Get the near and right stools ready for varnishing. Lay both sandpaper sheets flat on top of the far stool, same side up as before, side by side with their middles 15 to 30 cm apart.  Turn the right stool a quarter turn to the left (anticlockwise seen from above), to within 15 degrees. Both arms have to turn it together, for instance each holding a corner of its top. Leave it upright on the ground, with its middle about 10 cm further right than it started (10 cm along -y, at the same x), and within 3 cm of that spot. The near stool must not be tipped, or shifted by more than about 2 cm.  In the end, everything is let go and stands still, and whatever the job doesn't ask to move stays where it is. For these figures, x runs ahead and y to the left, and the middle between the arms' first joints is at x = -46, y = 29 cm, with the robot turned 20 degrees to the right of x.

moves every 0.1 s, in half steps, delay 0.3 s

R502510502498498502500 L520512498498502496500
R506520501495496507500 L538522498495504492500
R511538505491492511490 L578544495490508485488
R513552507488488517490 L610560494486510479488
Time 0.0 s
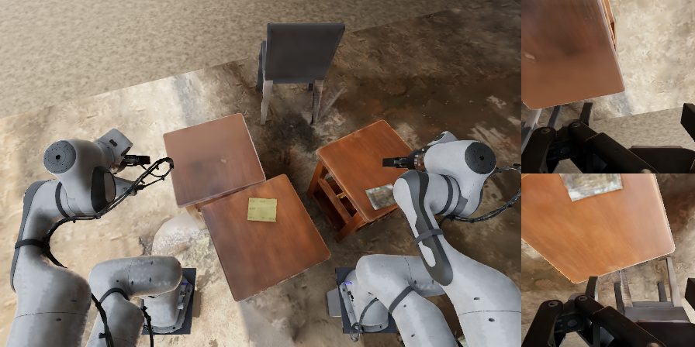C562 R620702374499588548400499499088e608658225 L400700371498587549400500496089e418658221

R515568510483482524482 L638576491481512474481
R516580514479480528491 L652584489479514470491
R518590516477476533482 L658588489478514468483
R522592520475476533490 L660588492476514466491
R525588525475476533481 L659588497478512466483
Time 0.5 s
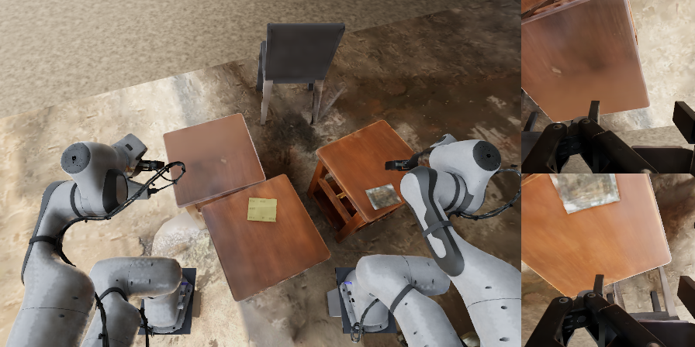C562 R623710374490591541401491496073e612654229 L414709370510590543401510502072e414657222

R529586527473476533490 L659590499478512468491
R529586527473476533481 L657592499476512468484
R533586527471476533490 L657592499476512468491
R535586526471476533481 L657592501474512469483
R537588526471474531489 L655594501477514470491
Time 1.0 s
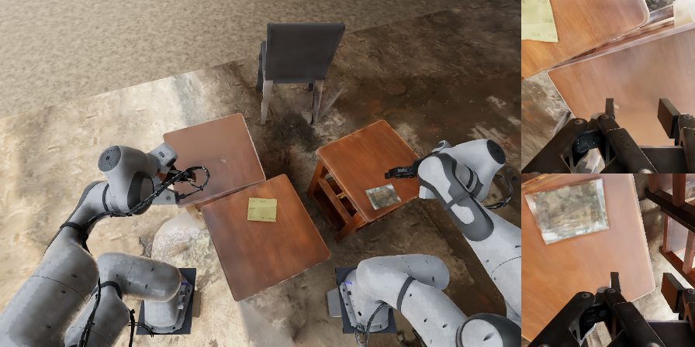C562 R627729375466591525406469486048e623643245 L443725366533590528406531511049e402650232

R539586526471474529481 L653598503477516470484
R541586528473476527490 L652598507477516472491
R541582530474476523483 L648598512479516474484e584442718
R543580529476478519491 L647598520479516476491
R543574529477478515487 L638594525484514482486
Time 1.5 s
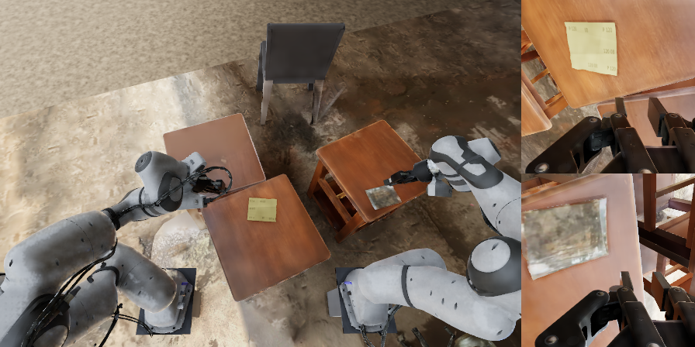C562 R630745376443582504419444481024e628635275 L473741362555583511416553512027e396638258

R541572528481478510495 L630590528486514483493
R537564524483482510492 L617578525488514485490
R532556519485484512500 L603566525490512485495
R526538515489488511495 L583552523493510487494
R522526516493492511500 L569540521495508489500
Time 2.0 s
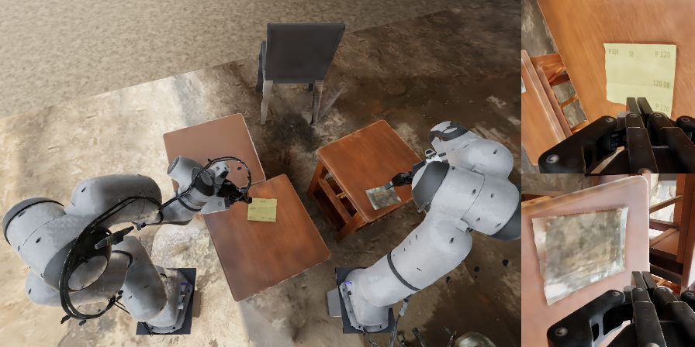C562 R635758379432573487430431481005e615637316 L498756359568573495428568511007e411631288

R514510517499496508500 L548524519497506492500
R508498515501498508500 L532510517499504494500
R504490516503500506500 L522502514
R502486514503500506500 L515496510
R500488514505500506500 L513494507
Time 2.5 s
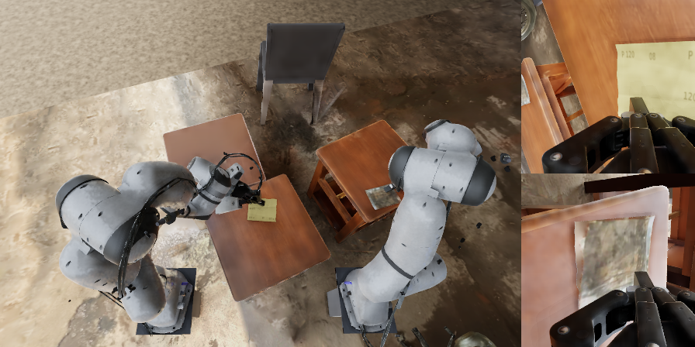C562 R638767379431569478434427482000e612646335 L509765361572569488432573510000e429633299

R499488512503500506500 L513494507
R501492510 L511496505
R501496506 L508500503
L504502502
hold
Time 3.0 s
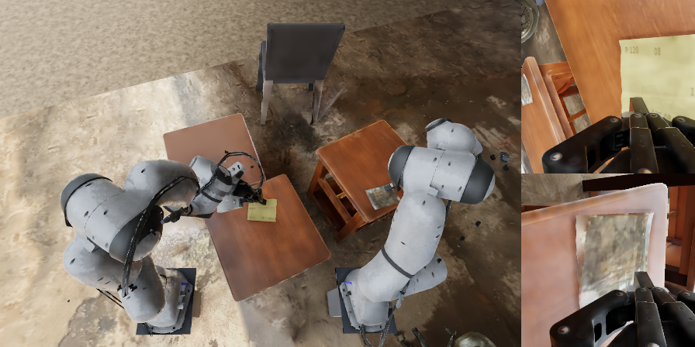C562 R638766380430568478435426481000e612647336 L511765362573568488433574511000e430633300

hold
hold
hold
hold
hold
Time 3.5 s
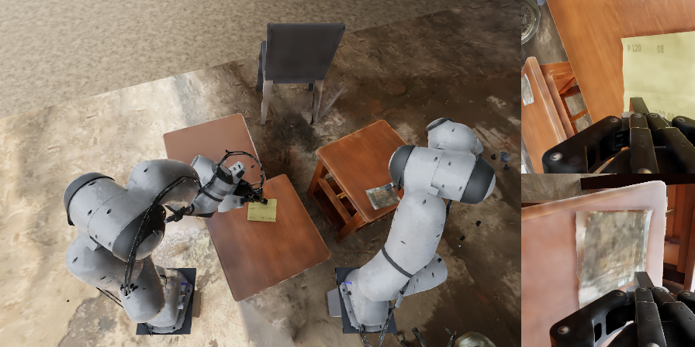C562 R638765381429567478436426481000e613648336 L512765362573567487434574511000e431634301

R494500499 L506502497
R489506495 L512508499
R483512494 L518514498
R479518492502498500500 L522520498
R475524491 L524524497
R475528489 L524526497500502502500
R477530488 L524526497
R477532488502498496500 L524526499
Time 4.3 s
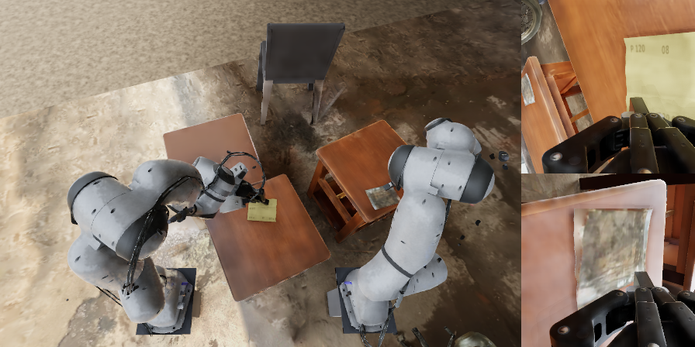C562 R637766381428566477437425480000e612648336 L514766362574567488434575511000e433634301

R483532490 L518526500
R489532491 L512526499
R493532493 L506526499
R497532494 L504524500
R499530492 L496520498
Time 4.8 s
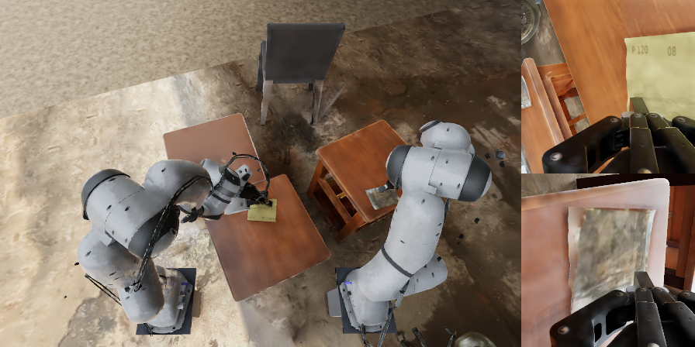C562 R633769380428565476438424480000e612648337 L517770362573567487434574511000e438636303

R501526490 L487520495
R503524488 L461522492
R504524485 L436522487
R506526483 L409524482
R506526481 L387526478
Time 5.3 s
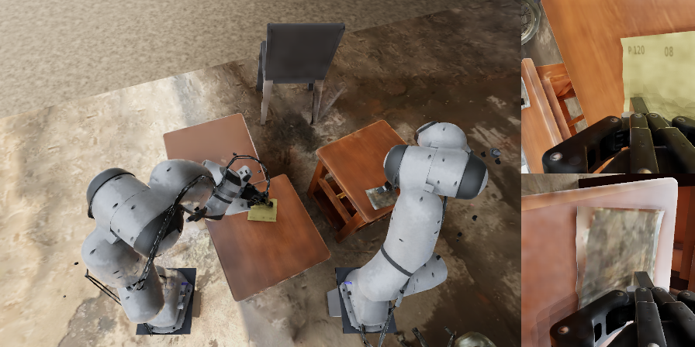C562 R633772380428565476438424479000e611650339 L518772362574566487435575512000e439637304

R510526477 L372528470499502506500
R513526470 L365526465499502508500
R518526462501502494500 L363522459499504508500
R521524453499502494500 L364520455499504510500
R524524447499502494500 L366522452499504510500
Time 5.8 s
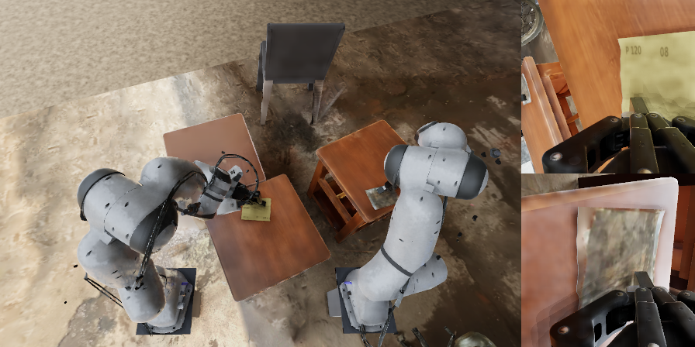C562 R633772380428565476438424479000e611650339 L508772362576564488437577511000e435636304

R528524441499500492500 L370526452499502510500
R529524436499498492500 L372528452499502508500
R529522434499498492500 L374528451499502508500
R529522432497496490500 L374528451499504510500
R529520430497496490500 L374530451499504510500
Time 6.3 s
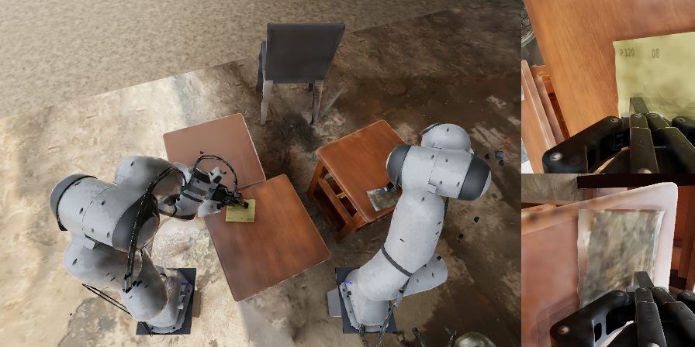C562 R634772378427564478439424480000e613649338 L490772360576564488437577512000e426633302

R523520439497494490500 L400528455499504510500
R522522441497494490500 L388536448497506512500e462496482
R520524443497494490500 L378534449499504510500
R520526443497494490500 L388534454499502510500
R520526445497494490500 L419534457499502510500
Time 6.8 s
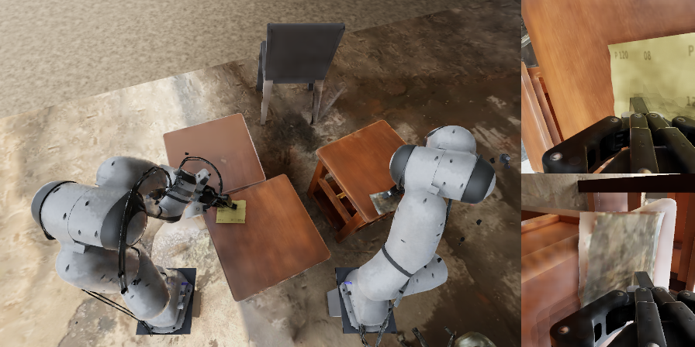C562 R637772373426564479439424480000e614648337 L479772358576564488437577512000e420632301

R520526445497494490500 L431530459499504512500
R520526445497494490500 L437528461499504512500
R520526445497494490500 L440530462499504512500
R520524445497494490500 L442528464497504512500
R520524445497494490500 L444530466499504512500
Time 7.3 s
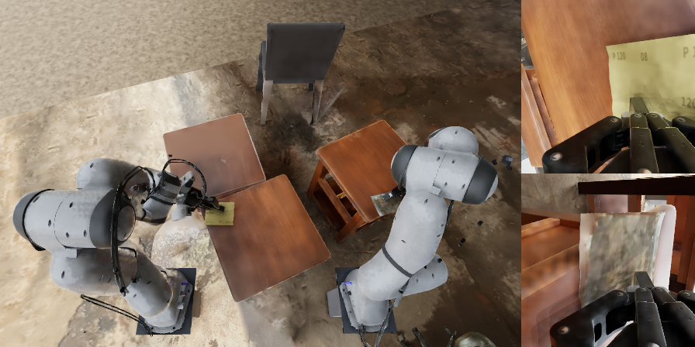C562 R638772372426564480439423480000e614648336 L467772356577563488438578512000e414632298

R520526447497494490500 L446530466499502512500
R518526448497494490500 L446530466499502512500
R518526448497494490500 L448530467499502512500
R519526450495494490500 L452530469499504512500
R517526450495494490500 L459530470499504512500
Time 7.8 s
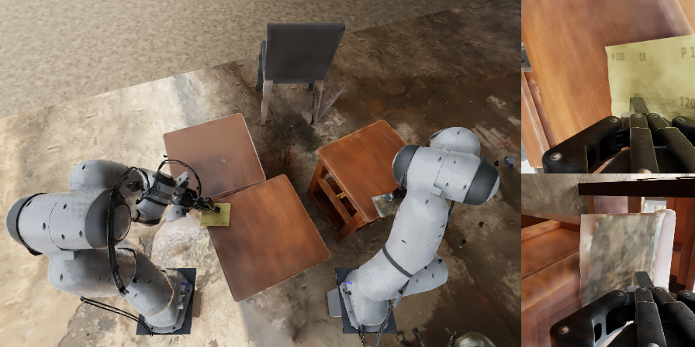C562 R638772370426564480439423480000e615647336 L462772355577563488438577512000e412632297

R517526452495494490500 L462530470499504512500
R517526452495494490500 L465532472499504512500
R500500500500500500500 L500500500500500500500
hold
hold
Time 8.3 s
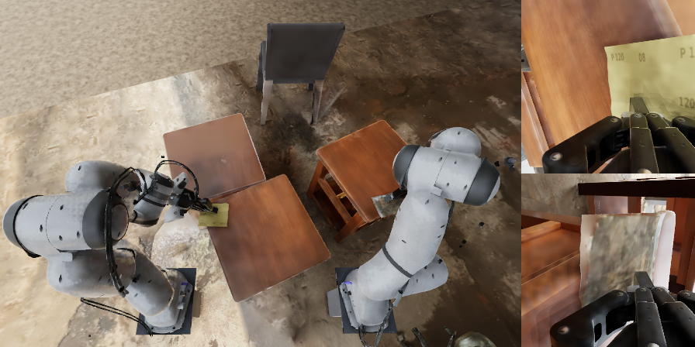C562 R639772370426564480439423480000e615647336 L461772355576563488438577512000e411632297

hold
hold
Re494500501
Re494500501
hold
R500506500 L500506498
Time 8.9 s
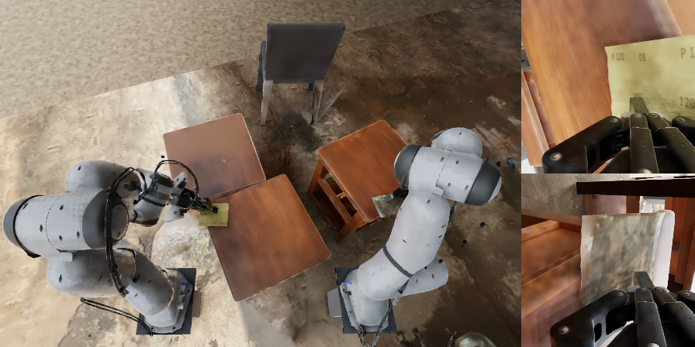C562 R639772370425563481440423480000e616647336 L461772355577563488438577512000e411632297

R500510500 L500512498
R505512491 L491512493
R508512485 L481512490
R513512474 L472512485
R518512466 L464512480
R518506464 L455512477
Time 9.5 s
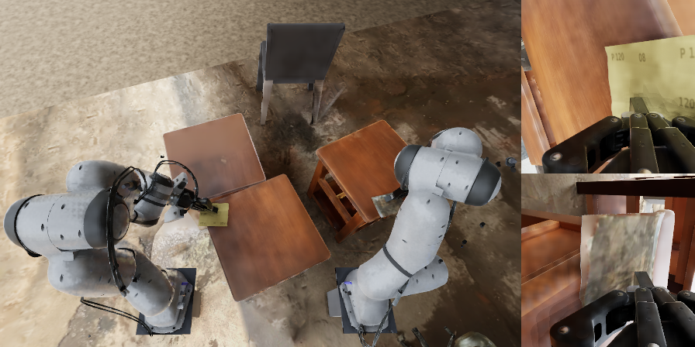C562 R639772370425563480440423480000e616647336 L461772355577563489438578512000e411632297

R516498464 L451512471
R513490468 L457506473
R507480473 L463498474
R504468477 L473488477
R500458480 L482478480
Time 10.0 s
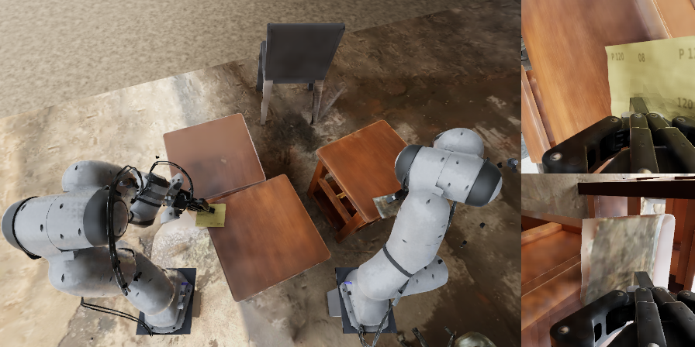C562 R640772369425564481439423480000e616647335 L457772354578562489439579511000e410632297

R528458479498500498514 L484466484
R556464476498504496509 L487454487
R586472472495506494515e534502494 L454458485499492506514
R603478471493506495506 L425468480499490508514
R593496472493506495522 L415484477499488508528
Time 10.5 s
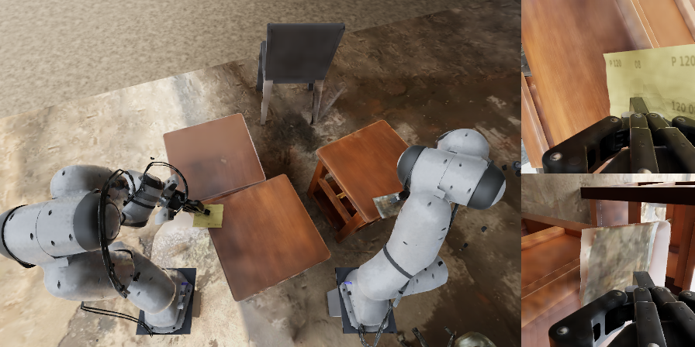C562 R644769367427565481438424479007e617646333 L452771352577563486439578513000e407631292

R580514475492504497515 L419498477501488508519
R540536478492500499525 L457518479498490504531
R510550481492496501516 L492536483498494504524
R491550487494494501519 L511542487498498504522
R487544493496496500514 L515548492500500504513
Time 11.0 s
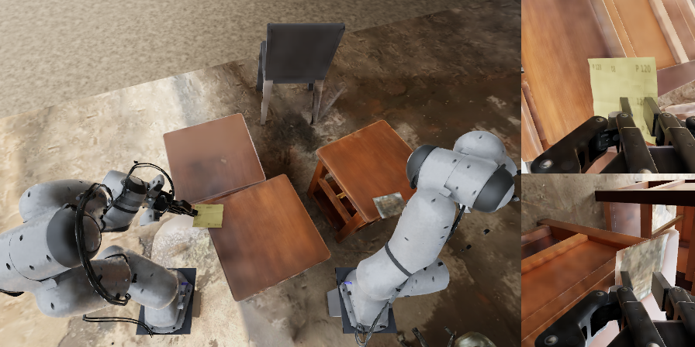C562 R660767364429569485433427483031e622647334 L439768350574566489435575510026e401632283

R494532499500498500505 L508540495501502506505
R500520498 L500530498501502506500
R504510500 L496520500501500506500
R506506501 L495512507503500506500
R506506501 L495508509503498506500
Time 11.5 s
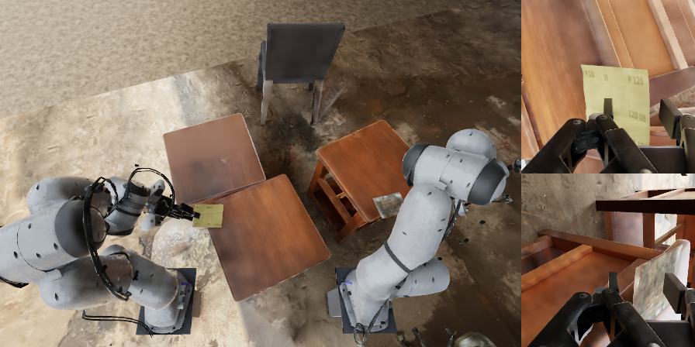C562 R659773362428567480435426484052e623651339 L440773347575565490436576508053e402632287

R506506501 L497508508
R504504500 L499504506e504500504
R504504498 L500502504
R502504498
hold
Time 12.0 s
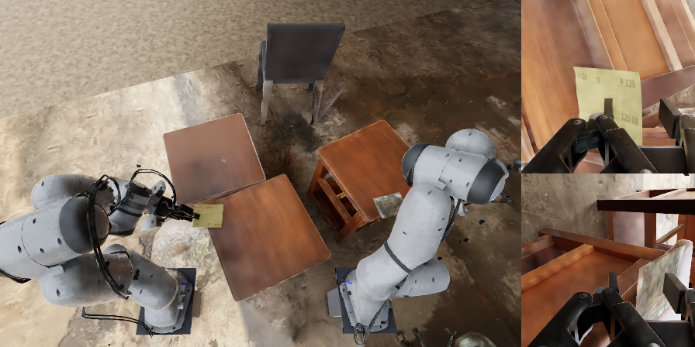C562 R659774362429567481435426484052e623652339 L439774347574566490434575508052e403631289

L496502498
hold
hold
hold
L502500496
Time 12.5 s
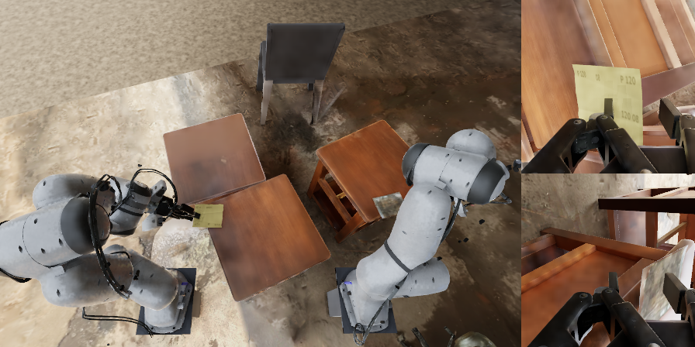C562 R660775362429568482434426484052e623652339 L440775348573567491433574508052e404631289

L504498498
L504498498
hold
hold
hold
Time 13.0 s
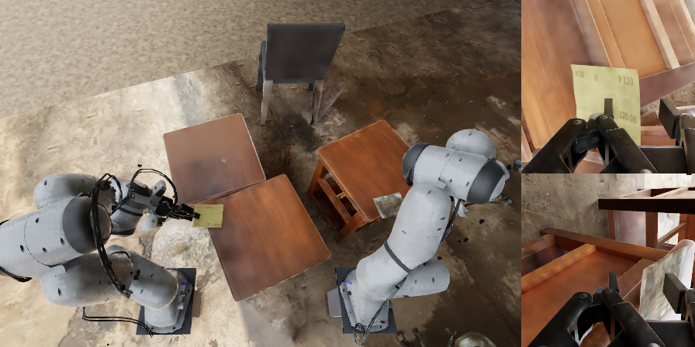C562 R660775362429568482434426484052e623652339 L439775348573568491433574508052e404631289

R484498498 L516498498
R468498498 L530498499
R459498496 L538498496
R455494495 L542498495
R455490495 L540500496
R457488495 L540500498
R470480497 L528492499
R480472500 L518486500
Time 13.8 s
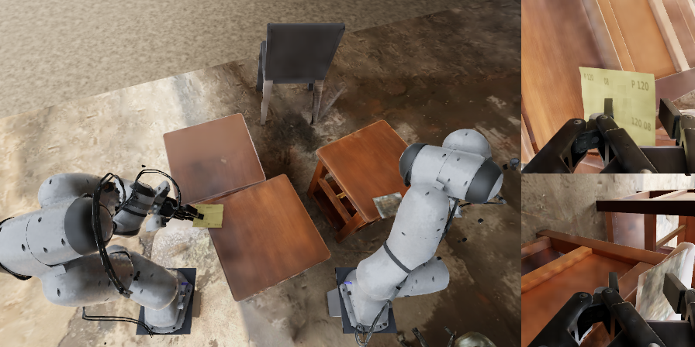C562 R655776361429567480435426483052e621651339 L444775347574566490434575507052e405631289

R490462503500506498493 L508474503502500502494
R498456502498506498493 L502464504502498502494
R500444500498504498485 L498454502500498502484
R498436496496502498490 L496444502500496502490
R493428493496500500480 L500436500500496502478
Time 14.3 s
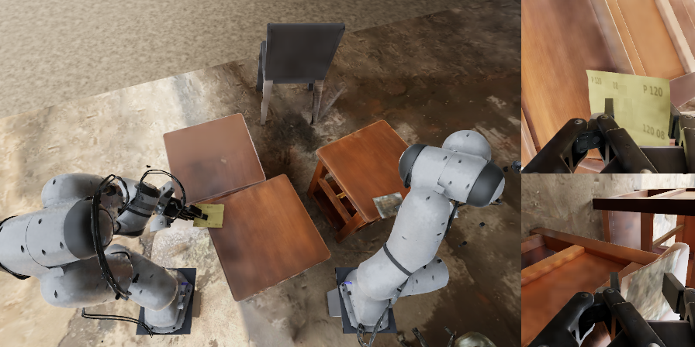C562 R651774360429568482435426482047e619648336 L448774347574566489434575509048e405631288

R487424491494500503487 L506432497500496500487
R483424490494500503472 L513430494498498500472e478516394
R478424486494500503482e512454412 L517432492498498498482e485516399
R478432486494500503478e513458414 L515442490498498500478
R478438486494502503485 L511452489498498500487
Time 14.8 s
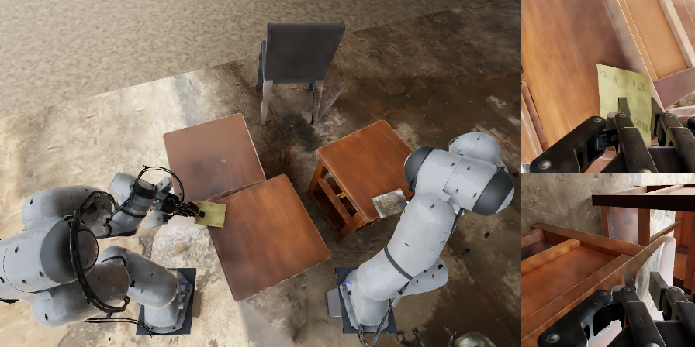C562 R652767362429569483434427482023e619643329 L447766348573567490433574510023e401632277

R473430493496502500491 L504442502496498502494
R472422497496500496494 L496434515
R462406504496500496500 L497412530
R451390507 L497392547
R458410503 L496414537
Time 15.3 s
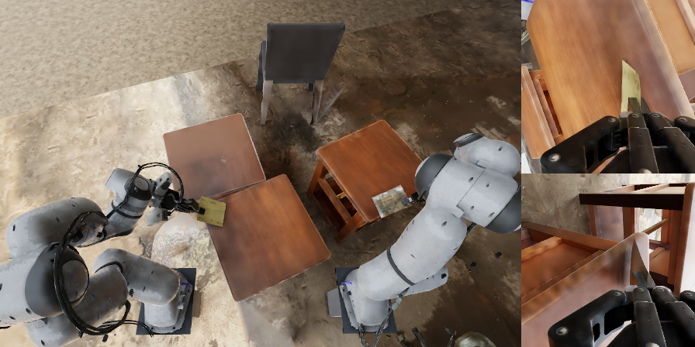C562 R649757361428567483435426483003e620638318 L450757348574566491434575510004e400634265

R471436493 L494444521
R486462483 L494472505
R494480481494500499496 L494486497494500503497
R498488482492500497496 L496490496
R499490488494500499496 L498492498
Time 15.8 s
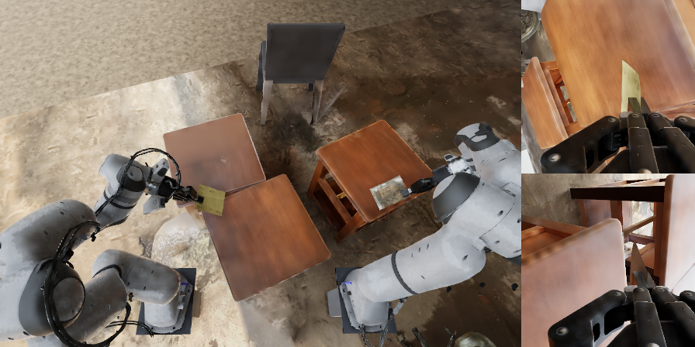C562 R642744364428568484435426482003e622633302 L450744355574566492434575510004e399635259

R499490494 L498494500
R500492496
R500494498
hold
hold
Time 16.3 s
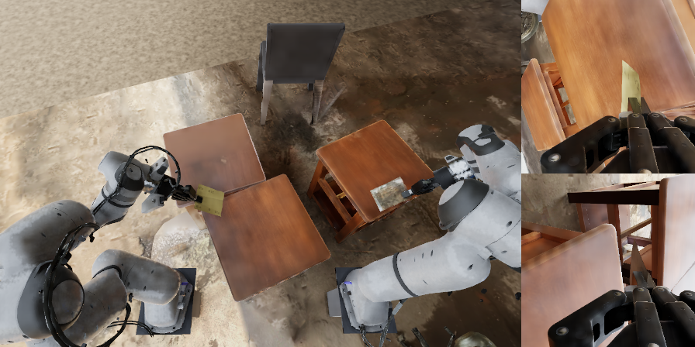C562 R642742362428568483434426484003e624633298 L449743354573567490433574508004e399636258

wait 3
R479500510 L495500509
R458500519 L492500517500498500497
R413500534500498500496 L482502536500494500497
R378502546 L475504551500492500497
R350506559504500500496 L466508572498488500497
R332506565 L459510589498484500497
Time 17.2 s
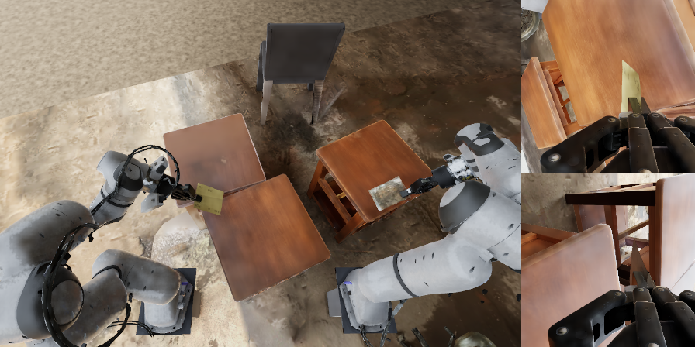C562 R639741363429567481435426484003e624632297 L449742355574567491434574508004e399636259

R326506565506504501496 L455512606498482500497
R328506565506504501496 L452516616500482500497
R330508563504504502496 L453518622500482502497
R332508565504504502496 L451522626500484502497
R334512565 L451522626502484502497
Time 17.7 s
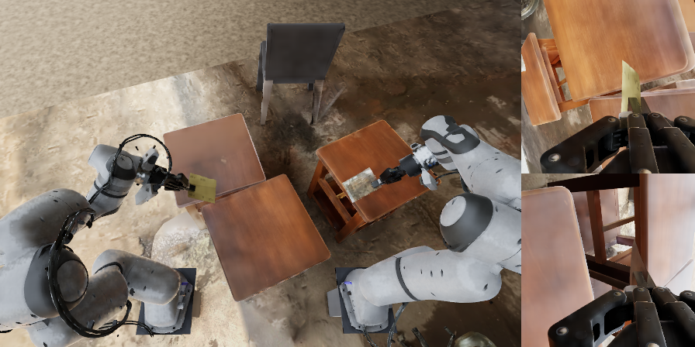C562 R611741373430568477435427482003e622632293 L441740367575566498434575501004e400634266

R336514566 L452524628502484502497
R340520568 L453524624502484502497
R341522572500504498496 L453524622502484502497
R342524578 L461536607500488502497
R342526584 L466546596502490502497
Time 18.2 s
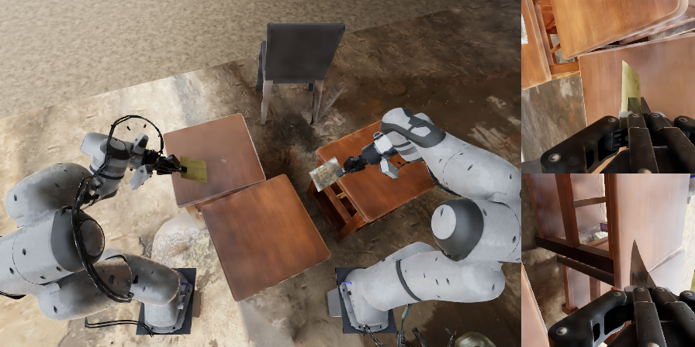C562 R578739383429567478436426479003e618631296 L431740387574566509434575491004e404631283

R341528588500502496496 L481560568
R339530588 L491568547
R339532590500502498496 L499568528
R337534592 L502564520
R335536593500502498496 L504550516
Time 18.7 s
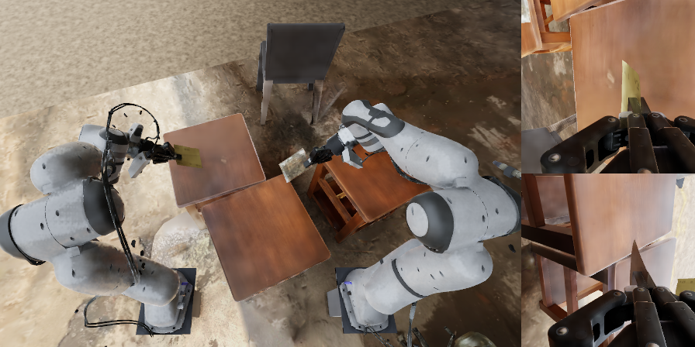C562 R546738392430567477436426479003e606633305 L423744402573567515435575484004e409632299

R335538593 L504538514
R333540595500502496496 L504530514
R331540595 L504526514
R329544595500502498496e402592595 L506524513
R329546595e406602597 L505524511
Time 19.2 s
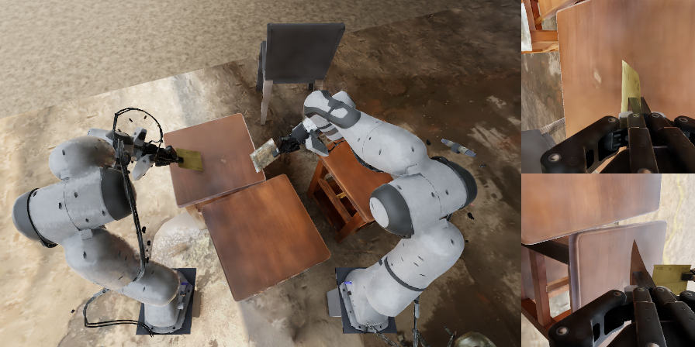C562 R515737403430567475437426478003e590639316 L423752403573567515435574484004e411634307

R358568584 L503524512504502502514
R390588577498502500496 L503524512504502502507
R436604561 L499530510504502500517
R467610550 L495536509504500500508
R486594540498506504496 L489546507504500500514
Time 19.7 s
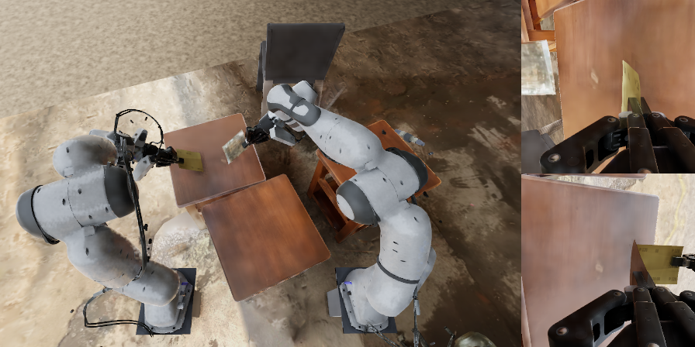C562 R486738414432569475436427476003e576650327 L423754403573567515435574484009e412635309

R493574531498506504496 L485552508504502502507
R497558527501504506496 L485556508504502502508
R496550523501502506496 L485556508
R500552522503502506514 L485556508
R504558522503502506514 L485556508
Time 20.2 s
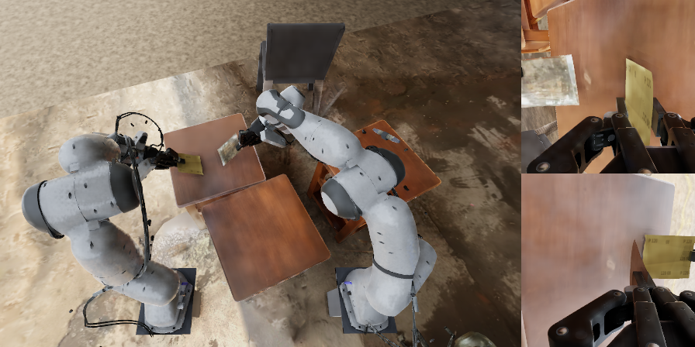C562 R480750418433569474434428478003e570658334 L422759403573567515435574484028e413636312

R511572523503502506524 L477548507
R517586524501502506515 L468540503
R521596524501502506510 L460528502
R521602524501502506500 L454520501
R527596525503502506500 L452508499
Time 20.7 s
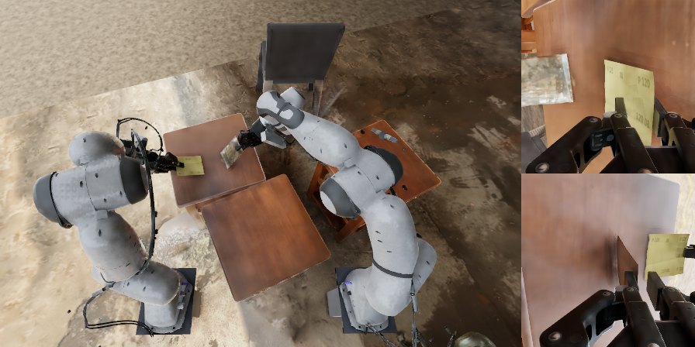C562 R481752419433569474434428477019e570659335 L419765402572567515435574484030e414638318

R533586529503504506500 L449500498
R546568531503504506500 L459480496
R558552534503504506500 L467460496
R560512532503502506500 L477448496
R557478526 L486440498
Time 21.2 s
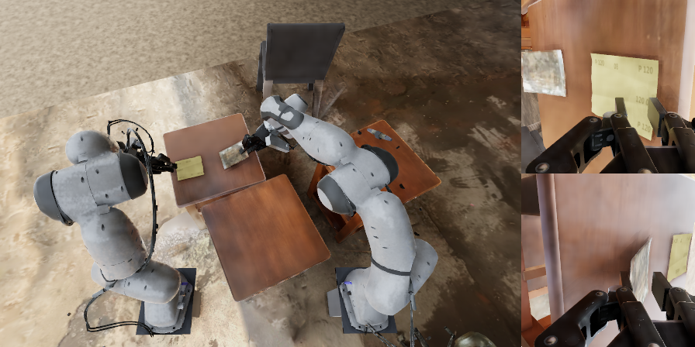C562 R486763421433569474435428477029e569663338 L410766402573567516435574484030e413639320

R548454513 L492442497
R539442506e536468494 L496448496
R532454498e532472495 L497462494
R527472493 L500472496
R523498489 L502484496
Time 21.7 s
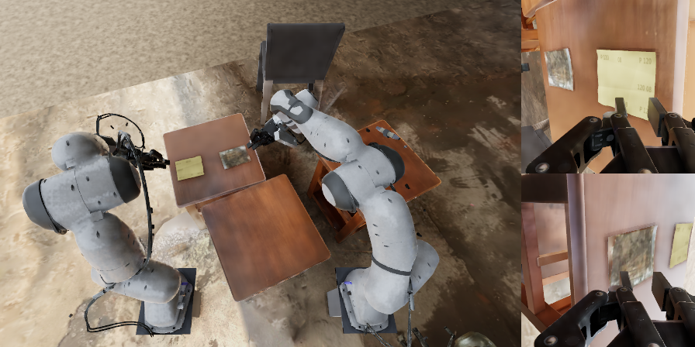C562 R494758427431568476436427477029e573662340 L406757402572567515434574486030e411637315

R519520488494500499500 L504492496
R517532486494500499500 L504498498
R515536486494500499500 L504500498
R515536488494500499500 L504500498
R515534488494502499500 L504502498
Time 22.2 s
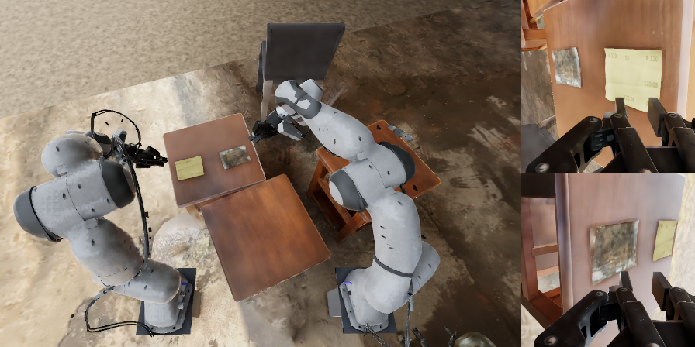C562 R496748428431568477436427475029e576658338 L405752401572567516434574486030e409636311

R513530493 L504500498
R510522497 L504500498
R502512502 L504500498
R498506504 L504500498
R497502506 L504502498
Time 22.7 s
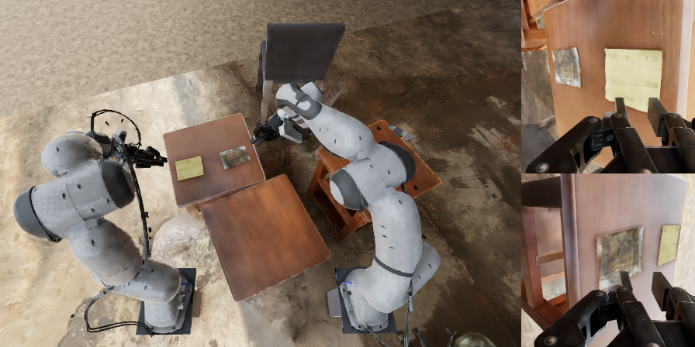C562 R498752426431568475436427478029e577658338 L405752401572567515434574486030e409636311

R497502506 L504502498
R497502506 L504502500
R497502506
R497502506
R497502506
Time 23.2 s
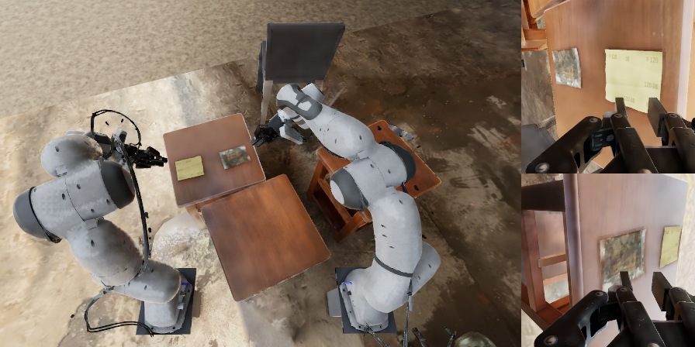C562 R498752426431568475436426479029e577658339 L405752401573567515435574486030e409636311

R496502504
R496500504
R496500502
R496498502
hold
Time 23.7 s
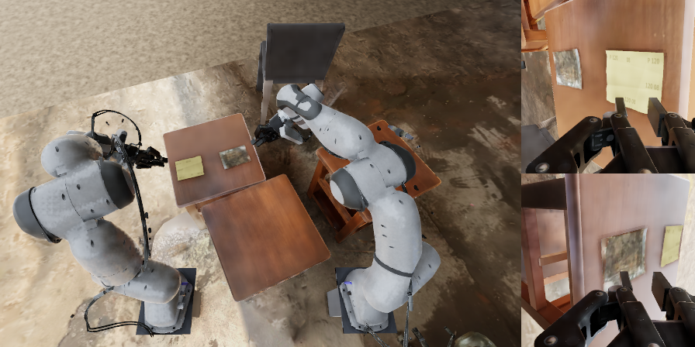C562 R498753426431568475436427478029e577658339 L405752401573567515435574486030e409635310

hold
hold
hold
hold
hold
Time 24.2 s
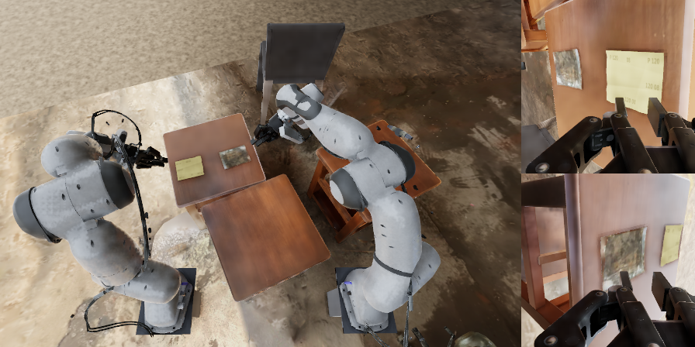C562 R498753427431568475436427478029e577658339 L405752401573567515435574486030e409635310

R528502497496506500500 L517502504504502500500
R553502492494512499500 L533502508506508501500
R601504483489522495505 L564504515512514501500
R636502471483532494500 L587506521518520502500
R666494458479540494507 L611508524526528501507
R679486448477546494500 L626510526530532503507
R684482439475550495505 L632510528534534502509
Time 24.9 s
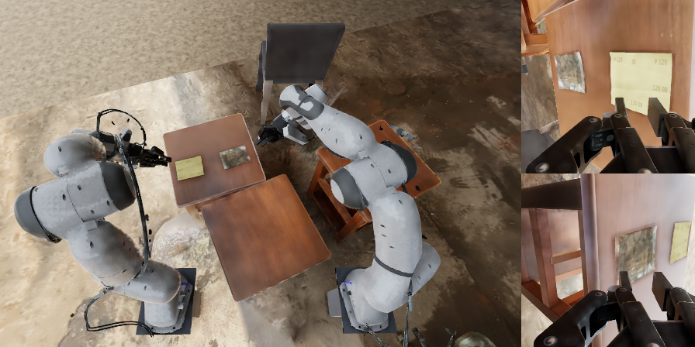C562 R505755428432570477433428482032e578657338 L411753402573567514433574490030e410635310

R682482434473550493500 L634510530534536502500
R679486430473552493505 L632510530536538502507
R677490428473552491500 L630512530537540504500
R677492428471552489507 L629516534537540504506
R675492428471552489500 L627518538537540504500
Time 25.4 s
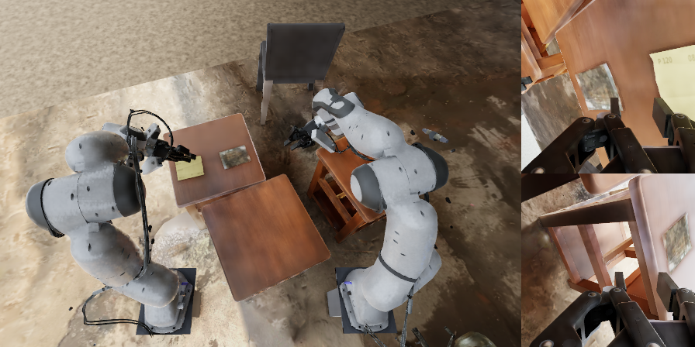C562 R538757426431572488427432509040e589647332 L436754407574567510432572516040e416635311

R674492433471554489506 L628522544537542504506
R672492435471554491500 L628526548537542506500
R670492435471554491505 L630530552537542506507
R668494437471556491500 L633532554539544506500
R666494439471556489506 L633532554539544504506
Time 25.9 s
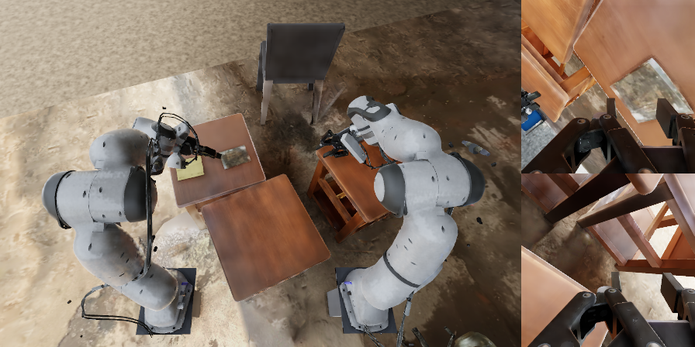C562 R574758420435576499431442543048e600640324 L462753410574567506439564547049e422636313

R664494440471556489500 L633532556537544504500
R663496442471556491507 L635534556537544504506
R661496444473556491500 L635534558537544504500
R663498446473554491506 L637536557537542504506e562558566
R661500448473554491500 L639536557537542504500e562562566
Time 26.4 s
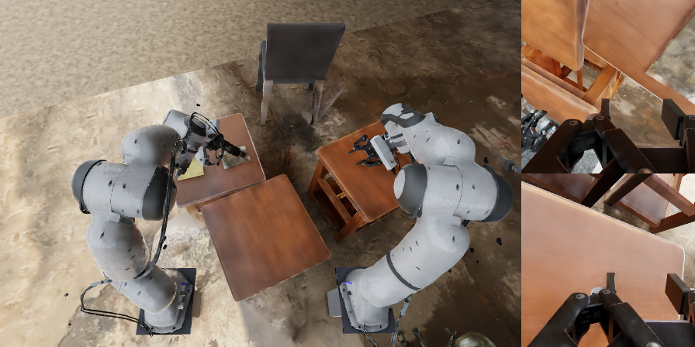C562 R609759413443582507447457573056e609637318 L488754415573569501454548574057e431640318

R662500452473554491506 L639538557537542504507
R664502456473554491500e535506506 L635538558535544506500
R669506461471552489505e533514523 L633540558535544506506
R671508463471550489500 L635542558533544506500
R671510467471548491506 L637544557533542506506
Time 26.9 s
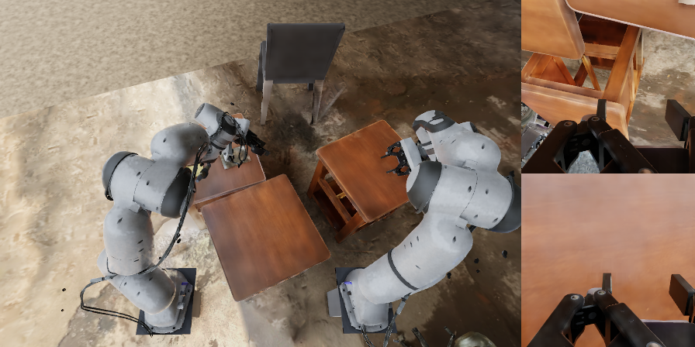C562 R642760405453587513473472592064e615637317 L515755421571570499474528592066e441647325

R669512467469548493500 L639546557533542506500
R667514466469546493506 L633548558531538507507
R669514463469544493500 L627548556529536505500
R655516467471540495505 L606558553525532505500
R642518470473536497500 L590566548521528504500
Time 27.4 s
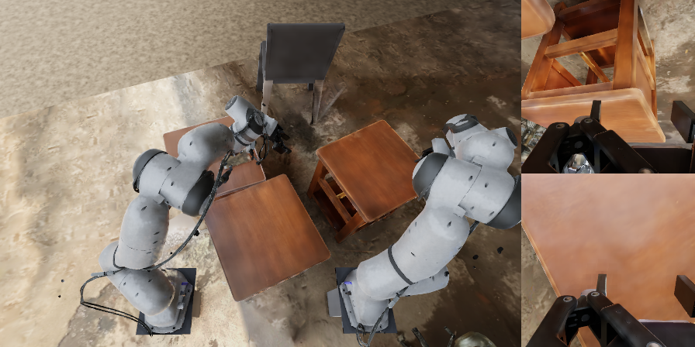C562 R676760400464592515503485599072e621640323 L540756427568573496497508600074e452658332

R602536479480528500500 L559578540514520502500e532600551
R569554486484520504500 L534586531508514501500
R532558495491514507500 L515580525506510501500
R508554501493508507500 L503570524504508500500
R496534504497506508500 L498550520502506500500
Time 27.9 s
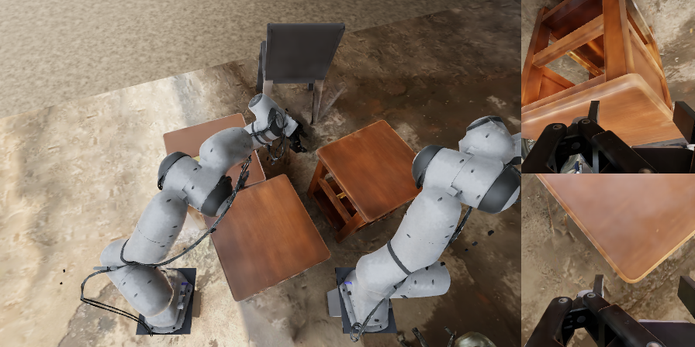C562 R705764394474596510524497597077e627649334 L558761431565576496511496599077e461671337

R492514505499504508500e516506500 L496538519502506500500
R492500505501506508500e515498492 L496530515502506500500
R494494503503506508500 L495528513502506500500
R496492498501506506500 L495530513502506500500
R494492497501506506500 L495532511500506500500
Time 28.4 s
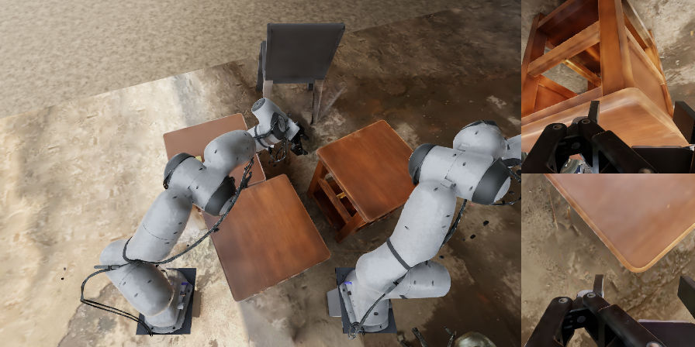C562 R708772394474596506526501597077e629655341 L560768433565576496512494599077e462676339

R490492497501504506500 L495528511
R490492497501502506500 L499520506
R490492497 L500510502
R494492497 L504500498
R496494496 L503494494
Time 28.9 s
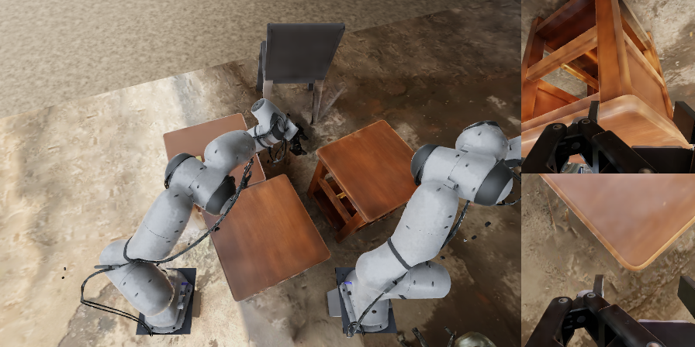C562 R708772394473596507528501596077e631655340 L559771434565576496514494599077e462678341

R498498496 L501492492
R498502496 L497496494
R500504496 L495498494
R500504496 L496498496
R500504496 L496498496
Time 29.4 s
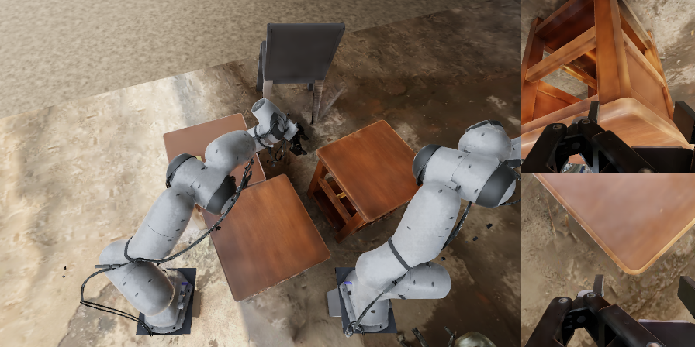C562 R707771394471595508528501596077e631654339 L560771435565576495515493599077e462680342

R500502496 L496498496
L496498496
L496498496
L496498496
L496498496
L496498496
L496498496
L496498496
L498500496
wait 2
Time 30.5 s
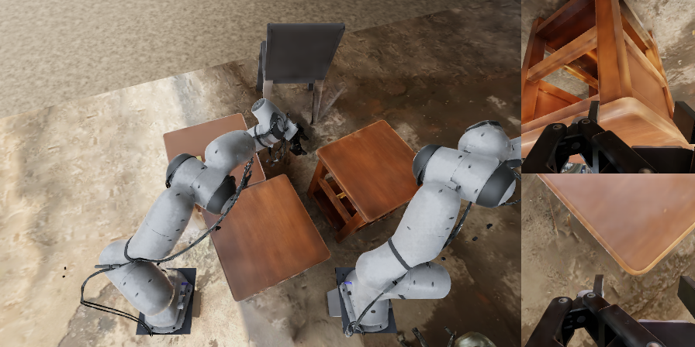C562 R707771394471595507528502596077e631654339 L560771435565576495515494599077e462680342

hold
hold
hold
hold
R505502510502500498500 L508508495500496500500
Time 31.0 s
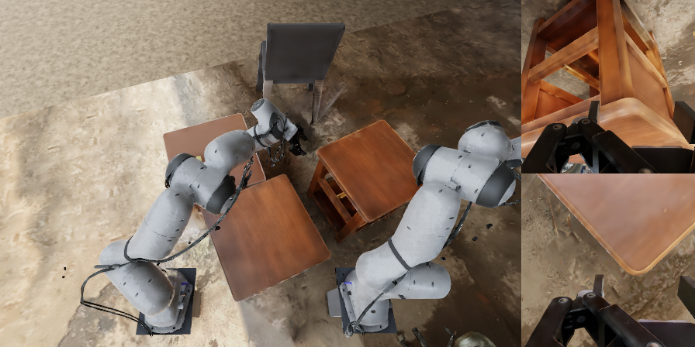C562 R707771394471595507528502596077e631654339 L559771434565576494515494599077e462679342

R510506517502498496500 L513516491500494500500
R508516521 L523526491
R507526525502496496500 L530532497502494500500
R503538524 L537538506504494498500
R500546520 L542546512506494497500
R500552516 L546550517506494497500
R498554516 L553550522506494495500
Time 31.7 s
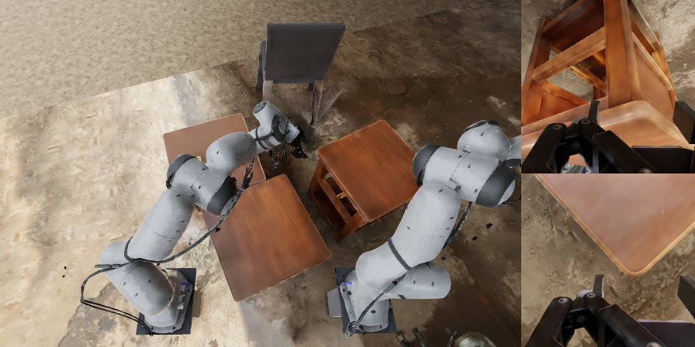C562 R706772395471596507527501596077e631654339 L561774431564576493515497599077e463680341

R496556517 L557550526506494495500
R496556515 L559550528508494495500
R494550515 L559544528508494495500
R490546515506498499500 L559538526508494495500
R488536517506498499500 L557530526508496495500
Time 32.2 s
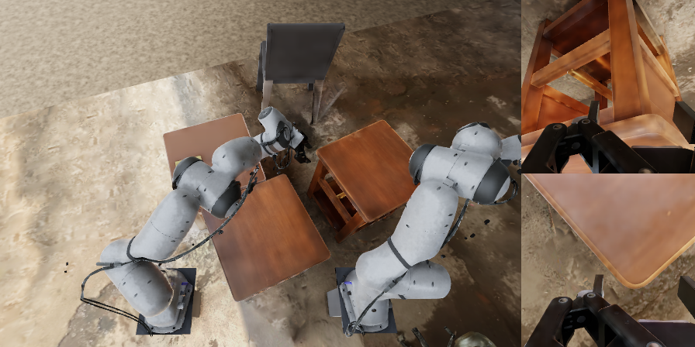C562 R705779396472596505527502596077e631657342 L566780429563577492515497599077e466685341

R484530518506498499500 L555524524508496495500
R484524518506498499500 L551520525506496495500
R484522516506500499500 L547520523506496495500
R489520513506500499500 L537518522506496495500
R492516515506500501500 L526516521506496497500
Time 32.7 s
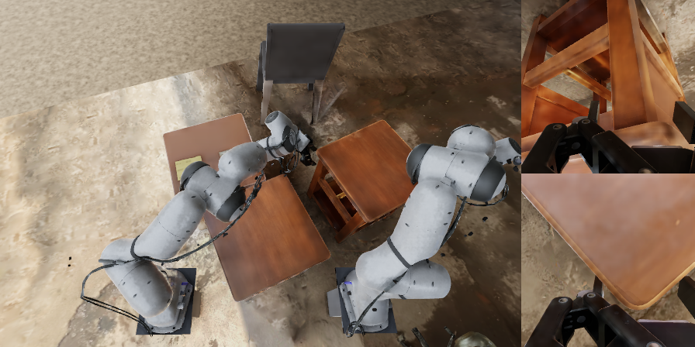C562 R702784397472596505527503596077e631658344 L573785428564577493515497599077e469692341

R494514515506500501500 L521514522506496497500
R494512515506500501500 L517510522506496497500
R494512515506500501500 L516510520506496497500
R494512515506500501500 L514512521506496497500
R496512515506498501500 L514510521506496497500
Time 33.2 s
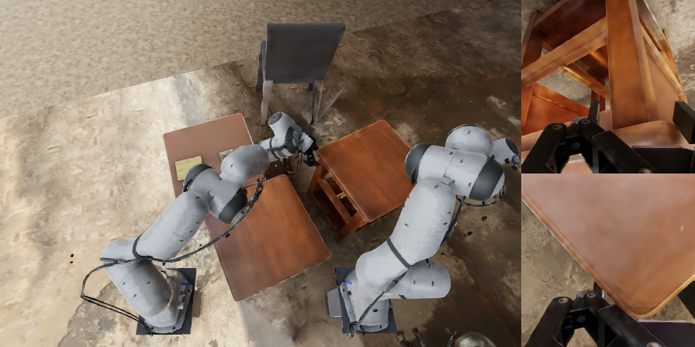C562 R701785397473596505527503596077e630658344 L576786428564576493514497599077e471696341

R496510515 L514504517506498497500
R496510515 L511494513
R498510514 L509490507
R497508512 L504490504
R497506512 L500494500
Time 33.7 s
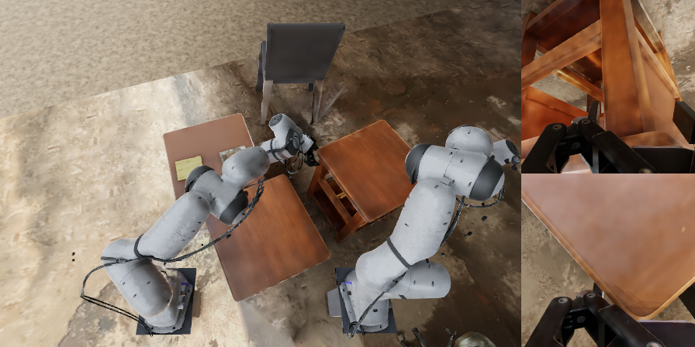C562 R700785397472596507526501596077e630658344 L577788430564576496513495599077e471700342

R497504512
R497504512 L498500496
R497504512 L498500496
R497504512 L498500496
R497504512 L498500496
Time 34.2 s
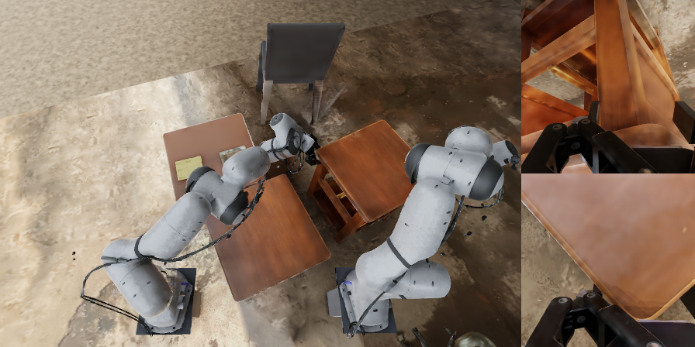C562 R700786397472596507526500597077e630659344 L578787431565576497513494599077e471701342

R497504512 L498500496
R497504512 L496500496
R497504512 L496500496
R497504512 L496500498
R497504512 L496500498
R497504512
R497504512
R497504512
R497504512 L498496500
R490504521 L509492493
R483500528 L521486486
R481496542 L526478479
R480492555 L529472473
R482488570 L525464469
R483482586 L528458461
R490480608502494500500 L526456445496498502500
R494476629502488500500 L529454430494494505500
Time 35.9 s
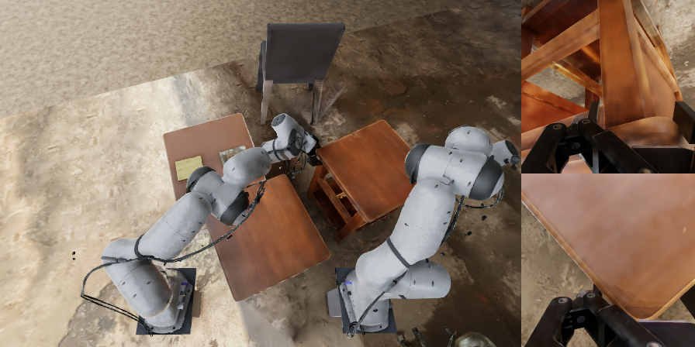C562 R700786397472596507526500597078e630659344 L580786430565576497512494599077e472700341

R500470647502478500500e516554538 L531458418494492505500
R500464645502480500500e516552536 L532462422494496503500
R494468644500478502500e522556536 L535462418494496503500
R493460636500480504500e521548530 L538464427494500501500
R491460642500476504500 L544466421492496501500
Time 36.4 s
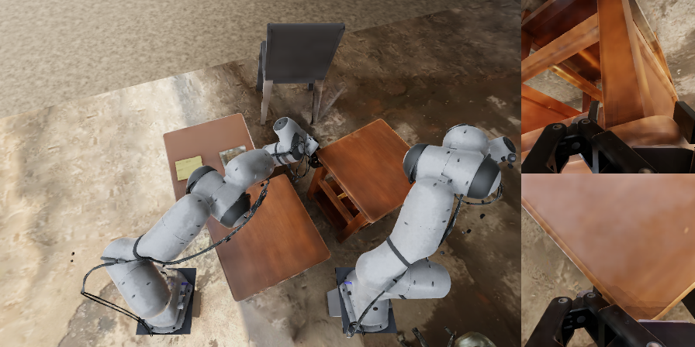C562 R702787401474596506522500597077e630661346 L579786427562579502505494600077e473694338

R484462629501476506500 L549466416492492501500
R478462627501472506500e527558527 L555466411492488503500
R480458647499464506500e534572533 L560468401492488503500
R478460633498472504500 L558470407492494501500
R471462622498474504500e525560523 L562468405492494499500
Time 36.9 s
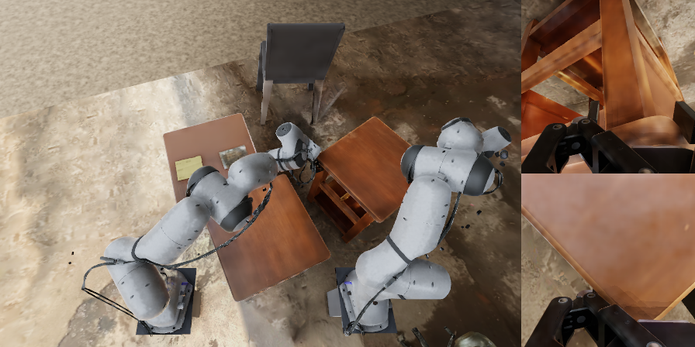C562 R705788411476597503511500599077e633667350 L579786422558581506497495600077e475689334

R467454634499466506500e531572525 L568466406492492499500
R466450632497466506500e531570525 L569466412494498497500
R465456641496466504500e533582527 L574466405494498497500
R460462631498468502500 L580466403494496497500e521480453
R454460632496462502500e535592524 L587464398494494497500
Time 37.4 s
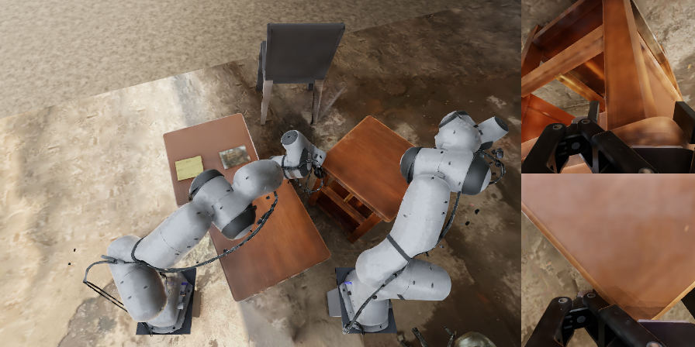C562 R706787421477597500497499600077e635673353 L580787415554584510486497599077e478685328

R456458630496462502500e535590522 L586466402496498496500
R453462636496462500500e537604524 L590464404495500494500
R445460623494466505500e534592520 L582460421497502494500
R445454623494466503500e534590518 L580456437499506492500
R442460631494464501500e536606520 L587458430499504492500
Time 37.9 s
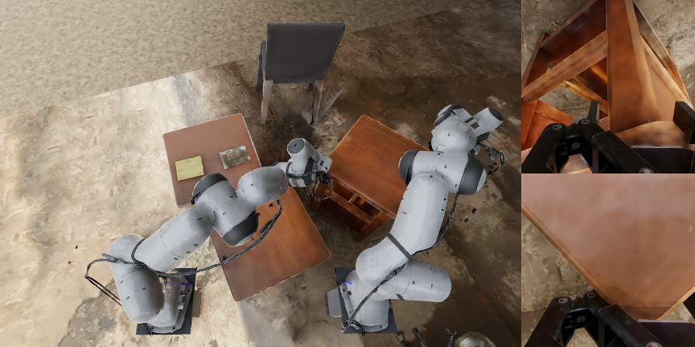C562 R708788429479598500487498599077e638680355 L583788408550585513478499597077e481683323

R437458626496466500500e536610516 L591460428499498492500
R434452616494468503500e534602514 L588460436499500492500e520504466
R431454624498464496500e524598517 L597458427501496492500
R430460616501464490500e504576518 L604456424501496492500e529512451
R425452621500458486500e494566519 L610454420501494492500
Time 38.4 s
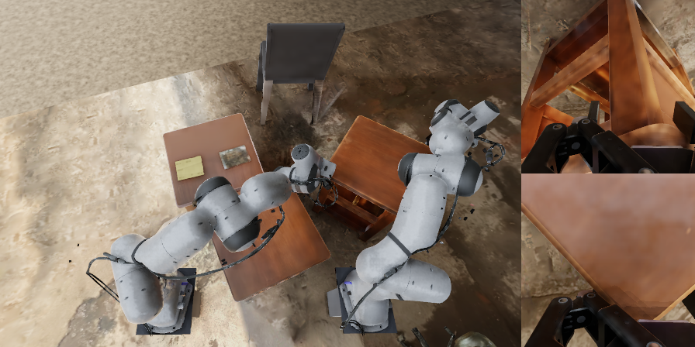C562 R708787437481598496474498597077e640686357 L585789402549586513474500597077e482682320

R425458609501466488500e494560519 L605454428503498490500
R425464591501474490500 L608454436505500489500
R423458587501470488500e480530516 L609452444505498487500e526526461
R420458597502464484500 L618450439505496487500
R417466590502468486500e466518518 L620452442507498487500e531536456
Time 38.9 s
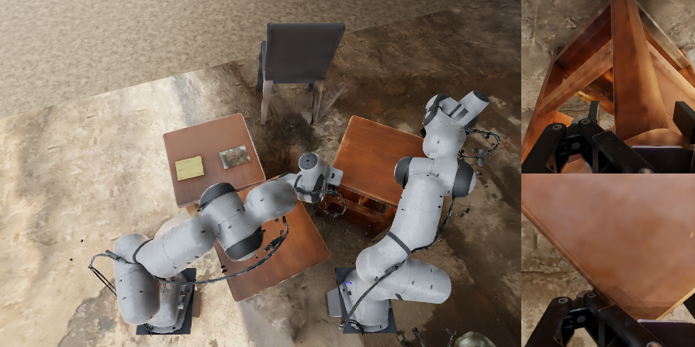C562 R707787447487599497461498592077e641694358 L589790395547587516468500595077e485682314

R416462596504466483500 L626454438506496485500
R415466584503472488500e464508516 L625456444506498485500
R411470584503470488500 L622458456508500485500
R407468585500468486500e462510516 L623454464508500483500e529554471
R405472587500468484500 L631454461508498483500
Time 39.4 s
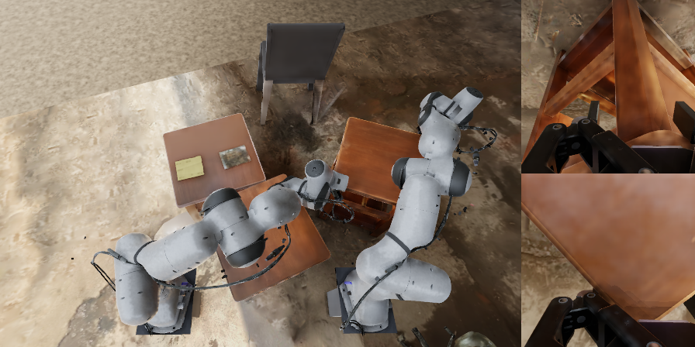C562 R706786453493600499450497587077e640696360 L593790389545587518462501592077e487683310

R407478571501476490500e459502515 L627458464510500485500
R405478569501474490500 L627458466508502483500e529564475
R411484552499480492500 L633458465508500483500e531572472
R426484526496488498500e471486507 L641450468510502481500e533574472
R433484515494490501500 L645444468510502481500e531572472
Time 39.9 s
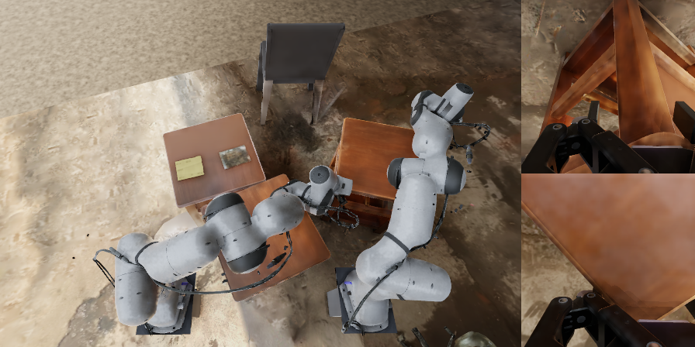C562 R703785462501600503439498579077e637697361 L596791385544587520458500591077e489684307

R436486507492490503500 L632458471512502483500e531574474
R441488498490494505500 L632452475510504483500e530572477
R438486503492490505500 L638452471512506483500
R440488501490492505500 L646440476512506481500e530576479
R443488496490492505500 L644438476512506481500e530574479
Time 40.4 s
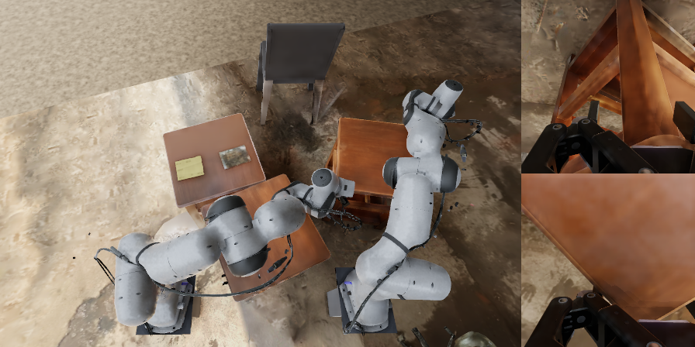C562 R699785468506600507433499574078e634698362 L597791383544587521454501589077e490684306

R445488492489496507500 L631446482512508483500
R446490488489496507500 L635438487514510482500e527572485
R450492483489498507500 L634438489512508483500e527572485
R452494481487498507500 L628440494514510482500
R452490481487498507500 L635430499514510480500e525570489
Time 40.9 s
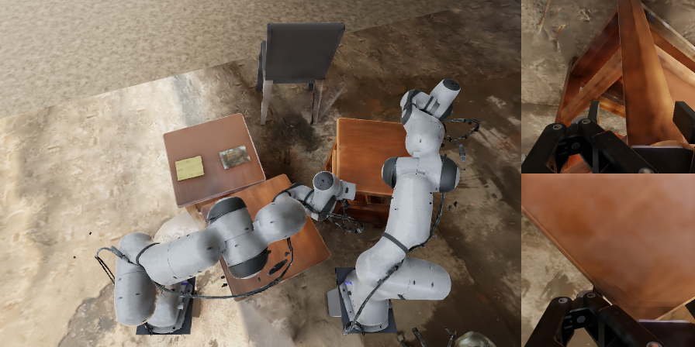C562 R698784470507599509431498573078e634698362 L598791381544587522453501588077e490684305

R452488481487498507500 L633426499512510481500e525568489
R452490481487498507500 L633426505514510480500e525572489
R452490481487498507500 L638420507514510480500e525570489
R446488488489494505500 L633432503514508480500e527576489
R448488486489496505500 L635430505514508480500e527576489
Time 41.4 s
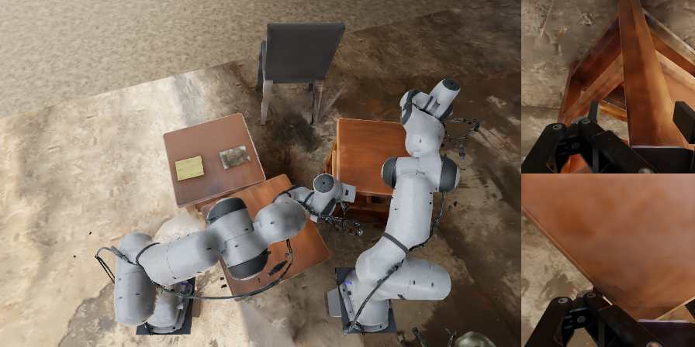C562 R698784471507599509431498572077e634698362 L599791379543588522453501588077e490684304

R448488486489496505500 L631430506516510480500
R448488484487496507500 L626426512518512478500
R450486481487498507500 L627420518518512478500e518564502
R452486481487498507500 L625424518516512478500e518564502
R451488479487498507500 L629418518516512478500e518564502
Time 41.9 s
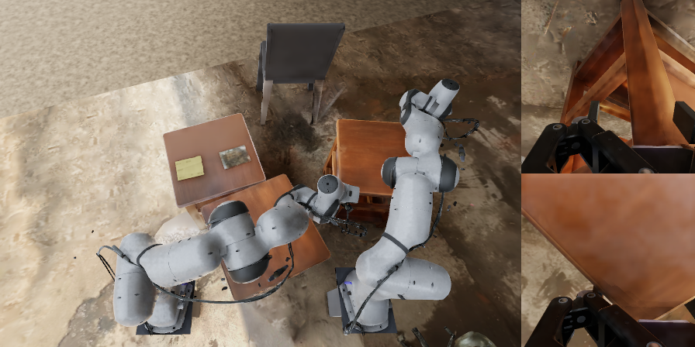C562 R697784472507599510430498571077e633698362 L600791377542588521451502587077e491685302

R453488479487498507500 L629414520518512478500e518564502
R453490477487500507500 L635406521518512478500e518562502
R455492477487500507500 L619422523518512480500
R449492479487496507500 L623422525518510478500
R449492479487496507500 L618424527518510478500
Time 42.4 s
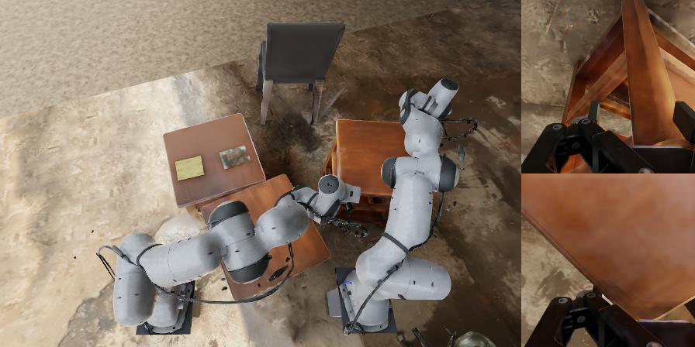C562 R697784472508599511429498570077e633698363 L602790376542588521451503587077e491685302

R444496484489492505500 L622428527520508478500
R444496484487494506500 L620430531522508477500e519572506
R440494488487490506500 L628430526519506476500e523582504
R440494486487490506500 L626430526521508476500
R442496484487492507500 L624426531521508476500e519578506
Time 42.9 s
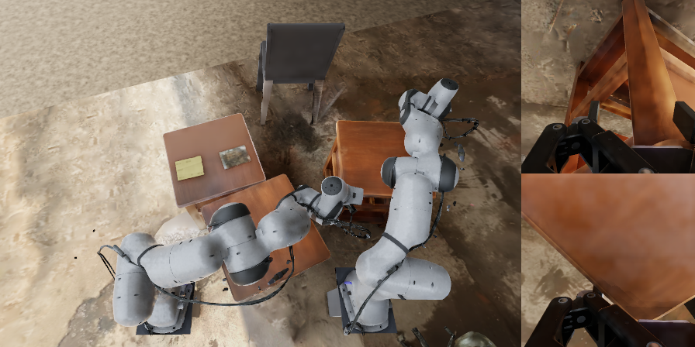C562 R697784473508599511428498570077e633698363 L603790375542588521451503587077e492686301

R447494478485494508500 L622424531519508476500e519576506
R449494475485496508500 L622422531520510478500
R449492475485496508500 L618420533520510478500e517570508
R451494473485496508500 L618420533520510478500e517570510
R451494473485496508500 L618420533520512478500
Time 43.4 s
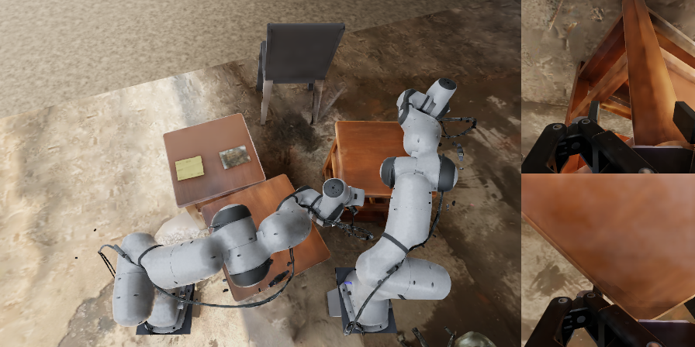C562 R696784474509599512426498568078e632698363 L605791374542588522449503586077e492687300

R451496473485498508500 L617416535519512476500e515566512
R451496471485498510500 L615418536520512478500e515564512
R453496471485498510500 L615418536520512478500
R453498471483498510500 L613422536522512477500
R453498471483500510500 L609420542522512477500e514564515
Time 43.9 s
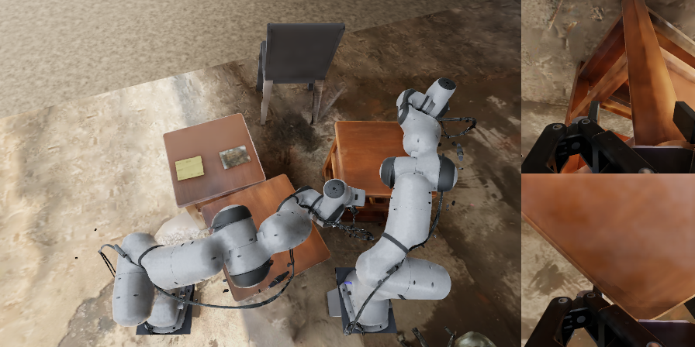C562 R695784475509599513426498567078e632698363 L605791374542588522449503586077e492687299

R447496476483496510500 L617422535520510478500e515572512
R447496476483496510500 L617422535519510476500
R447496476483496510500 L617422535521510476500
R447494474483496510500 L621414537521512476500e516568514
R451496471483496508500 L618418533519512476500e516568514
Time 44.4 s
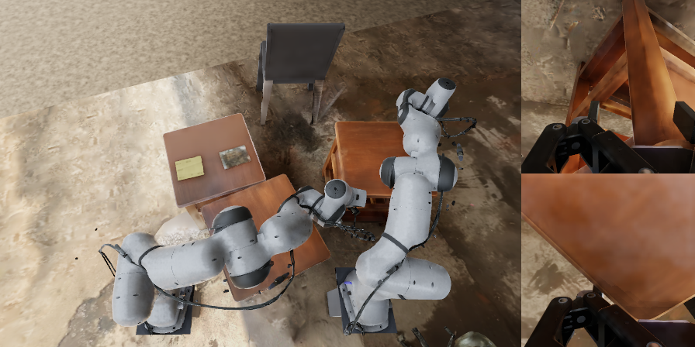C562 R695784475509599513426498567077e632698363 L606791373541588522448503586077e492688299

R453496471483496508500 L617414535519512476500e513566513
R453492471483496508500 L619410535520512478500e513564513
R453490471483498508500 L617414535520512478500
R453490471483498508500 L617412537522512477500e514564515
R453490471483498508500 L614416534520512478500e514564515
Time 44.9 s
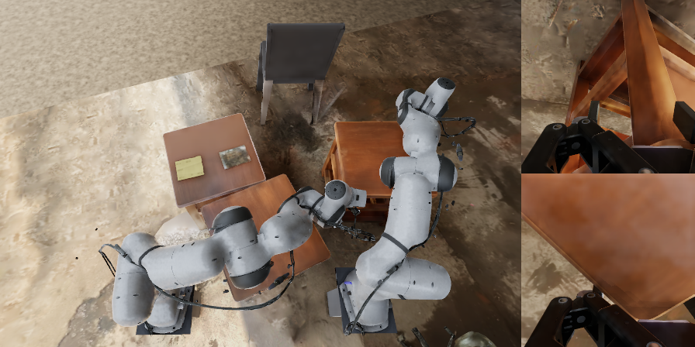C562 R695784475509599513425498566078e632698363 L606791373542588523448503585077e493688299

R453492471483498508500 L613418536520512478500
R452494469483498510500 L613420536520512478500
R452492469483498510500 L615416538521514476500e514564517
R449496473485494508500 L620420533519510476500e516574514
R451498473485494508500 L620420533519510476500
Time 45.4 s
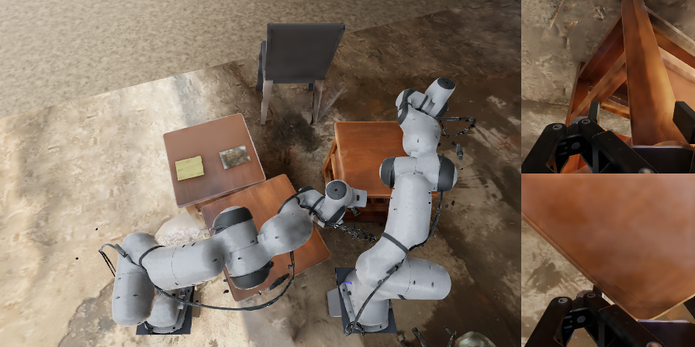C562 R695784476509599513425498566077e632698363 L606791373542588523448503585077e493688299

R451498473483496508500 L618420533521512476500e516572514
R451496473485496508500 L618420533521512476500e514572515
R451496473485496508500 L618420533521512476500
R451494471483496508500 L613420538521512476500e514570515
R453494471483496508500 L613420538521512476500e514570517
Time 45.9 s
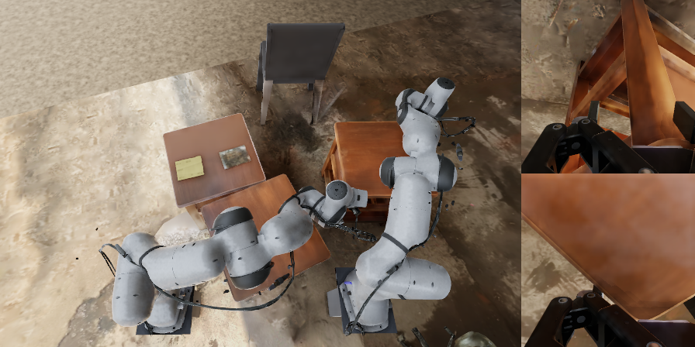C562 R694784476509599514424498565077e632698363 L607790373542588523447503585077e493689299

R453492471483496508500 L613418538521512476500
R453494471483498508500 L613414540521512476500e512566517
R453492471483498508500 L611416538520512478500e512564517
R452494469483498508500 L611416538520512478500
R452490469483498508500 L609412538522512477500
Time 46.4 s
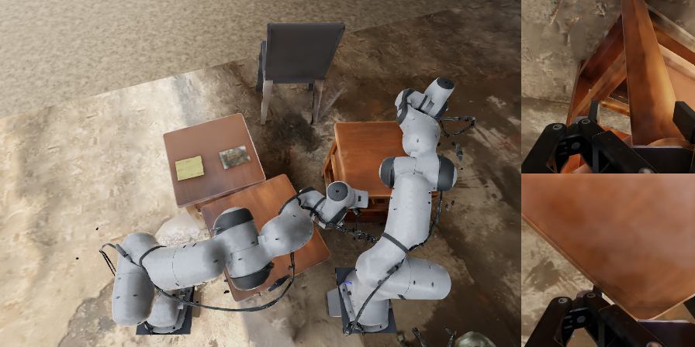C562 R694784476509599514424498565078e632698363 L608790372542588524447503585077e493689298

R452488469483498508500 L607410543521512476500e510558517
R452484469483498508500 L607412539520512478500e510558517
R500500500500500500500 L500500500500500500500
hold
R507498493 L498500500
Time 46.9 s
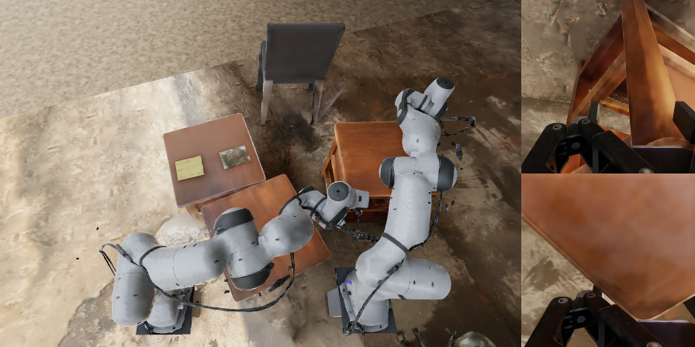C562 R694783476509599514423498564077e632698363 L608790372542588523447503585077e493689298

R507498491
R507498491
R507498489 L506496497e500498502
R507498487 L506496497e500498502
R507498487 L506496497
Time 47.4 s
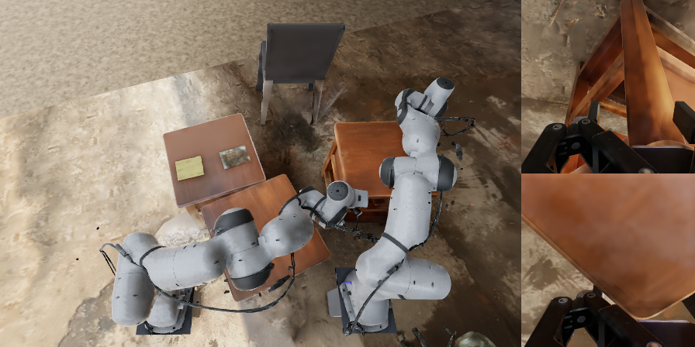C562 R694783477509598515423497564077e632698363 L607791373541588523446503584077e493689298

R507498487 L504496498
R507498487 L504498498
R507498487
R500500486494502499500 L501496528506506495500
R494498487492506499500 L501490560511512489500
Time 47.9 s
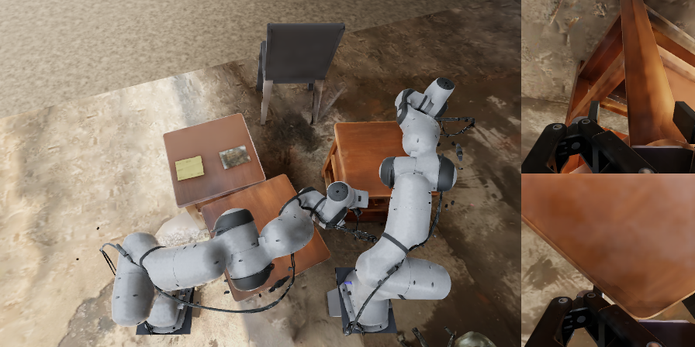C562 R694783477509598515424497564077e632698363 L608790372542588524446503584077e493690298

R490496483490508499500 L497486585512516485500
R482496482490508499500 L511478583512514485500
R474496481490508497500 L529470565507510487500
R466500484490508497500 L549462529503506490500
R458500486490506499500 L567458509501502492500
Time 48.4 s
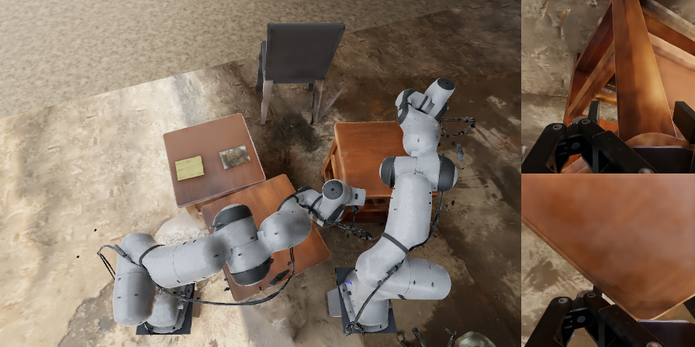C562 R694784476508599515424497565077e632698363 L607790379547584526452499588077e492690301

R453502491490504499500 L577452502503502490500
R447504494492502497500 L588448496505500489500
R445504496492498499500 L594448494507498487500
R441502498492496499500 L600450491508498485500
R439506499492494501500 L605452488508498483500
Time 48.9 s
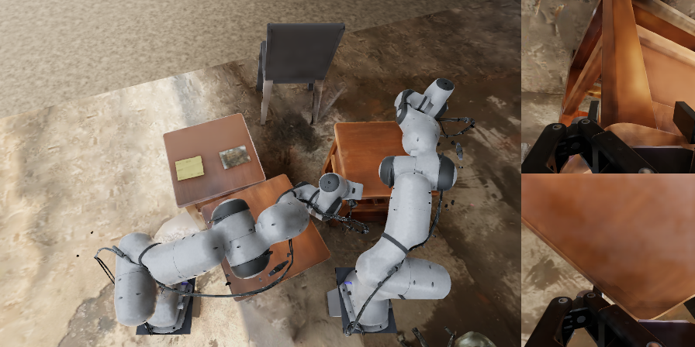C562 R694784476510598515424498565077e631697363 L607789383547584525454499589077e492690305

R437508499490494503500 L608452490510500481500e514568500
R436510501490490503500 L615452487510498481500e516576498
R432510503490488503500 L621452485512500479500
R430512504492488505500 L621450485514500478500
R430512502492488505500 L627446486514498478500e518592498
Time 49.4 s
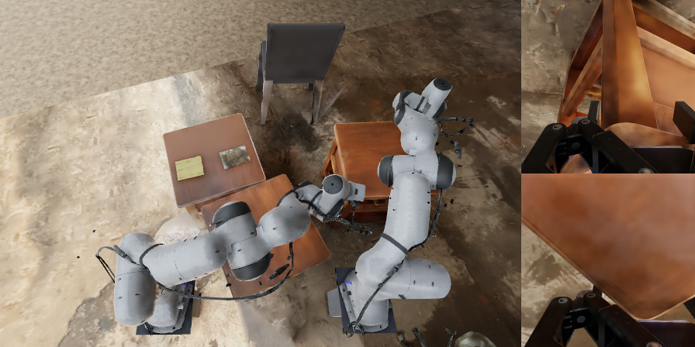C562 R694783477513598516423500564078e630696363 L609789381546585526450500587077e492691304

R430512502492486505500 L633446483513498476500e520600496
R430510500492488505500 L635440485513498476500e518596498
R432510499491490507500 L635436485513498476500e518596498
R433506497491494507500 L627442488514502478500
R431510496491494509500 L624438490516504478500
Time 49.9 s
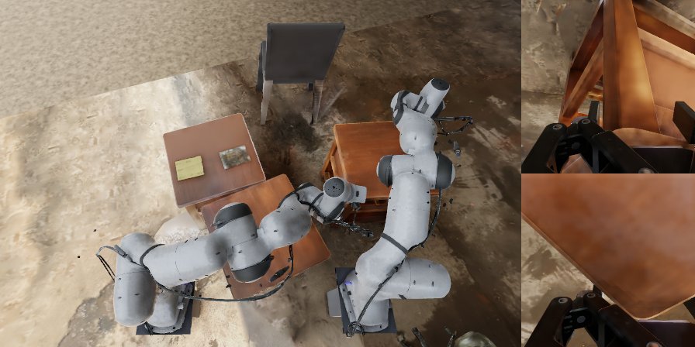C562 R693783478513598517420501560078e629696363 L610790380546585527449500586077e493692303

R429514496491494507500 L625430498516504478500e511590509
R429516496491490507500 L631430498515502476500e513600509
R429516496491492507500 L627430498517504476500
R429514494489492509500 L625428506521504476500e509600513
R431514492489494509500 L624424509519504476500e510596515
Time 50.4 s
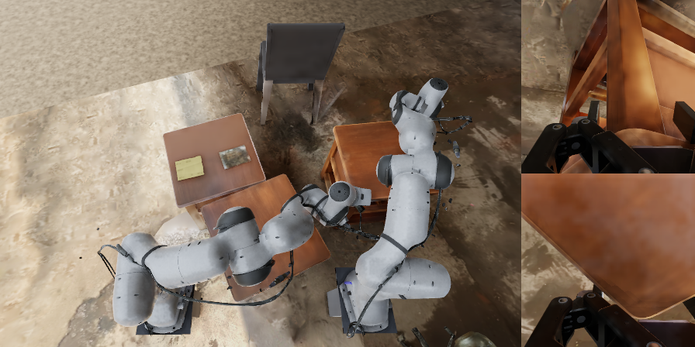C562 R692783479514597518417501556078e629696363 L614790377545585528446501584077e494695301

R427516492487492511500 L629428506521504474500
R428516490487494511500 L622420513521506474500e506598519
R428516490487494511500 L620422513521504474500e506598519
R428518490487494511500 L620420515521506476500e506594519
R432518487487496511500 L621420517521506476500e506596521
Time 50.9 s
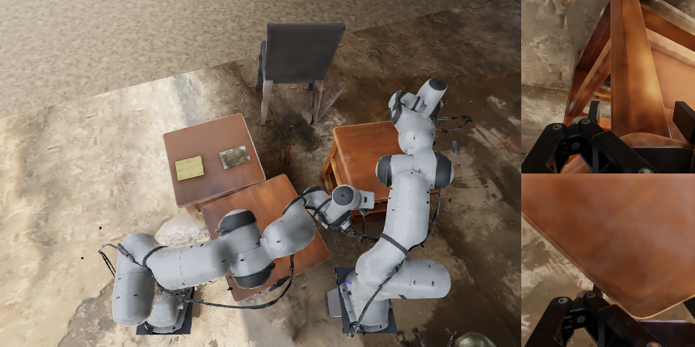C562 R691783480514597519416502554078e628696364 L616791375545584529444501583077e495697300

R434514487487496511500 L618422515521508476500e504596522
R430516486487496511500 L615428520523508473500
R426514488487492509500e480486502 L618420527527506469500e503602528
R424514488487490511500 L623420525527504467500e501614528
R424514488487490511500 L624420527527506469500e501614528
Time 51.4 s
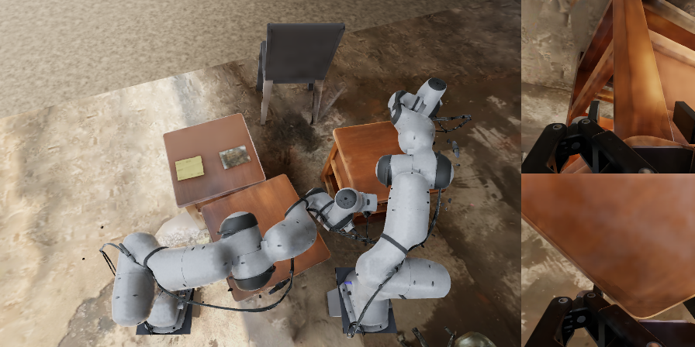C562 R691783481514597519414502552077e628696364 L618791372545584529443502582077e495699299

R432514483485494512500 L624414527527506469500e501612530
R435516479485496512500 L621414525527506469500e501608530
R435512479485496512500 L622412527527506469500e501606530
R435512479485496510500 L619410525527508471500e501602530
R437510479485496510500 L626400532529508469500e502602532
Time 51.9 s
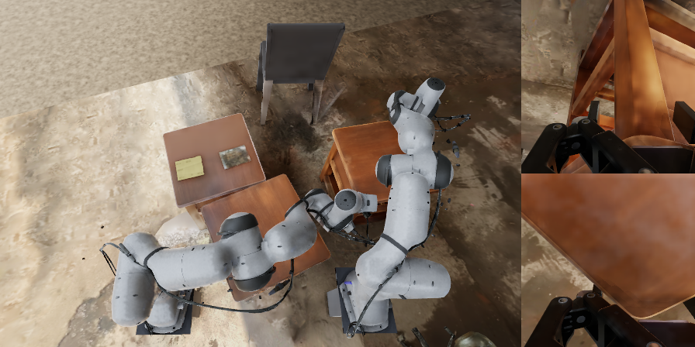C562 R689783482513597520413501550078e628696364 L619791372546583530442503581077e495699298

R437506479485496510500 L626398532527508471500e502602532
R439506477485498510500 L616408530527508473500e502598532
R441508476485500512500 L607408539527510473500e500590534
R445508476485500510500 L605408543527508473500e498590536
R445508474485502510500 L603408543527510473500e498588536
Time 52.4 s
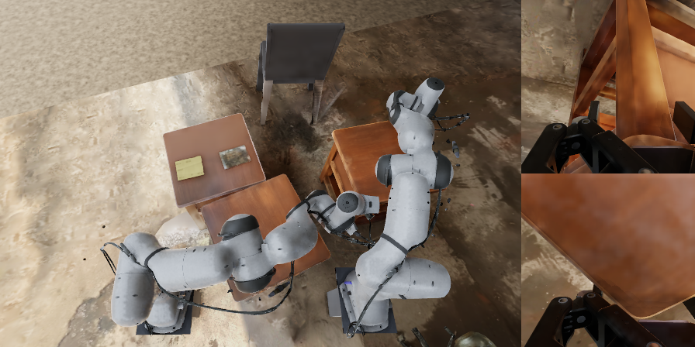C562 R688783482513597521412501548077e628696364 L621791370547583531441503581077e496701297

R445508474485502510500 L604406545525510475500e498588538
R447508474485502510500 L602404545525510475500e498584538
R500500500500500500500 L500500500500500500500
L500500500
L496506498
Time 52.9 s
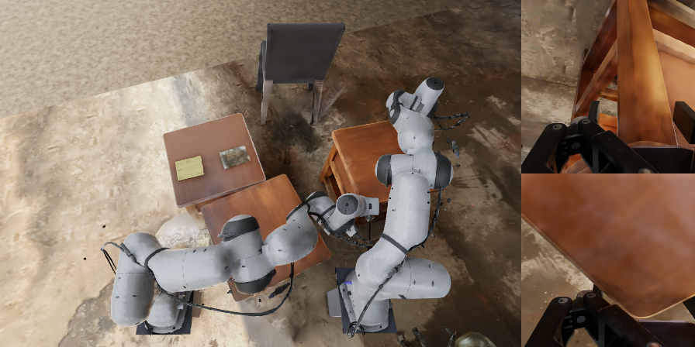C562 R688783482513597521412501547077e628696364 L621791369547582531441503581077e496701297

L496506498
R498502500500502502500 L489494493502502504500
L483478488505504506500
R494502499 L489462491508504501500
R492502497498502502500 L498450496508504497500
R481502494 L517440506509504493500
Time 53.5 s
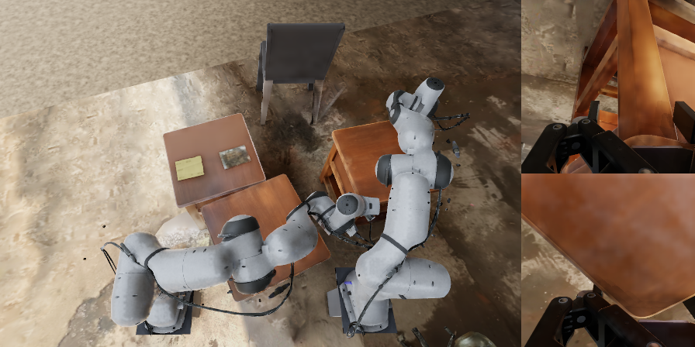C562 R688783482512597521412501547077e628695364 L621790369548582532441503581077e496700297

R473502491496502504500 L538436512513504487500
R465502490494502505500 L556434518516504482500
R458502486494502505500 L573430522518504478500
R457504489492500505500 L581432519519504476500
R455504491492500505500 L586432517521504474500
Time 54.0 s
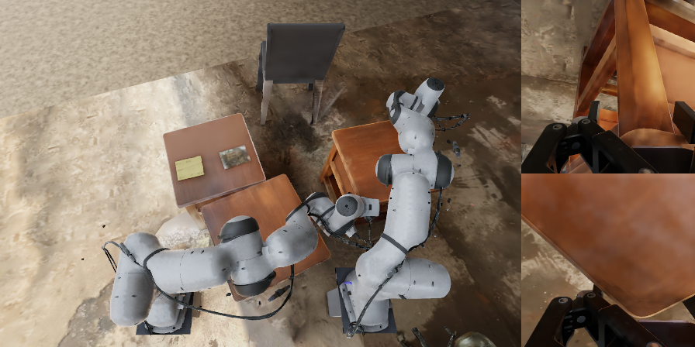C562 R688783482512597522412500548077e628695363 L620788368548582533442501582077e496697295

R455506491492498505500 L592430514521506474500e506562513
R453508493492498505500 L598428511523506471500
R453510495492496505500 L602430511523506471500
R453508495492496505500 L596432516523506471500
R453506495492496505500 L593430518521506474500
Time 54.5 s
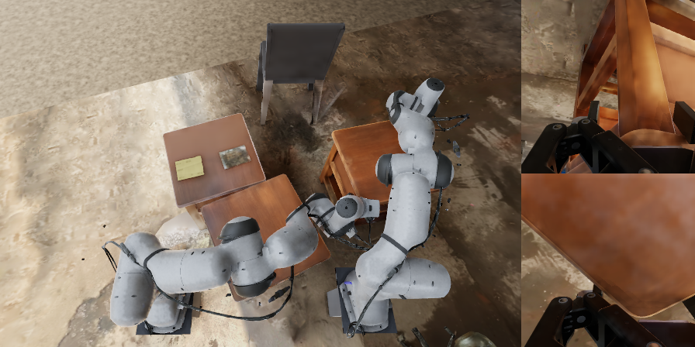C562 R687783483512597522412501547077e628695363 L621788368549580534442501582077e496698294

R453508495492496505500 L593424522523506471500e503574524
R453506497492496505500 L597428520523506471500e501586526
R453504497493496507500 L600428517523506471500
R452504499493494507500 L605418521525506469500e499594530
R452502501493494507500 L608422516525506469500e500604532
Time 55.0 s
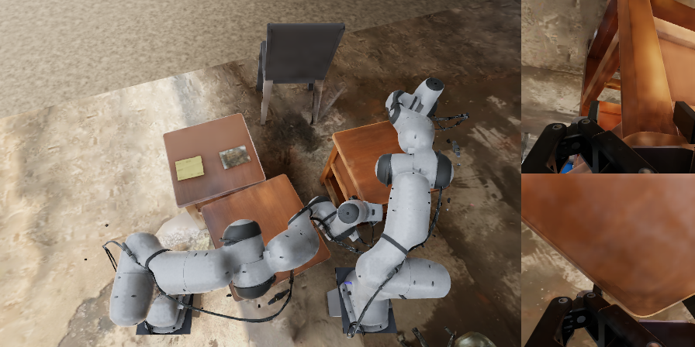C562 R687783483512597522411501545077e627694363 L625789365552578535443501582077e496702294

R452504501493494507500 L610424514527508469500
R452506501491494507500 L613410520527508467500e494610541
R452506501491494507500 L612414516525508469500e495610543
R452504501491494507500 L610418514527510469500e493614545
R456504501491496507500 L611404522527508469500e493606547
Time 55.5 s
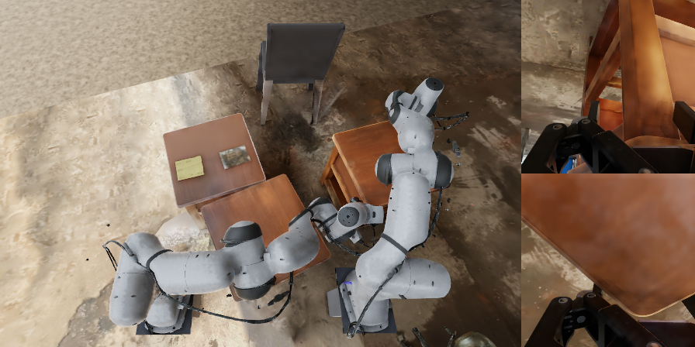C562 R686782483512597523410501543077e627694363 L627789365554576537442502581077e497704293

R458502499491498507500 L611402520525508469500e493604547
R460504498491498507500 L608414514527510469500e491610549
R459506496491498507500 L593418518525510471500
R461510496491498507500 L575422524523510473500
R462512498491498507500 L567416527521508474500e487566544
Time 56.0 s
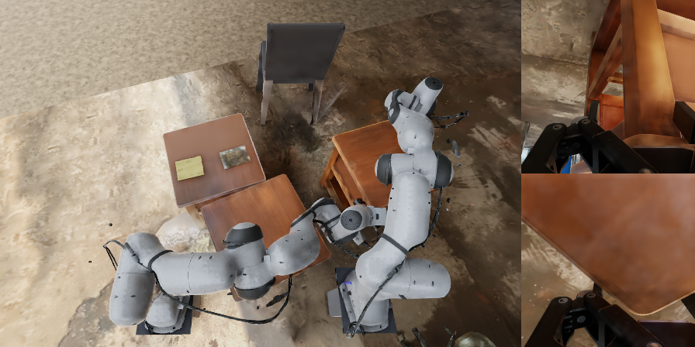C562 R685782484512597523409501540077e627695364 L632789363556573539442502581077e497709294

R462512498493498507500 L565420525519508476500e487566544
R464512498493498507500 L561424525520508478500
R466512498491500507500 L551424529518508480500
R465508496491500507500 L546426531516506480500
R500500500500500500500 L500500500500500500500
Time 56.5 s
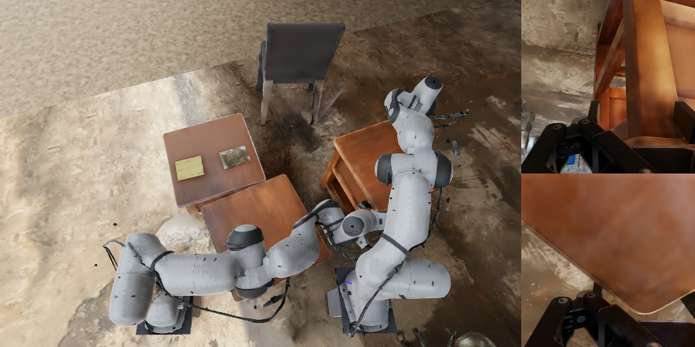C562 R684782485511597523408501539077e627695364 L637789361560569540443501582077e497716295

L500500500
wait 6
R500496502 L489490491
R500490504 L478482484
R503478510 L461470472
R506466513502500500500 L447460460
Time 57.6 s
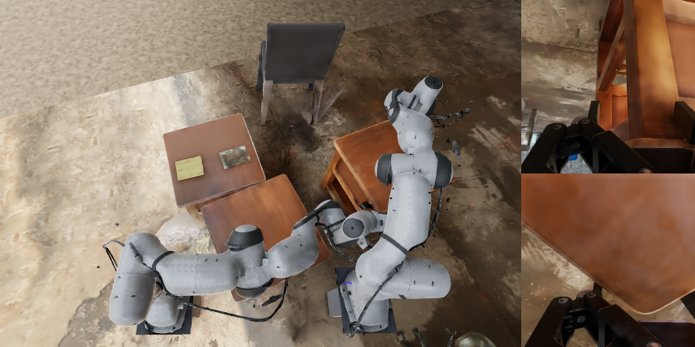C562 R684782485511597523408501539077e627695364 L638789361561568541443501583077e497718295

R506450515504500500500 L432446447
R508440515 L419434439
R507436513502500498500 L408428434
R509436509 L400428433
R511444505500500498500 L392436431494500505500
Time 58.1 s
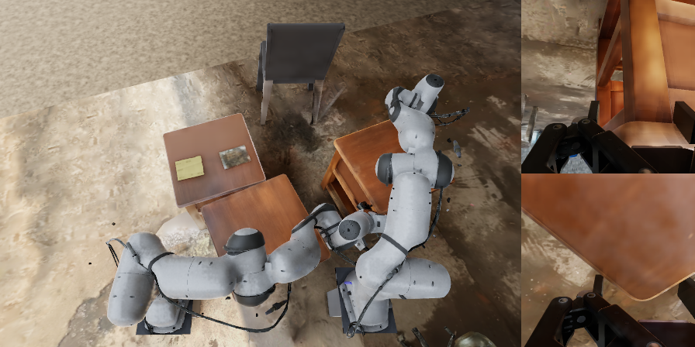C562 R684778486511596525408501538077e627693363 L633783358562567542444500583077e497706288

R510450503 L390440434494500505500
R510458501500500496500 L394446437
R510464501 L401448442
R510472499 L418456453
R510478497 L432464463
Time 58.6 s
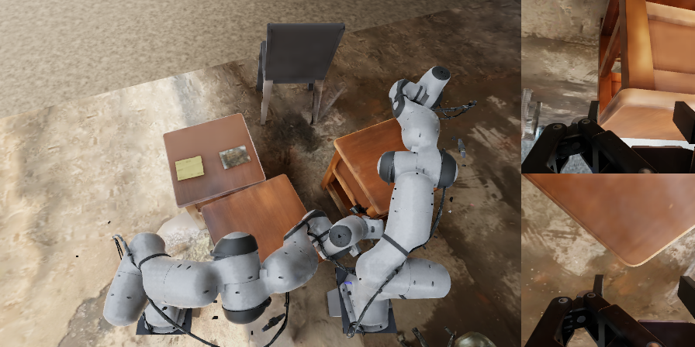C562 R684767488511595528408499538077e627690362 L620769349562567542444500583077e492683279

R510486497 L451476479
R510490495 L469486491
R510492497 L482494498
R510494497 L490496501
R510494497 L494496501
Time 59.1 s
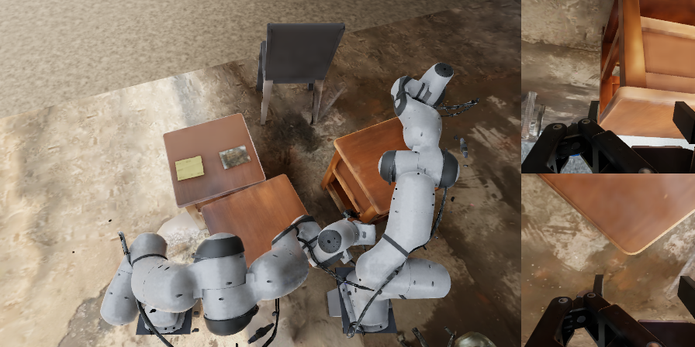C562 R684763489511595529408499538077e627688362 L609762341561569540444501583077e485669274

R510494497 L498494500
R508494499 L500494500
R506496501 L500496500
R504502504
R504506504
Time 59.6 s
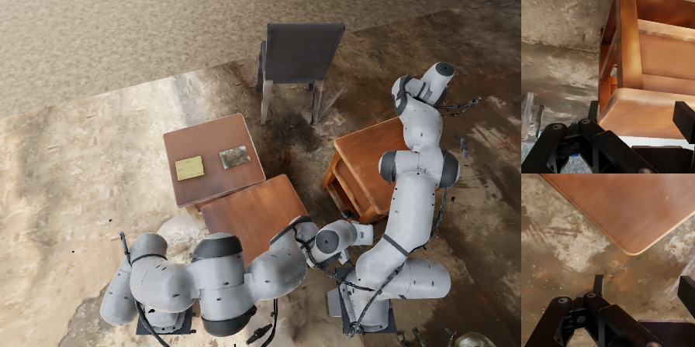C562 R685763488511595528408499538077e627688362 L608762341561569540444501583077e484667273

R502508504
R502508504
R502504502
hold
hold
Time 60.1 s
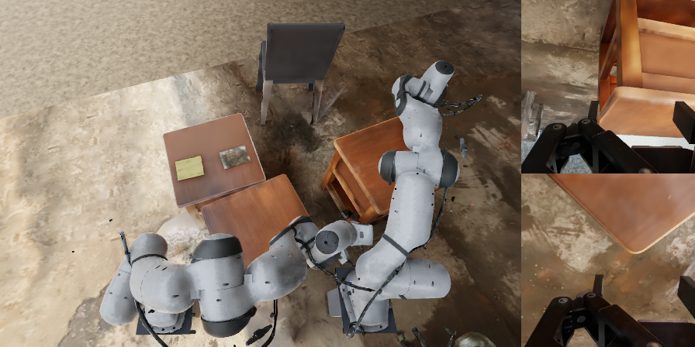C562 R685762488512596527407501538077e627689362 L608762341561568541444501583077e484667273

R500496502
hold
hold
hold
hold
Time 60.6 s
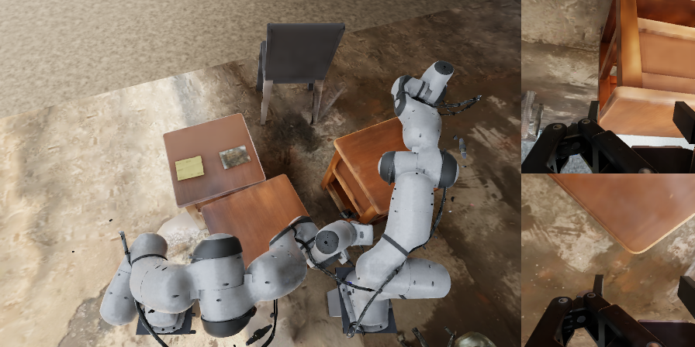C562 R685763488513595527408501538077e628689362 L608761341561568541444501583077e484667273

hold
hold
hold
hold
hold
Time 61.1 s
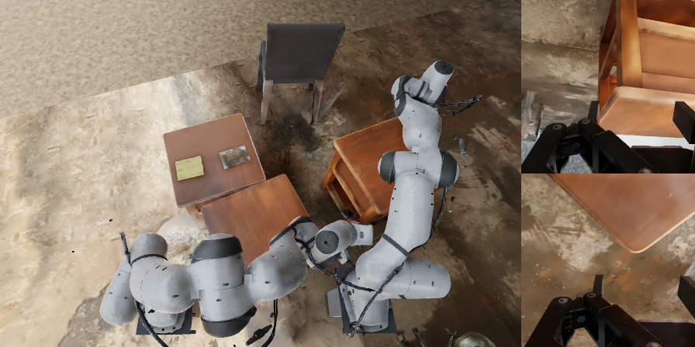C562 R685762489513595527408501538077e628689362 L608761341561568541444501583077e484667273

hold
hold
hold
hold
hold
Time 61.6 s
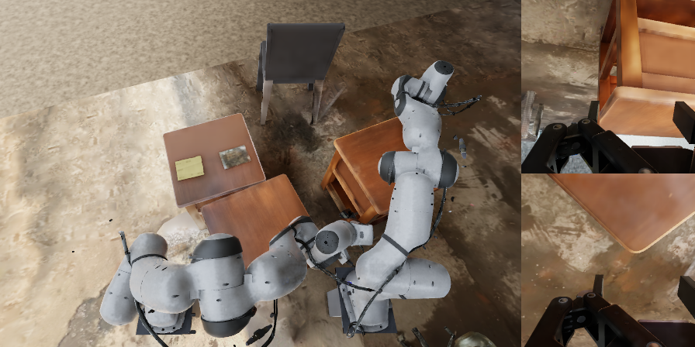C562 R685762489513595527408501538077e628689362 L608761341561568541444501583077e484667273

done
